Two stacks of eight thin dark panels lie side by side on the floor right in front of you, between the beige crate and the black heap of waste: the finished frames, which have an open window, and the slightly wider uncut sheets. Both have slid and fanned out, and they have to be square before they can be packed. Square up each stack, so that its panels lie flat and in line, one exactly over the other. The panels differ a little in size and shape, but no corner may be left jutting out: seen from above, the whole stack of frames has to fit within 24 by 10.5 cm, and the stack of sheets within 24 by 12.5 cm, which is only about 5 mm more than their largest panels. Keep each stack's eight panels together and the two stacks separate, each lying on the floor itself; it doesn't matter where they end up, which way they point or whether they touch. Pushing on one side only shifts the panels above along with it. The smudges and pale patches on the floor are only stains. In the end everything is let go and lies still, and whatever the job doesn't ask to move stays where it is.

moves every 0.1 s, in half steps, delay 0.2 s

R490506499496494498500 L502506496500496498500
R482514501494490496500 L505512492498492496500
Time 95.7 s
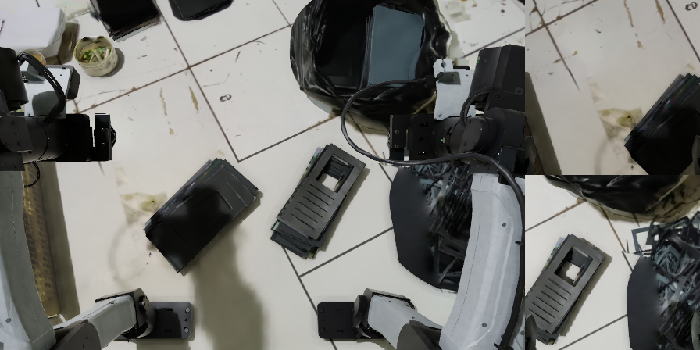C570 R566639324500589546600499502098 L430640324499589546600501500098

R460528501486478493500 L509524485499484490500
R446542500481470489500 L513528479501478486500
R438550500477462486500 L518532473503472484500
R436552500477460486500 L522532473503470482500
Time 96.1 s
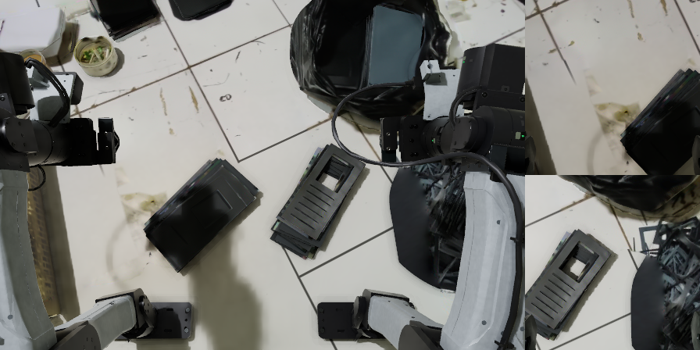C570 R561642324497591542600499509098 L430645323500591542600498504098

R436552500477460486500 L524534474503468480500
R436552500477458488500 L524534474501468480500
R436552500479458491500 L524534474501466480500
R436552500479456491500 L522534475501466480500
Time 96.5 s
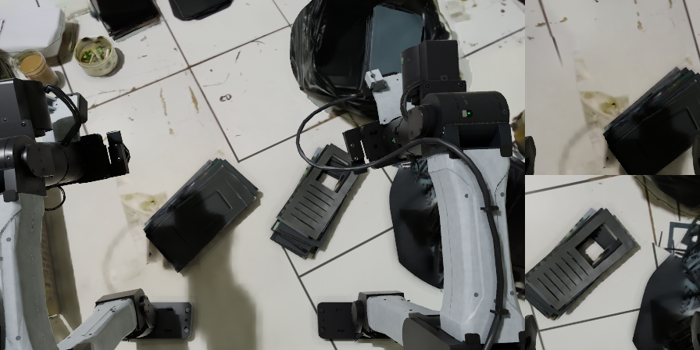C570 R550650324494595529595496531098 L433652318502591541598490519098

R434552498478456493500 L522536475501466480500
R432552498478454495500 L522536475501466480500
R432552496478454497500 L522538475501466480500
R430552495480452499500 L522538477501466480500
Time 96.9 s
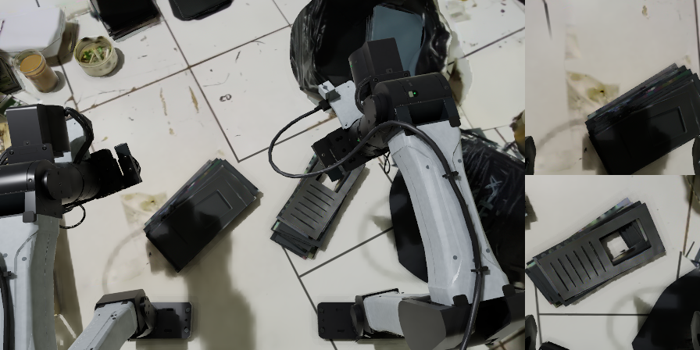C570 R539658324493598516585498552098 L437660313503592539592482535098

R426550495480452503500 L522538477499466480500
R424550495480452507500 L524538477499466480500
R422548497479452509500 L524538477499466480500
R420544501481450513500 L522538475499464480500
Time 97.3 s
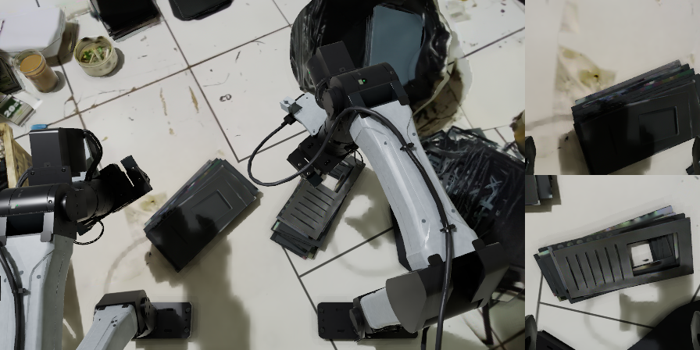C570 R529666324493600503571503570098 L440668308505593537583475550098

R416540504483450515500 L522538475499464482500
R413536506487450519500 L522538477497464482500
R412534504487450521500 L519538479497464482500
R411534506486452523500 L519540479497464482500
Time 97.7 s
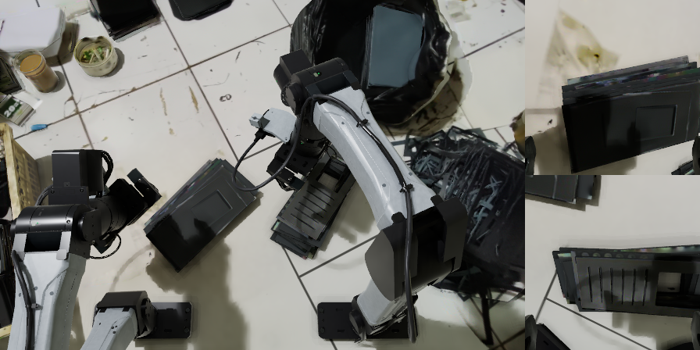C570 R518676323492599487552516584098 L443676304508593536571470563098

R411534506486452523500 L520540477497464482500
R418532505488456523500 L517536479499466484500
R434520504491464521500 L511526487499472488500
R444514502493470520500 L509520491501476490500
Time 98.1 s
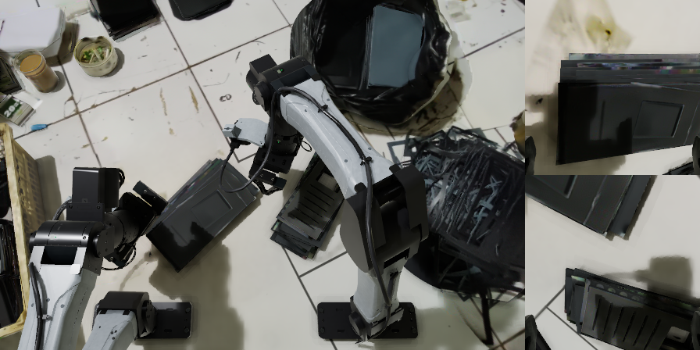C570 R507684324489596475531527591098 L447683299510594534557467575098

R450510503495474520500 L506516494501480492500
R452512501495476518500 L507516492500482494500
R456510499493480516500 L506512496500484494500
R460506499495482514500 L504510496502486496500
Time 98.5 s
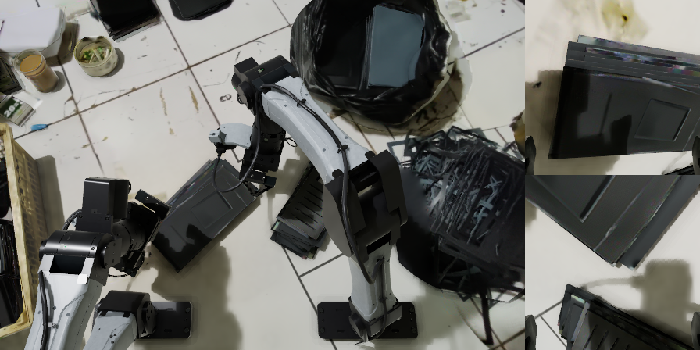C570 R500688324486594469516533593098 L449688297512594533547466582098

R466502500495486512500 L502506500502490498500
R468502500497488512500 L502506500502492498500
R468504500497488512500 L502506500502492498500
R468504500497488512500 L502508498502492498500
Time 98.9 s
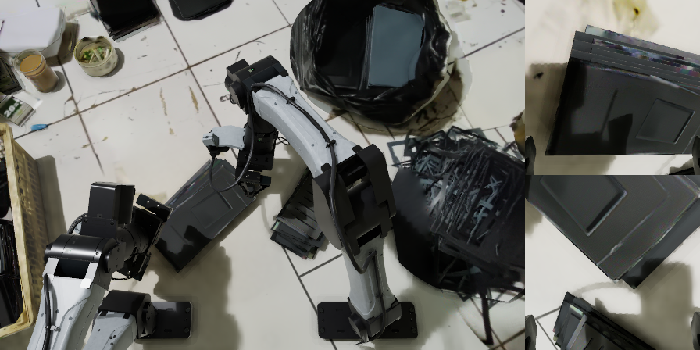C570 R497690324485593465508536593098 L450690295512594532541466585098

R466504500497488512500 L502506500504492498500
R472502498497490510500 L500502502504494500500
R476498498497494508500
R480496499498496506500 L498498504
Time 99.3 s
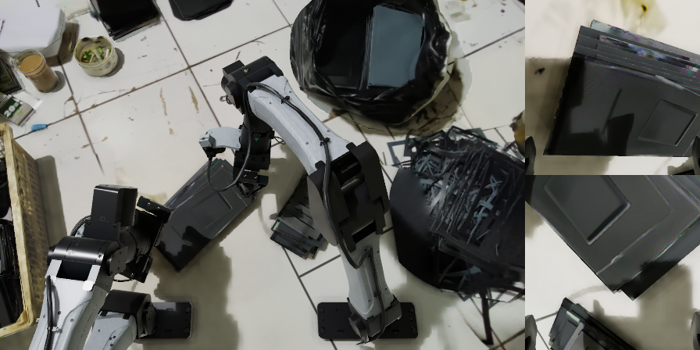C570 R495691325484592463503537593098 L450691294513594532537466586098

R482496501500496506500 L498498504
R482496499500496506500 L500498504
R482496499500496506500 L500498504
R486498499
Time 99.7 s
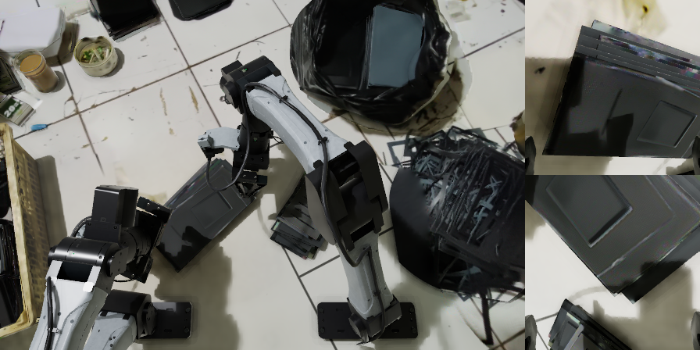C570 R494691324484591463502538593098 L450691295512594532536465586098

R492498499
hold
hold
hold
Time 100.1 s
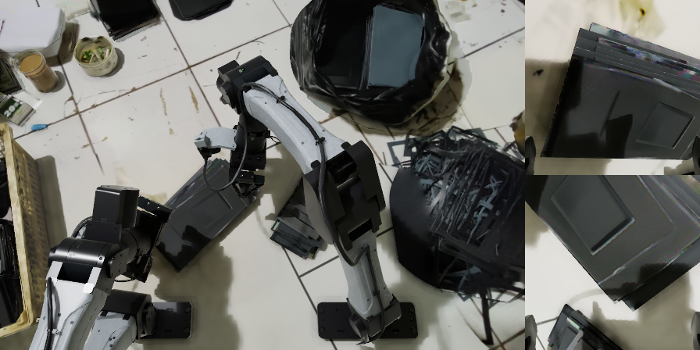C570 R492691324483591462499538592098 L450691295511594533536465586098

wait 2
R500506500 L502504502
R500512500 L506510506502502498500
R500540500 L506538504
R500562500 L504556502
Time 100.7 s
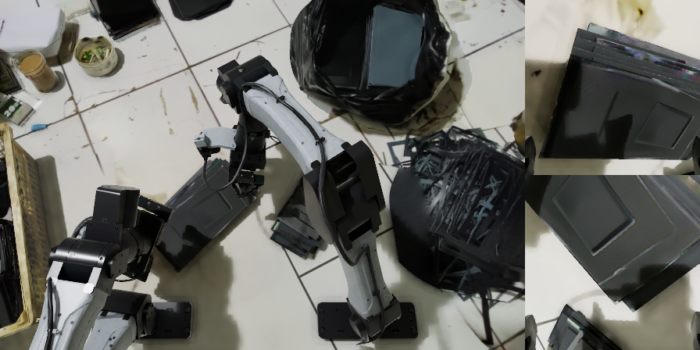C570 R492691324482591462499538592098 L450691295512593534537464586098

R507564492 L502552494
R509560489494500498500 L500544494
R507552488 L502538498
R507548490 L502536496
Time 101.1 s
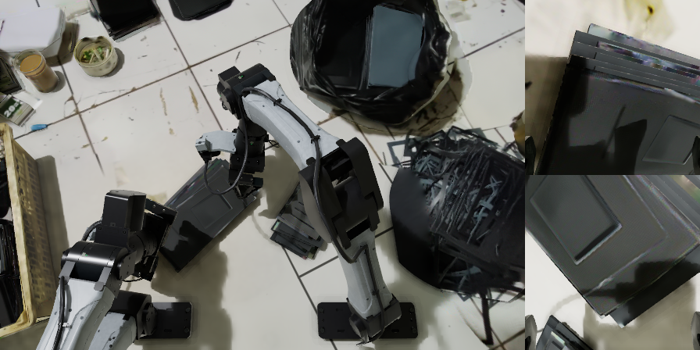C570 R491698325481591463499537593098 L451699296512593536537463585098

R509544489494502498500 L500530496
R509536491494502496500 L500522496
R509532491 L500520496
R507530492 L500520498
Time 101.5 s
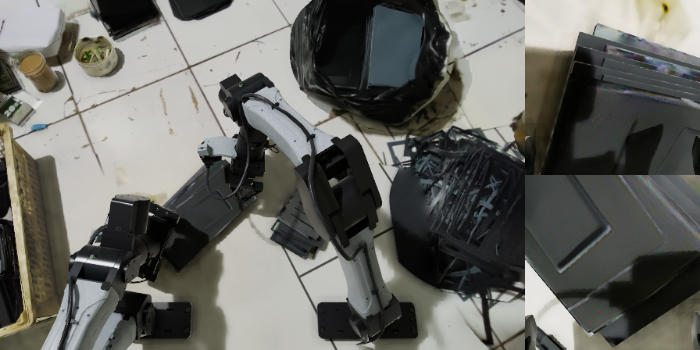C570 R491703325481591463499537593098 L451704296512592536537462585098

R507532492 L500520498
R509530491 L500518496
R509528489 L500514496
R509526491 L500514496
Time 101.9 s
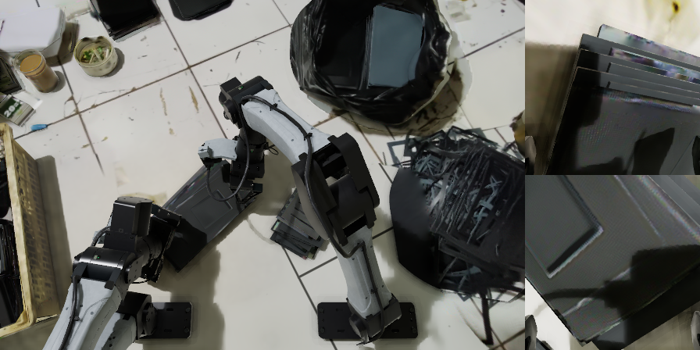C570 R491706325481591463499538593098 L451707297512592537537461585098

R509522491 L500510498
R509520491 L500508496
R509518491 L500508496
R509516491 L500508496
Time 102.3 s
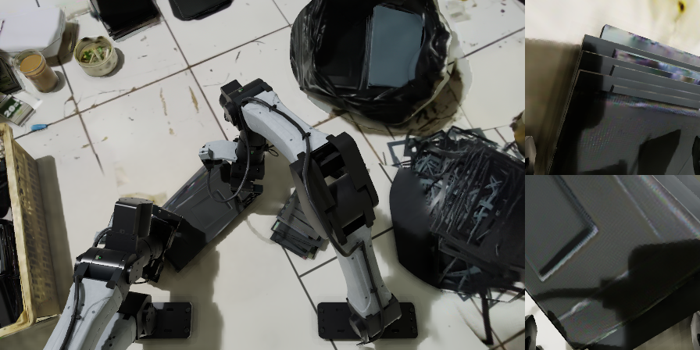C570 R491708325481591463499538593098 L451708297512592537537461584098

R509516491 L500508494
R509516491 L500508494
R507510492 L500508494
R507512492 L500508494
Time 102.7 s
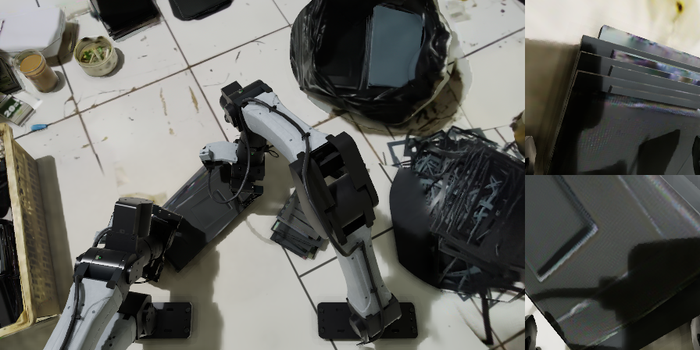C570 R491708325482591462499538592098 L451708297512592537537461584098

R507510492 L500508494
R507510492 L500508494
R507510492 L500508494
R506510494 L500508494
R506510494 L500508494
R507510492 L500508494
R506510494 L500508494
R507510492 L500508494
R507508492 L500506494
R507506492 L500504494
R507500492 L500498494
R506496494 L500494494
R503492492 L500490498
R499488492 L502486502
R493488488 L507486511
R485488483 L511484519
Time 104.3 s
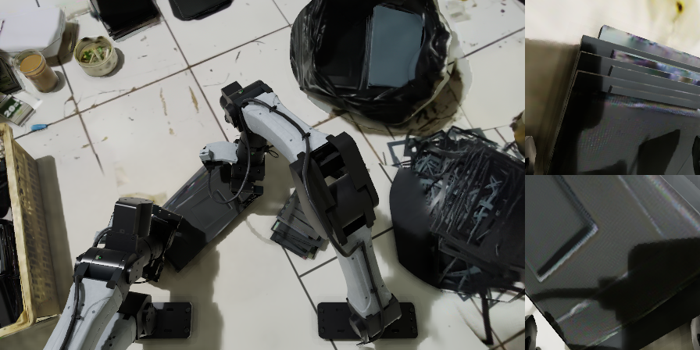C570 R491708325481591462499538593098 L451708297512592537537461584098

R477490476 L513486523
R476490476 L514484529
R477490478 L516484533
R474490476 L516484533
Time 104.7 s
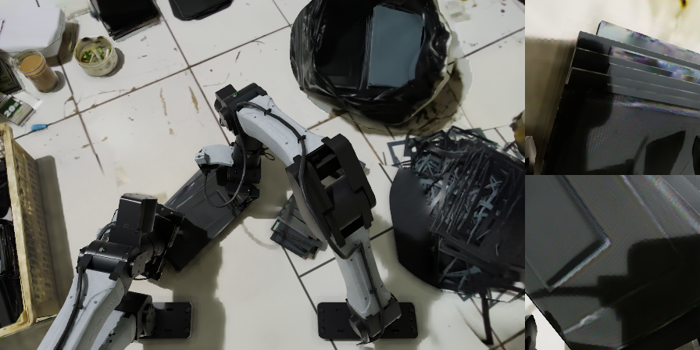C570 R489708323483591462499538592098 L452709298512593534538465585098

R470490472 L518484537506500496500
R466490470 L518482537506500494500
R468488470498498506500 L516482535508500495500
R470488470495496508500 L516482529509500493500
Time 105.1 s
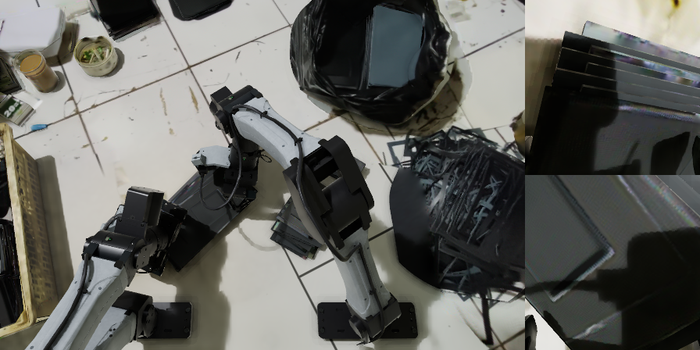C570 R488708322485592464502537593098 L453709299510595531538468586098

R478488474495496510500 L514480525511500493500
R481486479493496510500 L513480523511500493500
R494484494493496510500 L507480516511500493500
R505482508493496510500 L501482508509500493500
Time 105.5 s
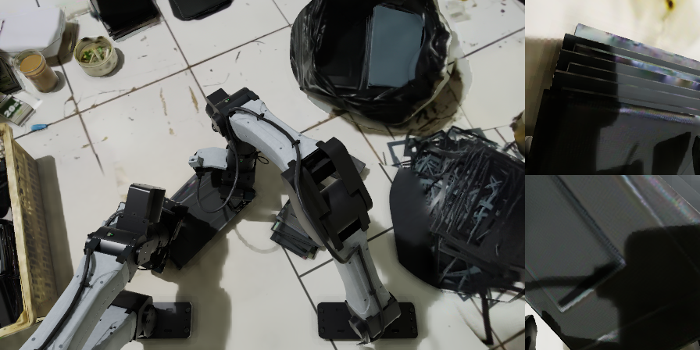C570 R488709322486592465503536593098 L453709300509595531538468587098

R517480517495496510500 L488478495507500492500
R524476526497498510500 L479474483507500492500
R521460521506506506500 L475462478500498494500
R515442515512514501500 L479450483494496494500
R501440490518524497500 L486450499491488491500
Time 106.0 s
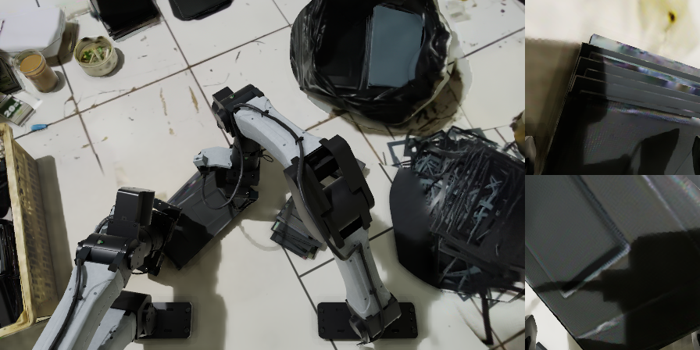C570 R490708322485591461501540592098 L450707298510594532535466587098

R494438474524534494500 L489444521495480490500
R487450461527542490500 L489462521491474489500
R481466449525546488500 L489478515485468489500
R485478447525550486500 L489482515485464489500
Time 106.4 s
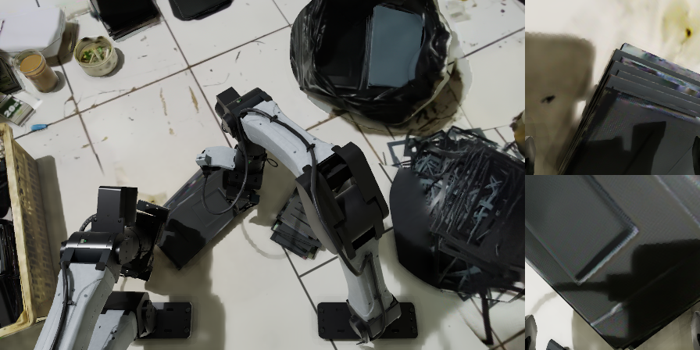C570 R490704319482593468510534594098 L446703295510596525527473592098

R487482447525554486500 L487482515485462489500
R487482449525556490500 L485482517485460491500
R489482453527558492500 L485482517484460493500
R489482455526560494500 L485484519484460495500
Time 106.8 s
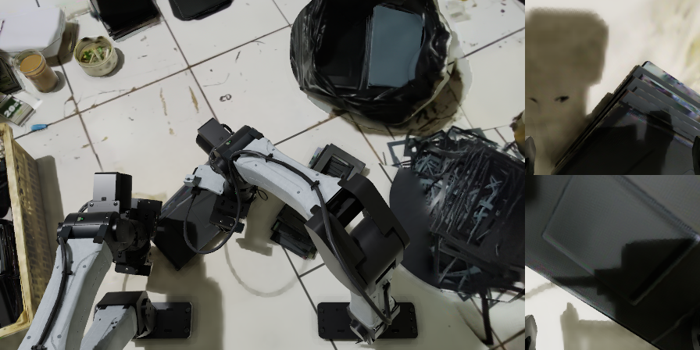C570 R486704308483597482529522593098 L444704295510599514510486598098

R489482459528560496500 L485484519484458495500
R487486461528560498500 L483490519484458497500
R488490465530560502500 L483496517484460499500
R495486486524548502500 L487492517490470499500
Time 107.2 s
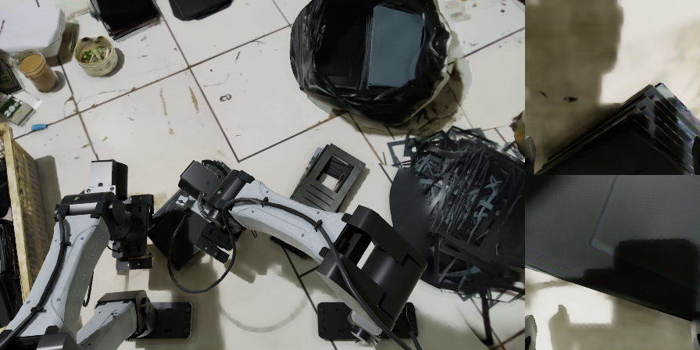C570 R483706297484599496549511586098 L442705295510599503491498600098

R502496502520538503500 L489502515496478502500
R499502514518530505500 L489510517500484502500
R499508508516522505500 L489518513500486502500
R499504508514516503500 L492518505498488502500
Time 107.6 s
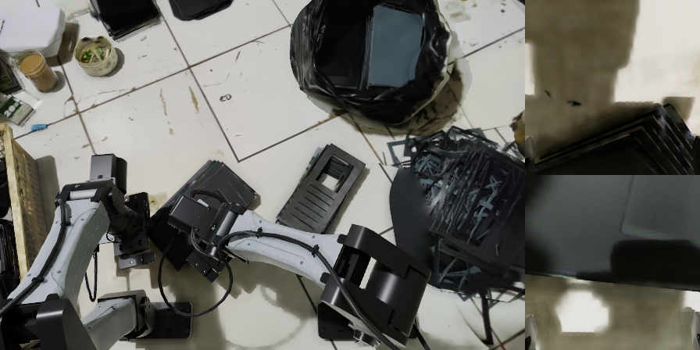C570 R481709291486599507564504576098 L441707296511599496478506597098

R499502510512512503500 L494518498496492500500
R501502514510510503500 L494516500498494500500
R501506512508508501500 L494516500
R501508512508506501500 L494516500
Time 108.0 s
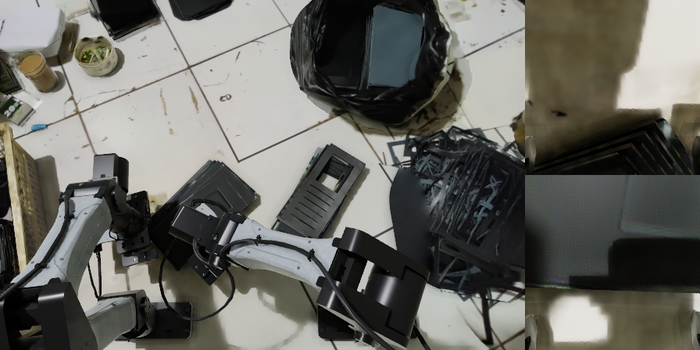C570 R481712290485598511568503573098 L440710297511599496474507596098

R501506512506506498500 L494512500
R503506510506506498500 L496510500
R503510510506506498500 L496510498
R505510510506504498500 L496510498
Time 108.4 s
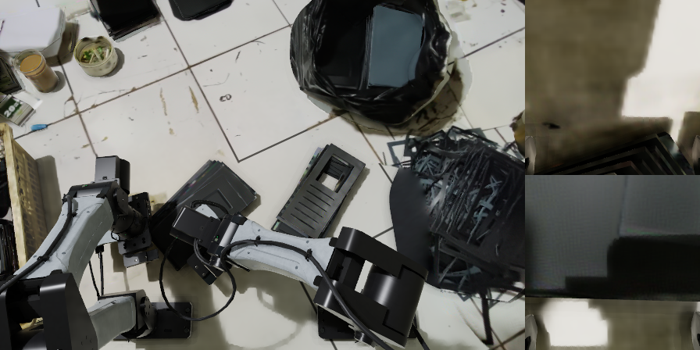C570 R480713291484598512569503572098 L440713297510599496474506596098

R508510507504504496500 L496510494
R510510505502504496500 L497510492496496500500
R510510505502504496500 L497510492496496500500
R510510505502504496500 L497508490494496500500
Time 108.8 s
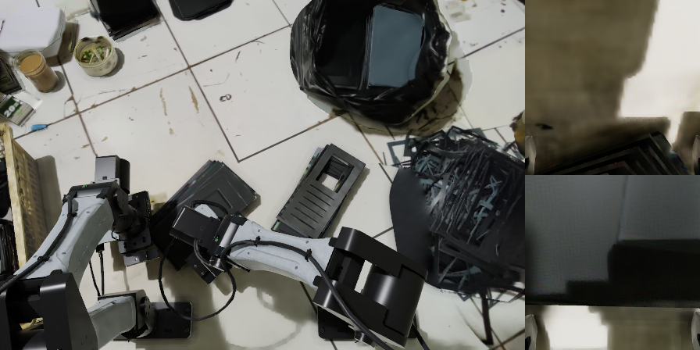C570 R480713291483598513570502572098 L440713298510599498474505596098

R510510505502504496500 L497508490494496500500
R510510503502504496500 L497508490494496500500
R510510503 L497508490494496500500
R510510503 L497508490494496500500
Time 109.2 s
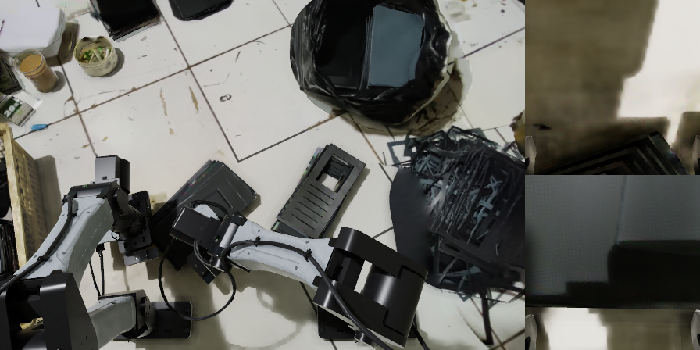C570 R480713292483597514570502572098 L440713298510599498474504596098

R510508501 L497508490494496500500
R510508501 L497508490494496500500
R510508501 L497508490494496500500
R510508501 L497508490494496500500
R510506501 L497506490494496500500
R510504501 L497504490494496500500
R510500501 L497498490494496500500
R508494503 L497494490494496500500
R508492507 L496490496496498500500
R503488512500500496500 L496486498498500500500
R500488524 L496486502498506498500
R492488534500496498500 L495488508500510496500
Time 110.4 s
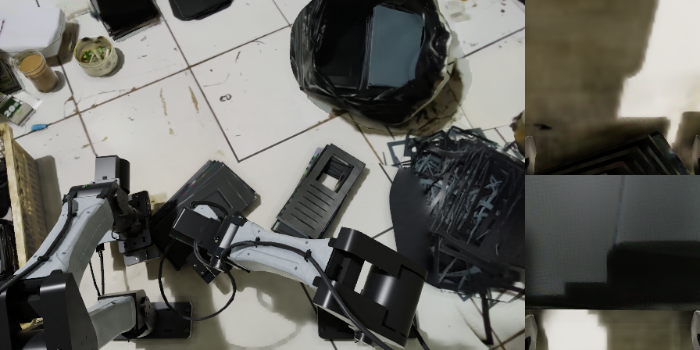C570 R480713292483597515570501571098 L440713298510599498474505596098

R485486543500494500500 L497488512502514494500
R483488547502492502500 L499488516502516494500
R476488536502488502500 L505488520504512494500
R468488526502486502500 L511488521504508494500
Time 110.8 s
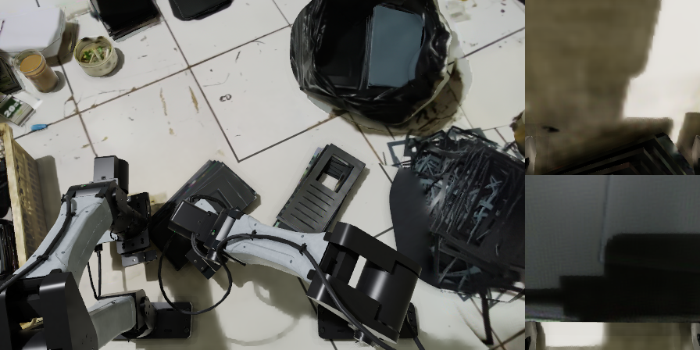C570 R480713295486598514569500572098 L440713297511599496478506597098

R463488520502486502500 L515488521504506494500
R463488514502488502500 L517488523504504496500
R467488512502488502500 L517488523502502496500
R471490514502490504500 L517490519
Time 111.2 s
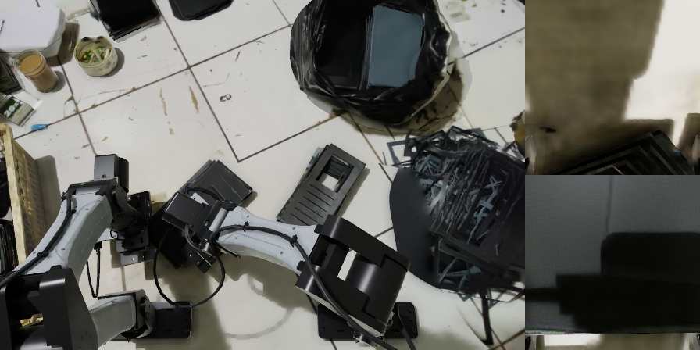C570 R477713297485598513566500575098 L440713298511599496481506598098

R473490514502488504500 L517490515
R479490519502490504500 L517494511
R482490523502490504500 L518496505
R487490521502492502500 L518496503502500494500
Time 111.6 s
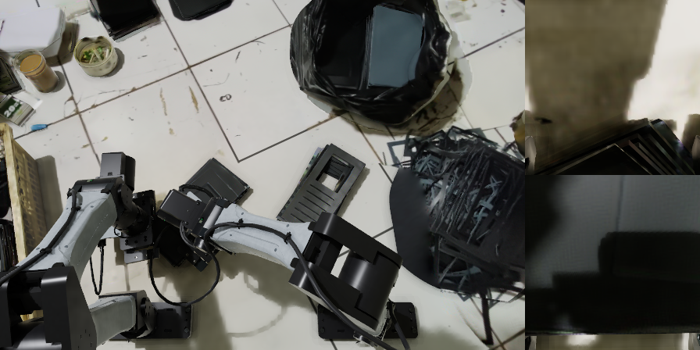C570 R475713298485598512564500577098 L442713298511599495482507598098

R488490523502492502500 L516498499502500494500
R489490521504494504500 L514498499502500494500
R491490519504496504500 L514496497500502494500
R491490519 L514496497501502492500
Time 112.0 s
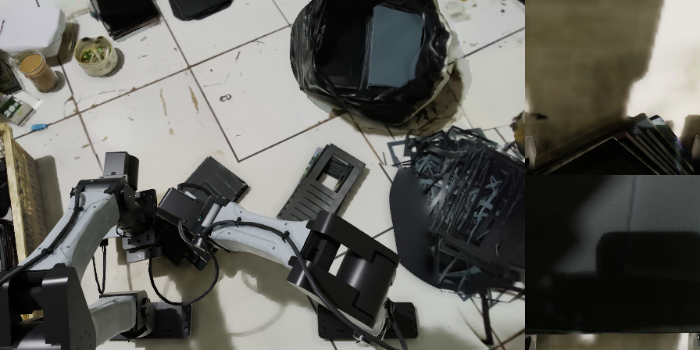C570 R474713298485598511561500579098 L443713299510599496481506598098

R491490519 L514496497501502492500
R491490519 L514496497501502492500
R491490517 L514496499501502492500
R491490513 L512496501500502494500
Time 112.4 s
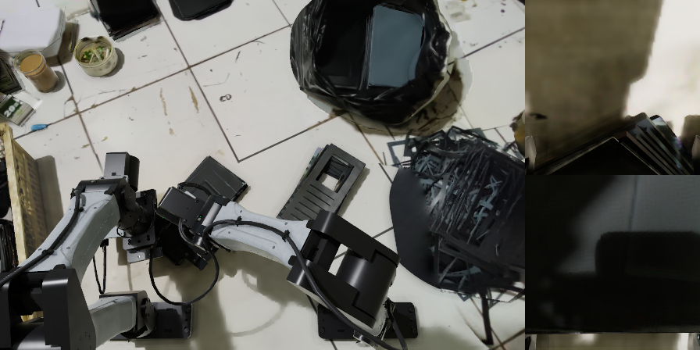C570 R474713299485598511560500580098 L443713299510599496481506598098

R489490509 L508498501
R489490507 L506498500
R492492505 L504498500
R492492505 L504498502
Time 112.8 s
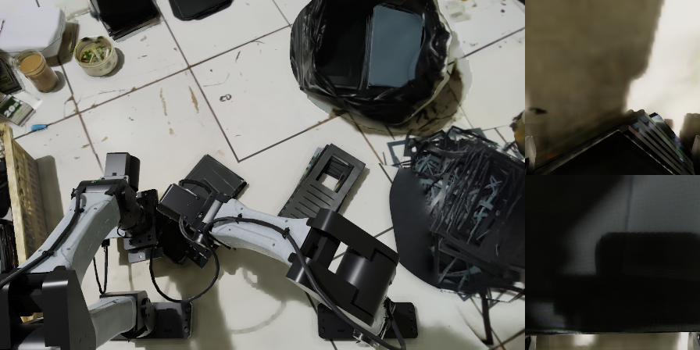C570 R474713300484598512560500580098 L444713299511599497481505598098

R492490505 L504498500
R492492505 L504498500
R492492505 L504498502
R492492505 L504498502
R492492505 L504498502
R492492505 L504498502
R492492503 L504498500
R492492503 L504498502
R492492503 L504498502
R492492503 L504498500
R492492503 L504498502
R492492503 L504498502
R517490485 L485496515
R540490469 L466492528
R553490457 L458492535
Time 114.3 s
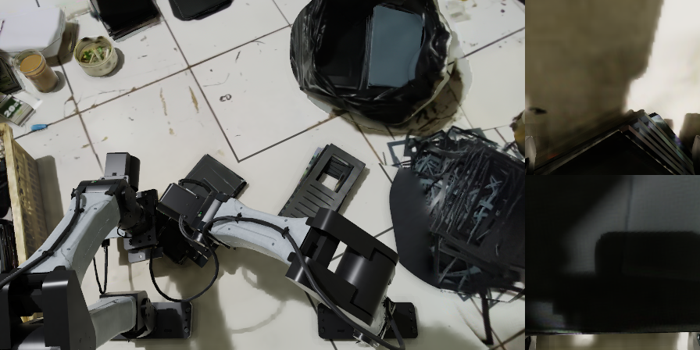C570 R474713300485598511560500580098 L444712299512599497481505598098

R559472456 L458496527501500508500
R557464460497500492500 L457500517501498516500
R554458471495502490500 L459502509499494518500
R549454483495502492500 L457502509499492520500
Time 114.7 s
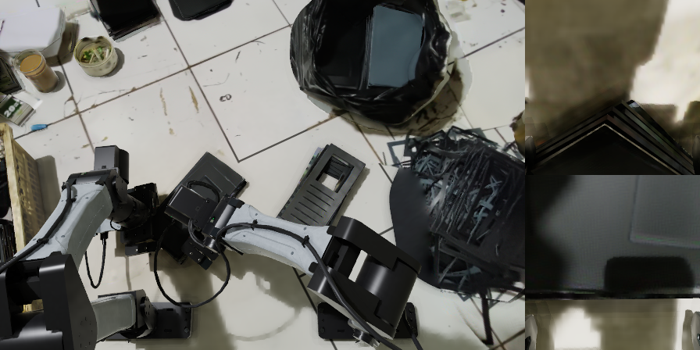C570 R476709299479597514560501580098 L444711302521598497486506599098

R552446501496496496500 L457504509499492522500
R559438518498492500500 L457504509499490522500
R559446516498488500500 L459504507497492522500
R567466512498480500500 L466504506497494520500
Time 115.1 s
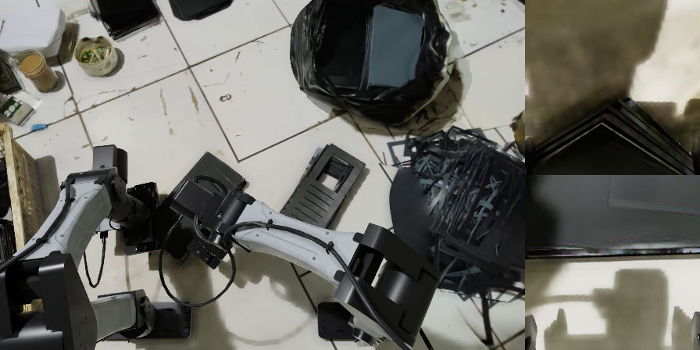C570 R482701299483598513561500580098 L444711303522598498486506599098

R580486509496472500500 L472506500497496518500
R594498510496468500500 L480504499499496514500
R581512487492472495500 L486504497499498510500
R580520479490468493500 L494502498
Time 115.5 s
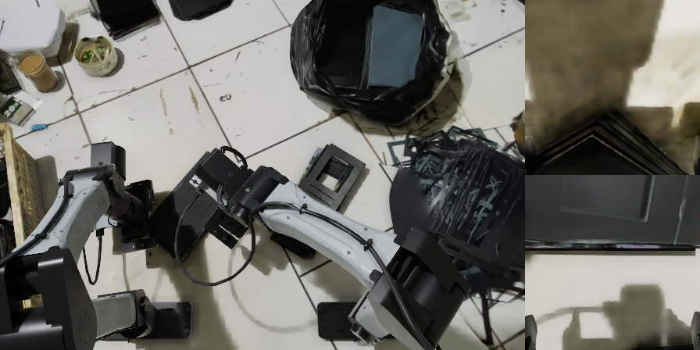C570 R490693308478596515557500582098 L441711304517599497484506599098

R585520482488466495500
R599520490490466495500 L504502498
R576518479490470497500 L506502498
R570518475490466499500 L506502498
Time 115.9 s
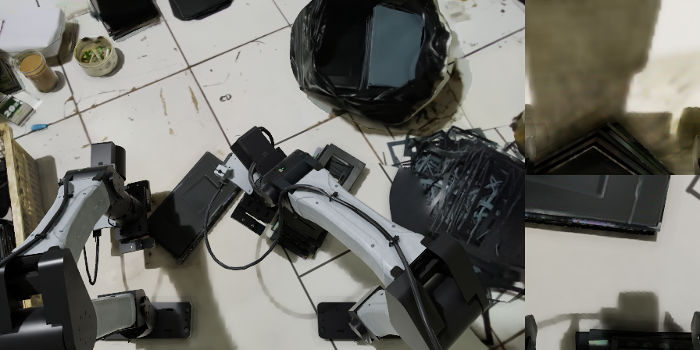C570 R501693314476596513548500588098 L439711304513599497482506598098

R576520477488464499500 L506502500
R589520486490464501500 L508502501
R564518474490468501500 L508502501
R558518474490466501500 L508502501
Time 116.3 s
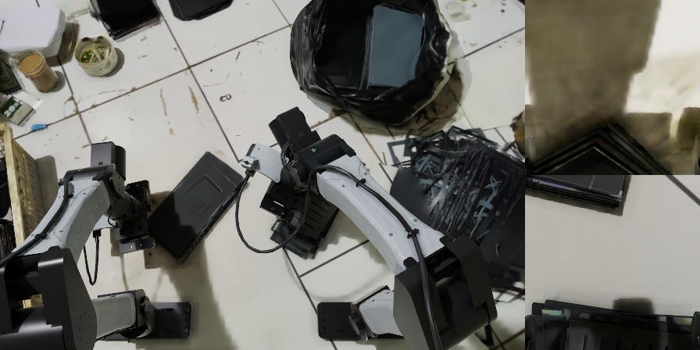C570 R513693320474596511539500592098 L439711304513599497482506598098

R561518480488464503500 L508500501
R573516493490464505500 L508500501
R549514489492468505500 L508502501
R543510491493466508500 L506502500
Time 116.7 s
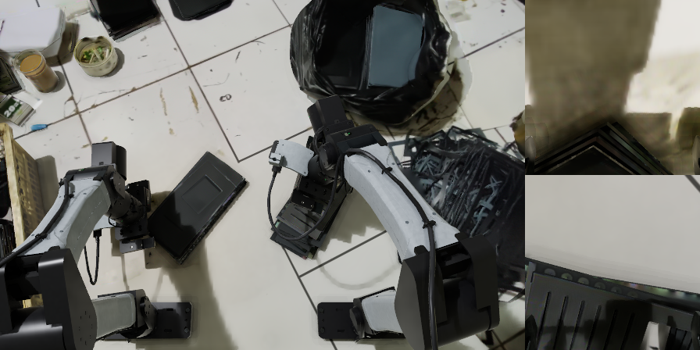C570 R525693324472596508528500596098 L440711304513599497482506598098

R549508493491466509500 L506500500
R564510502493466510500 L506502498
R543510491493470508500 L504502498
R537510490493468510500 L502502498
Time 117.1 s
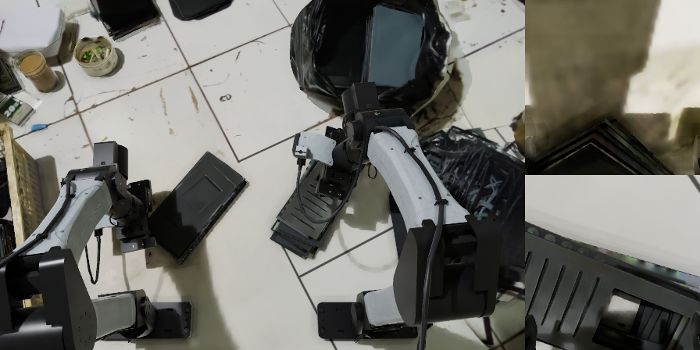C570 R536693329469595505517500599098 L440711304512599497482505598098

R535508490493470510500 L502502500
R540510495493472512500
R533510488491474509500
R521508485491476509500 L502500500
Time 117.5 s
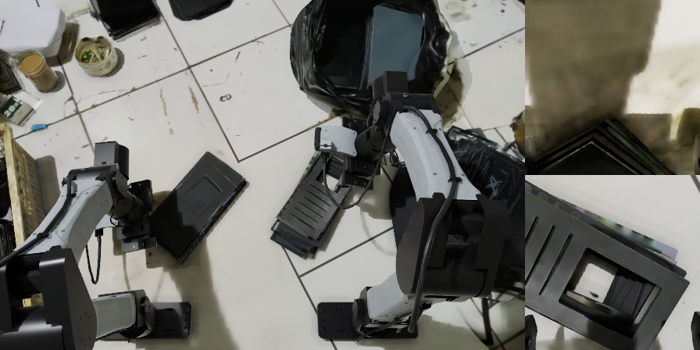C570 R546693334467594503506499600098 L440711304512599497482506598098

R513508483491480509500
R507506478491484509500
R504508476491488509500
R500508474489490509500
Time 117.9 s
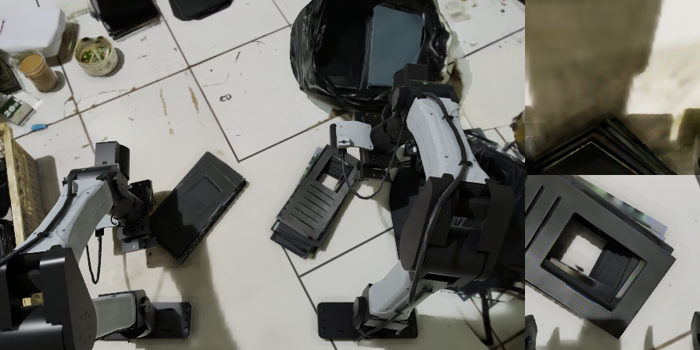C570 R552694337466594501497498600098 L441711304513599496482506598098

R498508474487490509500
R498508474487490509500
R498508476489492509500
R494508472487494509500
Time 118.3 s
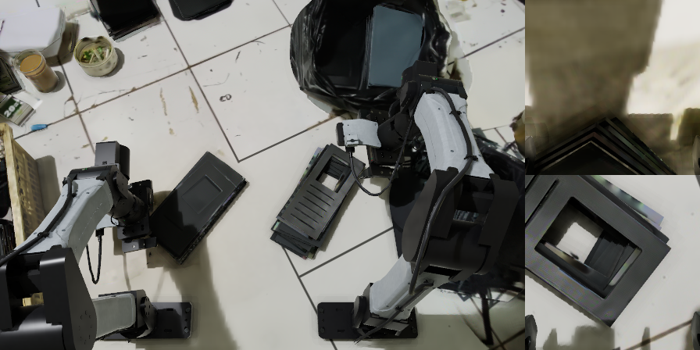C570 R555693338465594501493497600098 L441711304513599496482506598098

R488508469488496507500
R484508467488496507500
R484508467488498507500
R484508467488498507500
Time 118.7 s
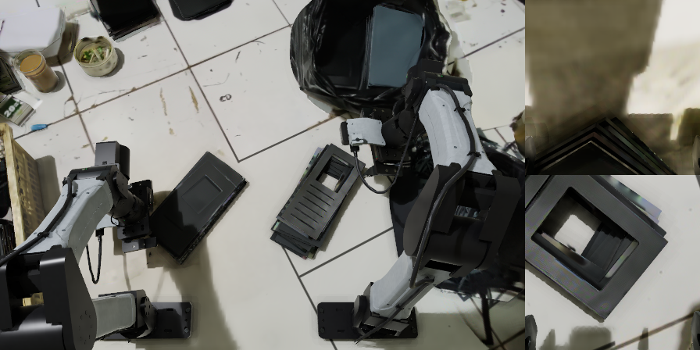C570 R557693339464593500490496599098 L441711304513599496482506598098

R482508467486498507500
R486508471488500507500
R487510477492500505500
R491510481494500504500
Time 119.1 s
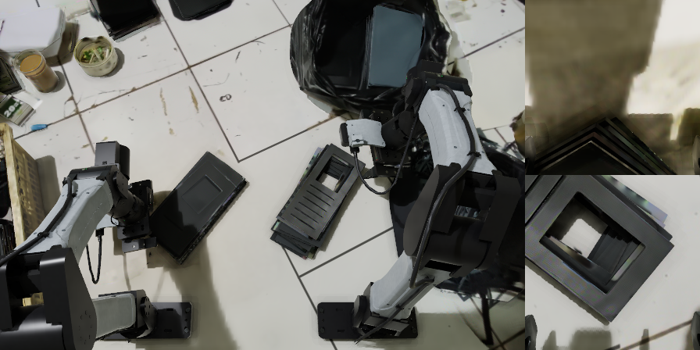C570 R556693338463593498490498599098 L441711304513599496482506598098

R495506488
R496502494
R498500496
hold
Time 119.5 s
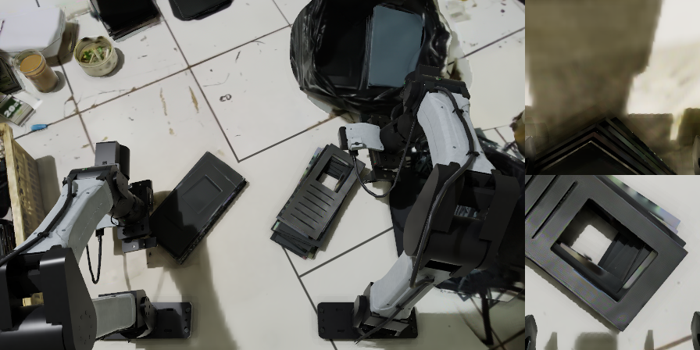C570 R555694336461592495490501599098 L441711304513599496482506598098

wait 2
L494492496
L489484491
L484458493
L482430495
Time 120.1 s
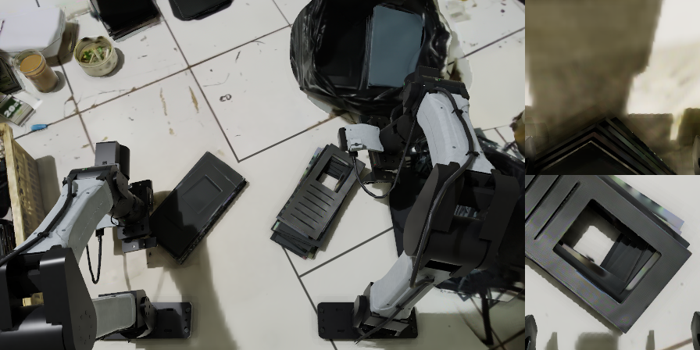C570 R555695335461592495490501599098 L441711304513599496482506598098

L501412514508506501500
L520408527510512499500
L548432527508520497500
L568452527508524495500
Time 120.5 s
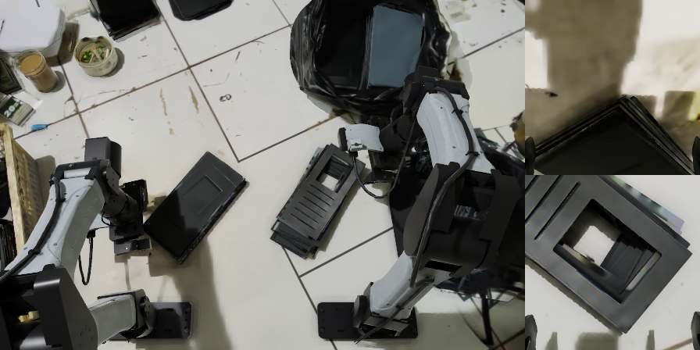C570 R555695335461592495490501599098 L440702301513599493483509598098

L575464521504524494500
L577472519502522494500
L581480521500522494500
L581484519498520494500
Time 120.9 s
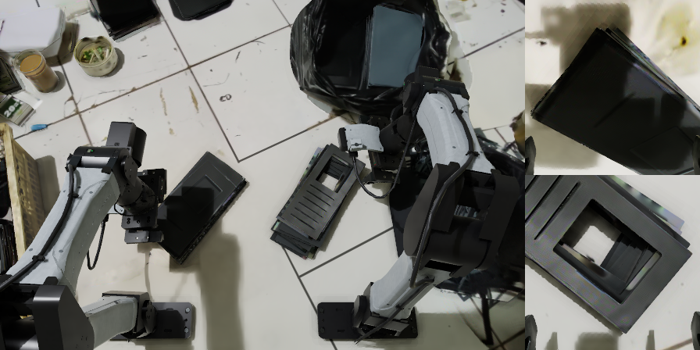C570 R555695335461592495490501599098 L451695305514599494499506600098

L581488519501520492500
L583490521501522492500
L583492519501522492500
L585492524501524490500
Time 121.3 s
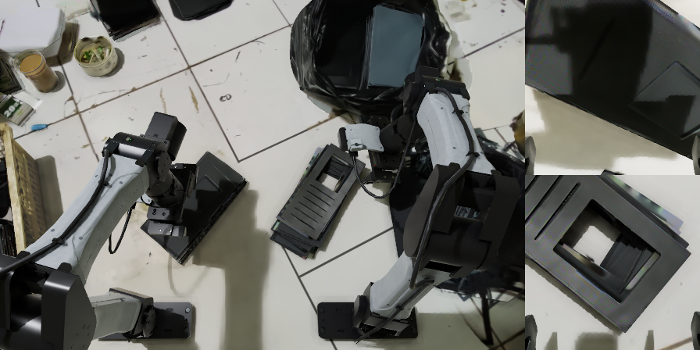C570 R555694335461592495490501599098 L465694307516598490514508599098

L587492524503524490500
L586492526503524490500
L587492524503524490500
L587494524503526490500
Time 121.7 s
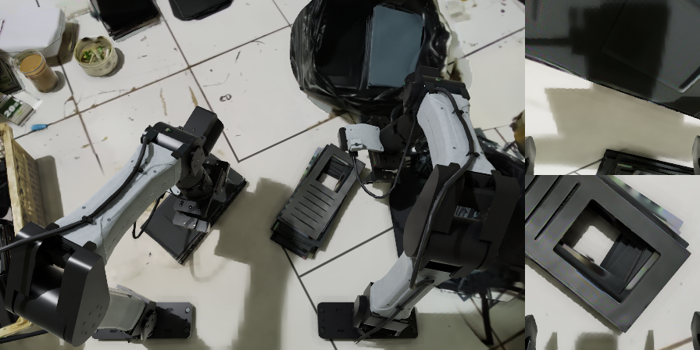C570 R555694335461592495490501599098 L479694309517598487529508595098

L587494522503526488500
L583494521503526488500
L575494521503524490500
L565494518503522490500
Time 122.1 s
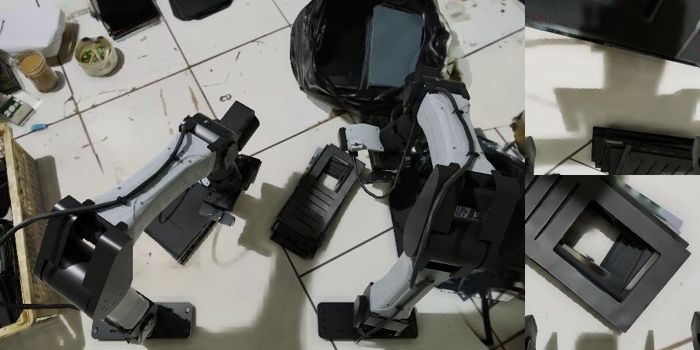C570 R555694335461592495490501599098 L492695312519597484542506590098

L553494516503520492500
L543494513503516492500
L529492510502512494500
L524494508500510494500
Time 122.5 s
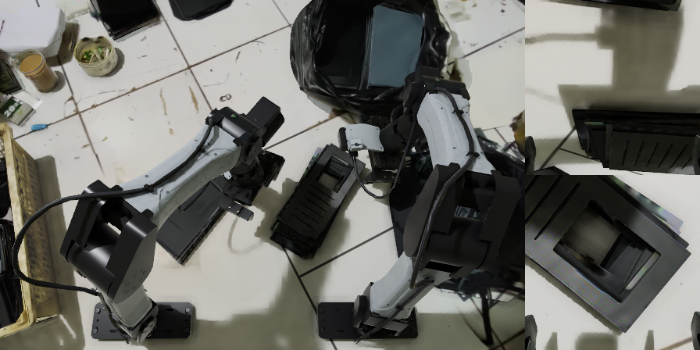C570 R555694335461592495490501599098 L502695314521596483551504586098

L523494510500510496500
L525496510500510496500
L526496508502510496500
L522494505502510496500
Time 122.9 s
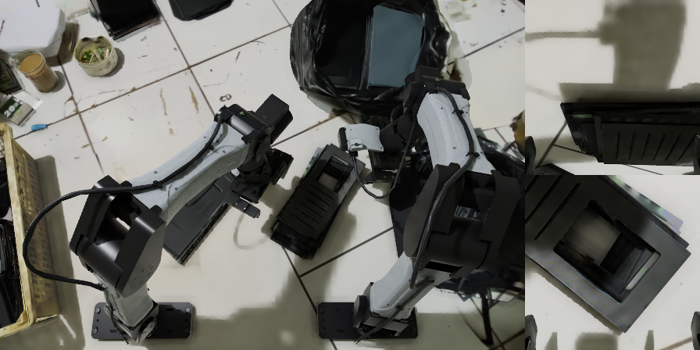C570 R555694335461592495490501599098 L506695315522596483555502584098

L522494507502510496500
L518494507500508496500
L512496505500506496500
L508496505
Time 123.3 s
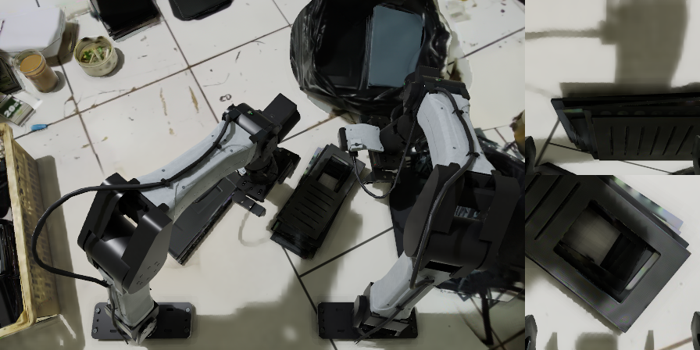C570 R555694335461592495490501599098 L509695316523596483557501582098

L506496504
L504496504
L504496504
L504496504
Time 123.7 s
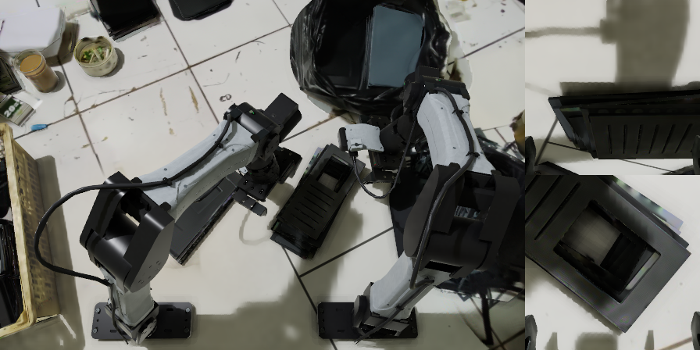C570 R555694335461592495490501599098 L510695316524596482558501581098

L502496502
hold
hold
hold
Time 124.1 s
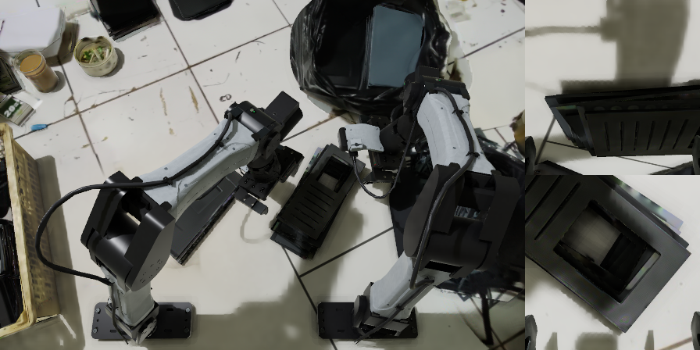C570 R555694335461592495490501599098 L510694316524595482559500580098

hold
R502510502 L500512498
R504520504498498500500 L500524494498500502500
R504546504 L499552492
R504566504 L497572490
R502570498494498500500 L491570481494500506500
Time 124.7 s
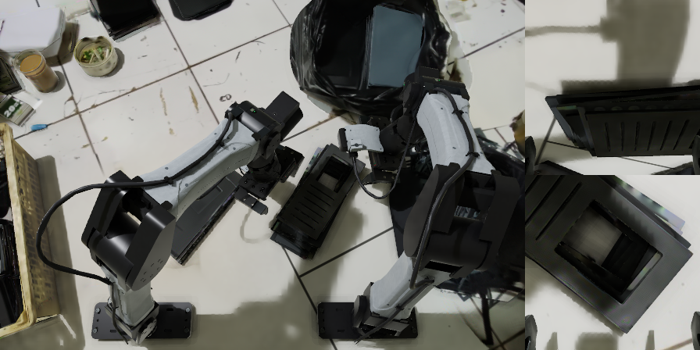C570 R555695335461592496490500599098 L511695317525595483560499580098

R500570494492498501500 L489562479494500506500
R500562496492500501500 L491552483
R500558494492500501500 L491550485
R500554494492500501500 L489546483494498504500
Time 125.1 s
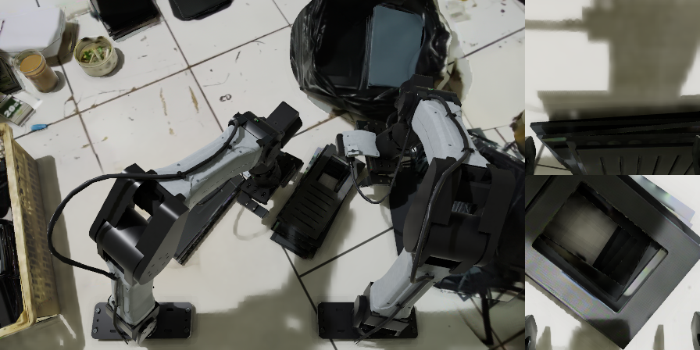C570 R555702336462592497490499599098 L511704317524595482560499580098

R500546494492500501500 L491538483496498504500
R500542496494500502500 L491532485
R500540496494500502500 L491532485
R500542496494500502500 L491534485496498504500
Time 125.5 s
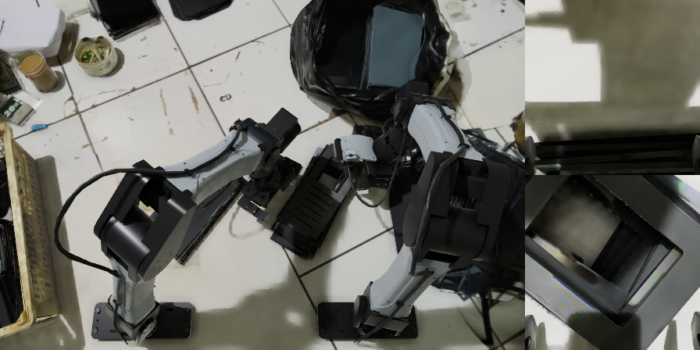C570 R555707336461592496490499599098 L511709317525595482560500580098

R500540496492500501500 L489532483494498504500
R500538494492500501500 L489528483496498504500
R500536496494500502500 L491526485
R500532496494500502500 L491522485
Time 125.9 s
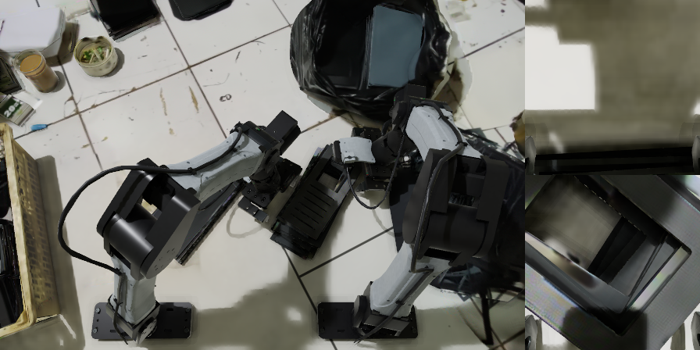C570 R555710336461592496490499599098 L511712317525595482560500580098

R500528494492500501500 L491520485496498504500
R500526494494500502500 L489518485496498504500
R500526494494500502500 L491516485496498504500
R500526496494500502500 L491516485496498504500
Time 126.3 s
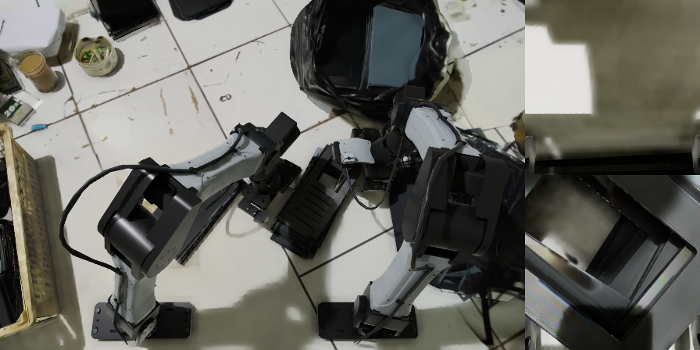C570 R555711336462592496490499599098 L511713317525595482560499580098

R500520496 L491516485496498504500
R500510498 L493512489
R500510498 L493512489
R500510498 L493510489
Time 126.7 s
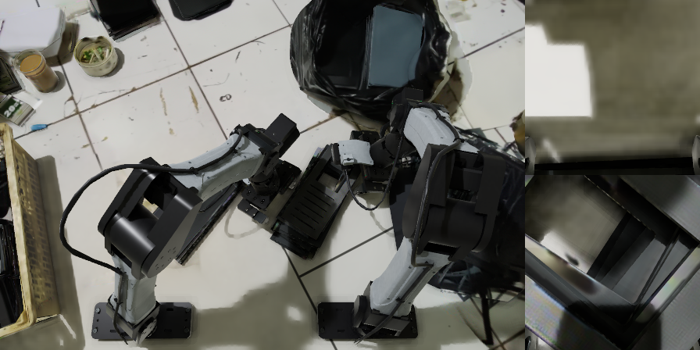C570 R555713335461592495489501599098 L511713316525595482560500580098

R500508498 L493510491
R502508496 L493512491
R502508496 L493510491
R502508496 L493510491
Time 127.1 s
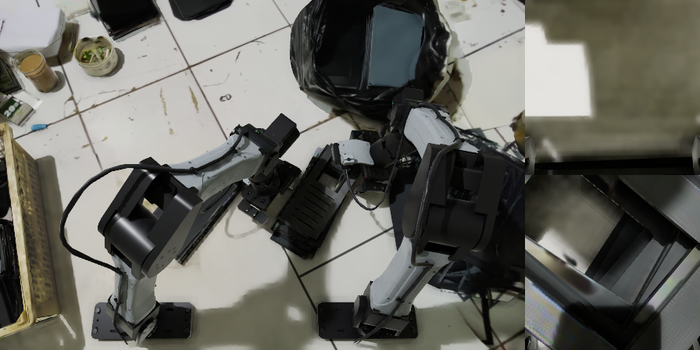C570 R555713336460592495489500599098 L511713316525595482559500581098

R502508496 L493510491
R502508496 L493510491
R502508496 L493510491
R502508496 L493510491
R502506496 L491508491
R502502498 L491506491
R502498498 L493500491
R504492498 L491494491500502504500
R500490496 L493492491
R496488494 L494488494
R489488481 L494488494
R484488471 L494488494
R479488461 L494488494
R473488456 L494488494
R469488458 L494488494
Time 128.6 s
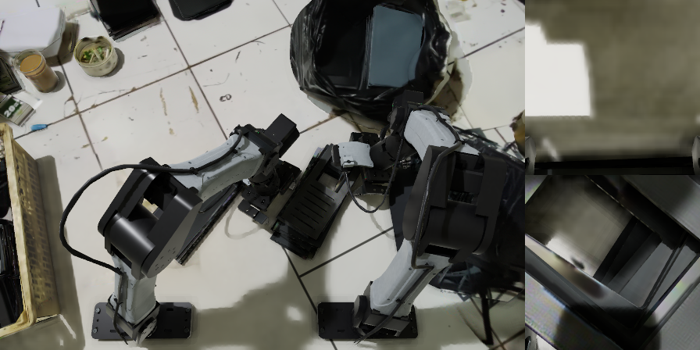C570 R554713334460591495489500599098 L511713316525595481559500581098

R467488456 L494488494
R470488462 L496490498
R474488464 L498490504
R481488477 L500490506
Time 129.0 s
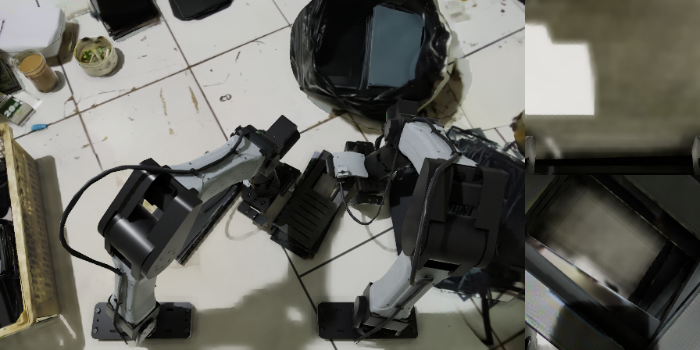C570 R551713328460591495490500599098 L511713314524595480560502580098

R487488483 L500490506
R504488494498508498500 L502492506
R520488501498514498500 L502492506
R530488502498526496500 L502496504
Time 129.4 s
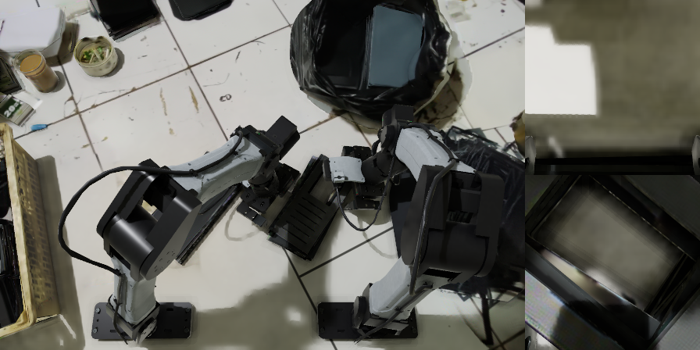C570 R550713326460592495490501599098 L510713314523595480560502580098

R538488502498536494500 L502498504
R534488494497546492500 L502498504
R531486488497552488500 L502498504
R531486482495556486500
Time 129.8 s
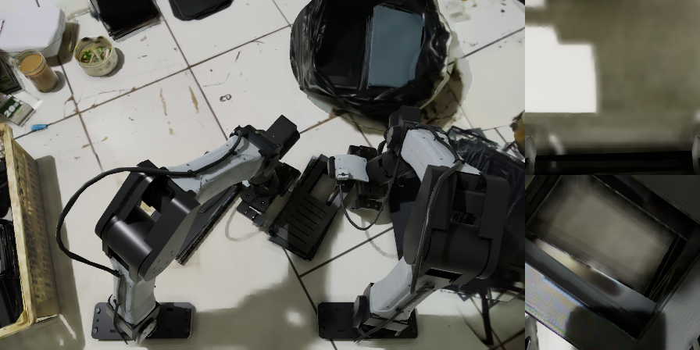C570 R552713326459591498500502600098 L510712314524595481560502580098

R531488480495558488500
R533488482495560488500
R531488482495560490500
R520488473497552492500
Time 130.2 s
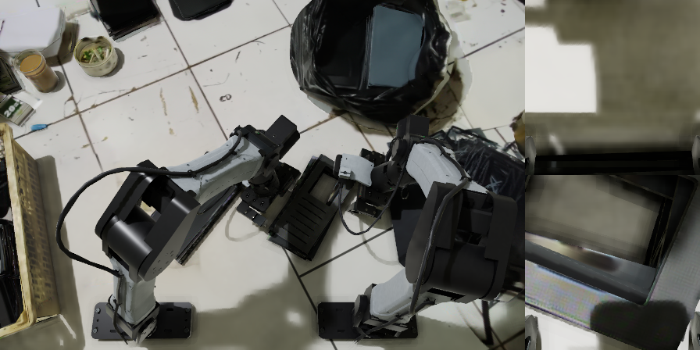C570 R555713324462592507523502597098 L510712314524595481560502580098

R510488463497546492500
R493488451498530494500 L502498502
R479488447498518496500 L504498500
R469490450500506496500 L506500500
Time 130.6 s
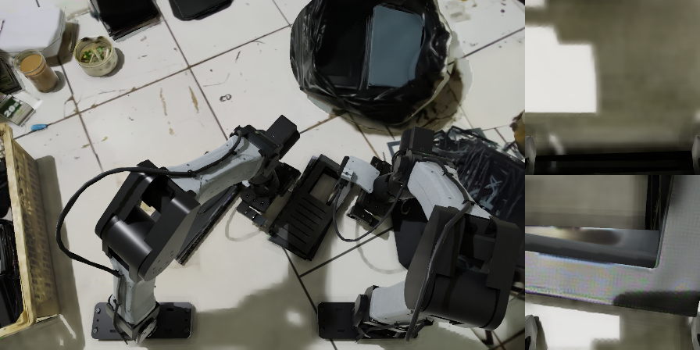C570 R557713320468594513544503590098 L510712314524595481560502580098

R459490455500500498500 L506500500
R455490459502496498500 L506500498
R454490461502494500500 L506500496
R466490472 L506500496
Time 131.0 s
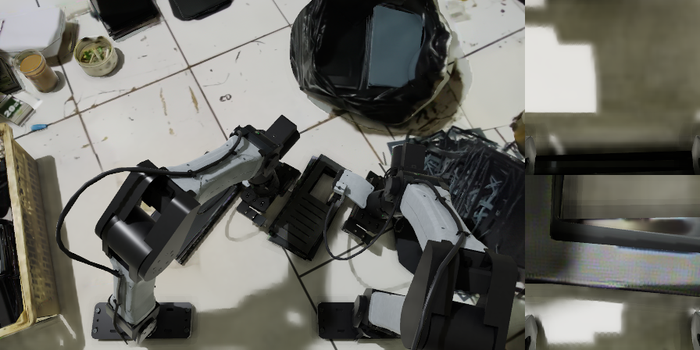C570 R553713312470595513547503588098 L510712314524595481560502580098

R469490478 L510500497
R469490480 L514500495500498500500
R471490482 L514500497
R473490488502506500500 L520500499500492500500
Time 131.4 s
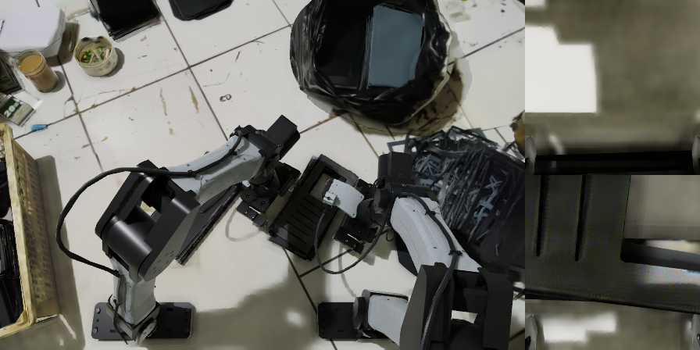C570 R548713307470595512544502590098 L510712314523595481560502580098

R474490494502510500500 L524500502500490498500
R478492497502510500500 L524500502500490498500
R478492499502512502500 L526502502500490498500
R474492496502510504500 L528500502500490498500
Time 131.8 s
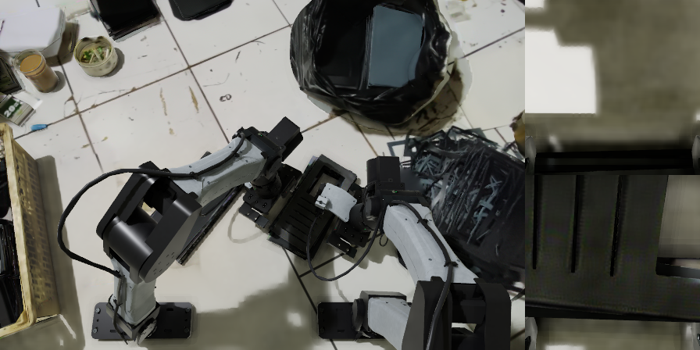C570 R545713305472595512546502589098 L511712314523595481558502581098

R472490496504510504500 L530502502500490498500
R472490494502508506500 L528502502500492498500
R472490494501508508500 L528504500498492498500
R474490496501506510500 L524506498498494498500
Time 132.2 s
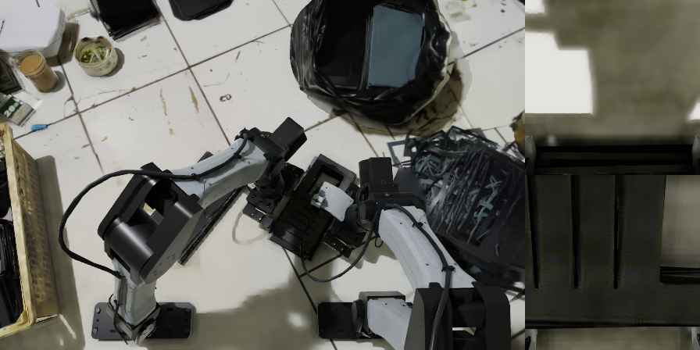C570 R544713306475596514550501587098 L513712314524596484555501584098

R474490496503504510500 L522508497496496498500
R476490496501502510500 L518508495
R476490494501502510500 L518508495
R478490497501502510500 L516510493
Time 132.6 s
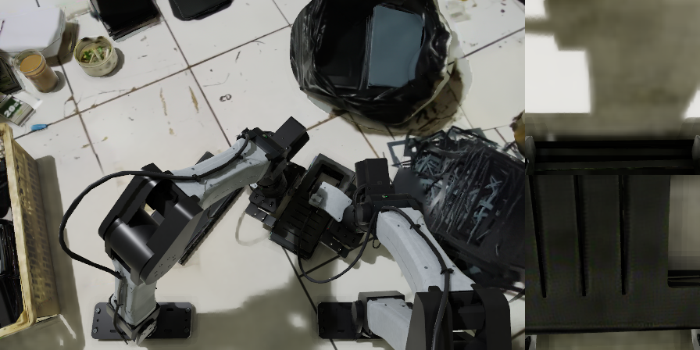C570 R543713306476596514552500585098 L514711315524596485553500585098

R478490495501500510500 L516510493
R480490497503500508500 L514512493
R482490499503500508500 L512512493
R486490501501500508500 L511512491
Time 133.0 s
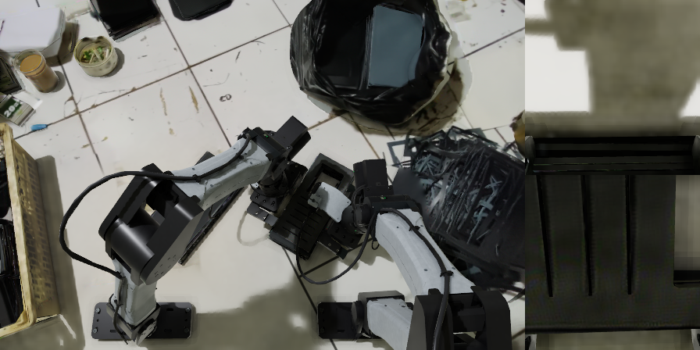C570 R542713305476596515553500585098 L515711315525596486552499585098

R488490505501500508500 L509510491
R488490505501500508500 L509510491
R488490505501500508500 L509510491
R488490505501500508500 L509510491
R490490505501500508500 L509510491
R490490505501500508500 L509510491
R488492505501500508500 L509510489
R489490507501500508500 L509510489
R489490507501500508500 L509510489
R511488493502500506500 L484504505
R533486480502500506500 L459500519
R554486473504498504500 L438494532
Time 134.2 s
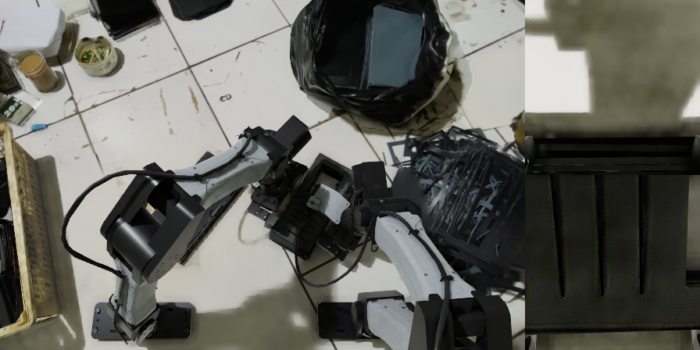C570 R541713304475596514553501585098 L515711316525596486552499585098

R558476478504494494500 L442472530
R549464481505490488500 L455450521
R536452498507490484500 L477434517504504500500
R535440518511492483500 L487428515508504499500
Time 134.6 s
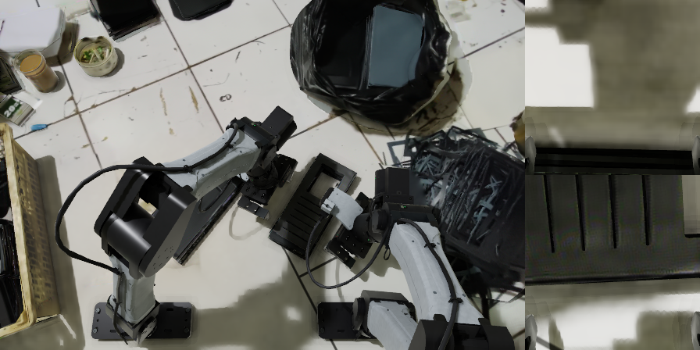C570 R544709299466593513555509583098 L510710319525595482551503586098

R532424526511494483500 L481410517512506497500
R532412524509496483500 L475394516516508497500
R534422530511500483500 L461400517526518498500
R536438532511502483500 L447414521534524500500
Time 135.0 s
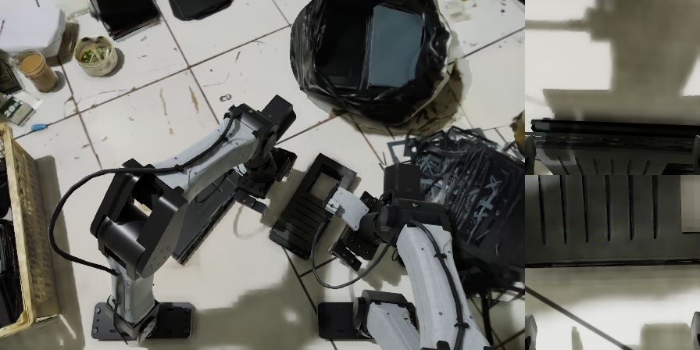C570 R544699298464593512553510584098 L509701319524595480552505585098

R538454529509506483500 L429432517538532506500
R538458527507508484500 L421444515539536513500
R540460527505510484500 L413452508539538517500
R540462527505512484500 L408460502537538520500
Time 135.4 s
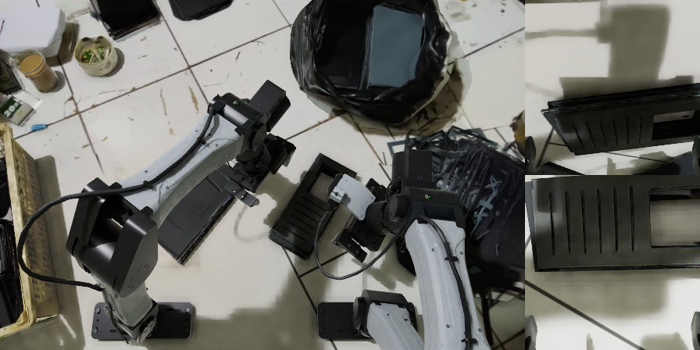C570 R545689301464592516554506584098 L506688321526596490562491578098

R540464527503512486500 L406462502536538524500
R542464527503512486500 L406462502536540526500
R542464527503512486500 L406464502536540526500
R540464527503512486500 L406464502534540528500
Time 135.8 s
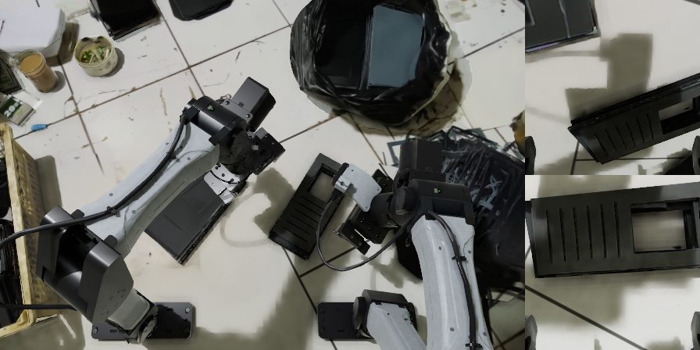C570 R545683304464591520557505582098 L497680321522598504575481563098

R540464525501512486500 L406464502534538530500
R542464525501512486500 L406464502534538532500
R542464525503512486500 L406464500532538534500
R542464525503512486500 L406464500532538536500
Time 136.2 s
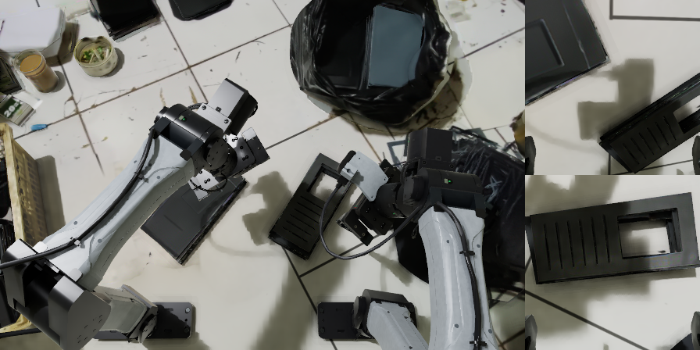C570 R546677308463590522561505579098 L488674322516597517587478544098

R542464525503512486500 L406466498530538538500
R542464525501514486500 L406466498529538540500
R542464525501514486500 L406466498527536542500
R542464525503514486500 L406468496527536544500
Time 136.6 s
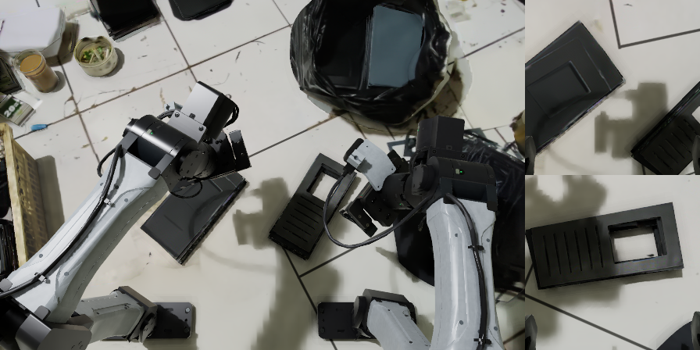C570 R547671310463589524564506577098 L480667322511594531596481523098

R541472521503512486500 L416476494521530539500
R541478517501510486500 L426482493518524535500
R539488513499508484500 L444494494510514529500
R540494509499506484500 L454502495507506522500
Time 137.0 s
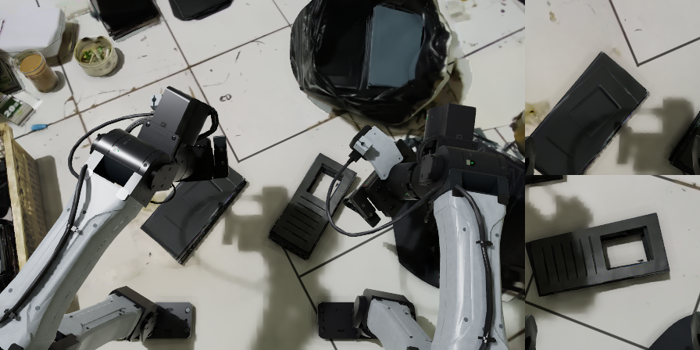C570 R548666313462588527567506574098 L471660323506590542600492504098

R538498506499506482500 L462508496503502516500
R538498506499506482500 L464508494501500514500
R538498506499506482500 L466506494501498512500
R538498506501504482500 L466506496503496512500
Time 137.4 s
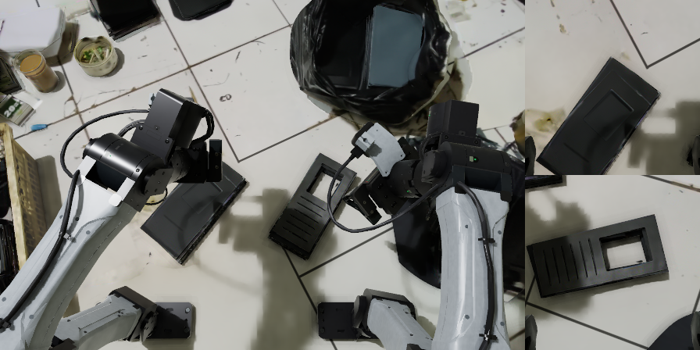C570 R548665314462588527568507573098 L469659323503590544600497498098

R536502504499504482500 L472504496501496508500
R528504502499502484500 L482500497502498506500
R520506499499500488500 L492500497
R514504499501500492500 L496502498
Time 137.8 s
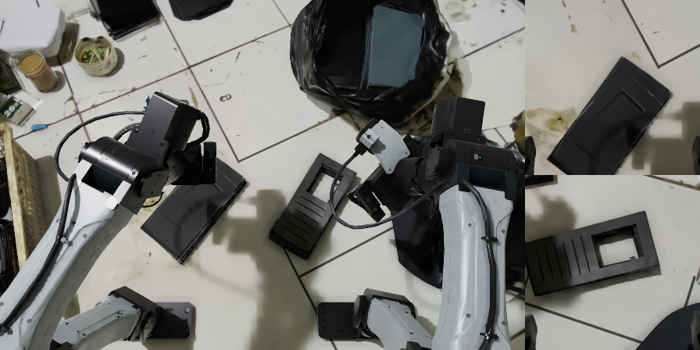C570 R550664315466590528570504571098 L466660322499589545600501499098

R506502498
hold
hold
hold
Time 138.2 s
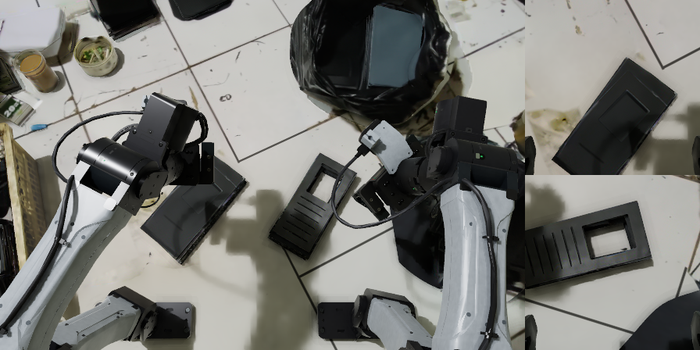C570 R553664315470591528570501571098 L465660322498589546600503499098

hold
hold
hold
hold
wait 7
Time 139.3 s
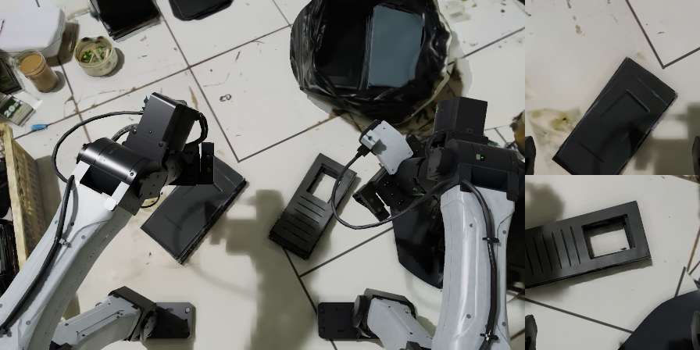C570 R553664315470591529570501571098 L465660322498589546600503499098

done
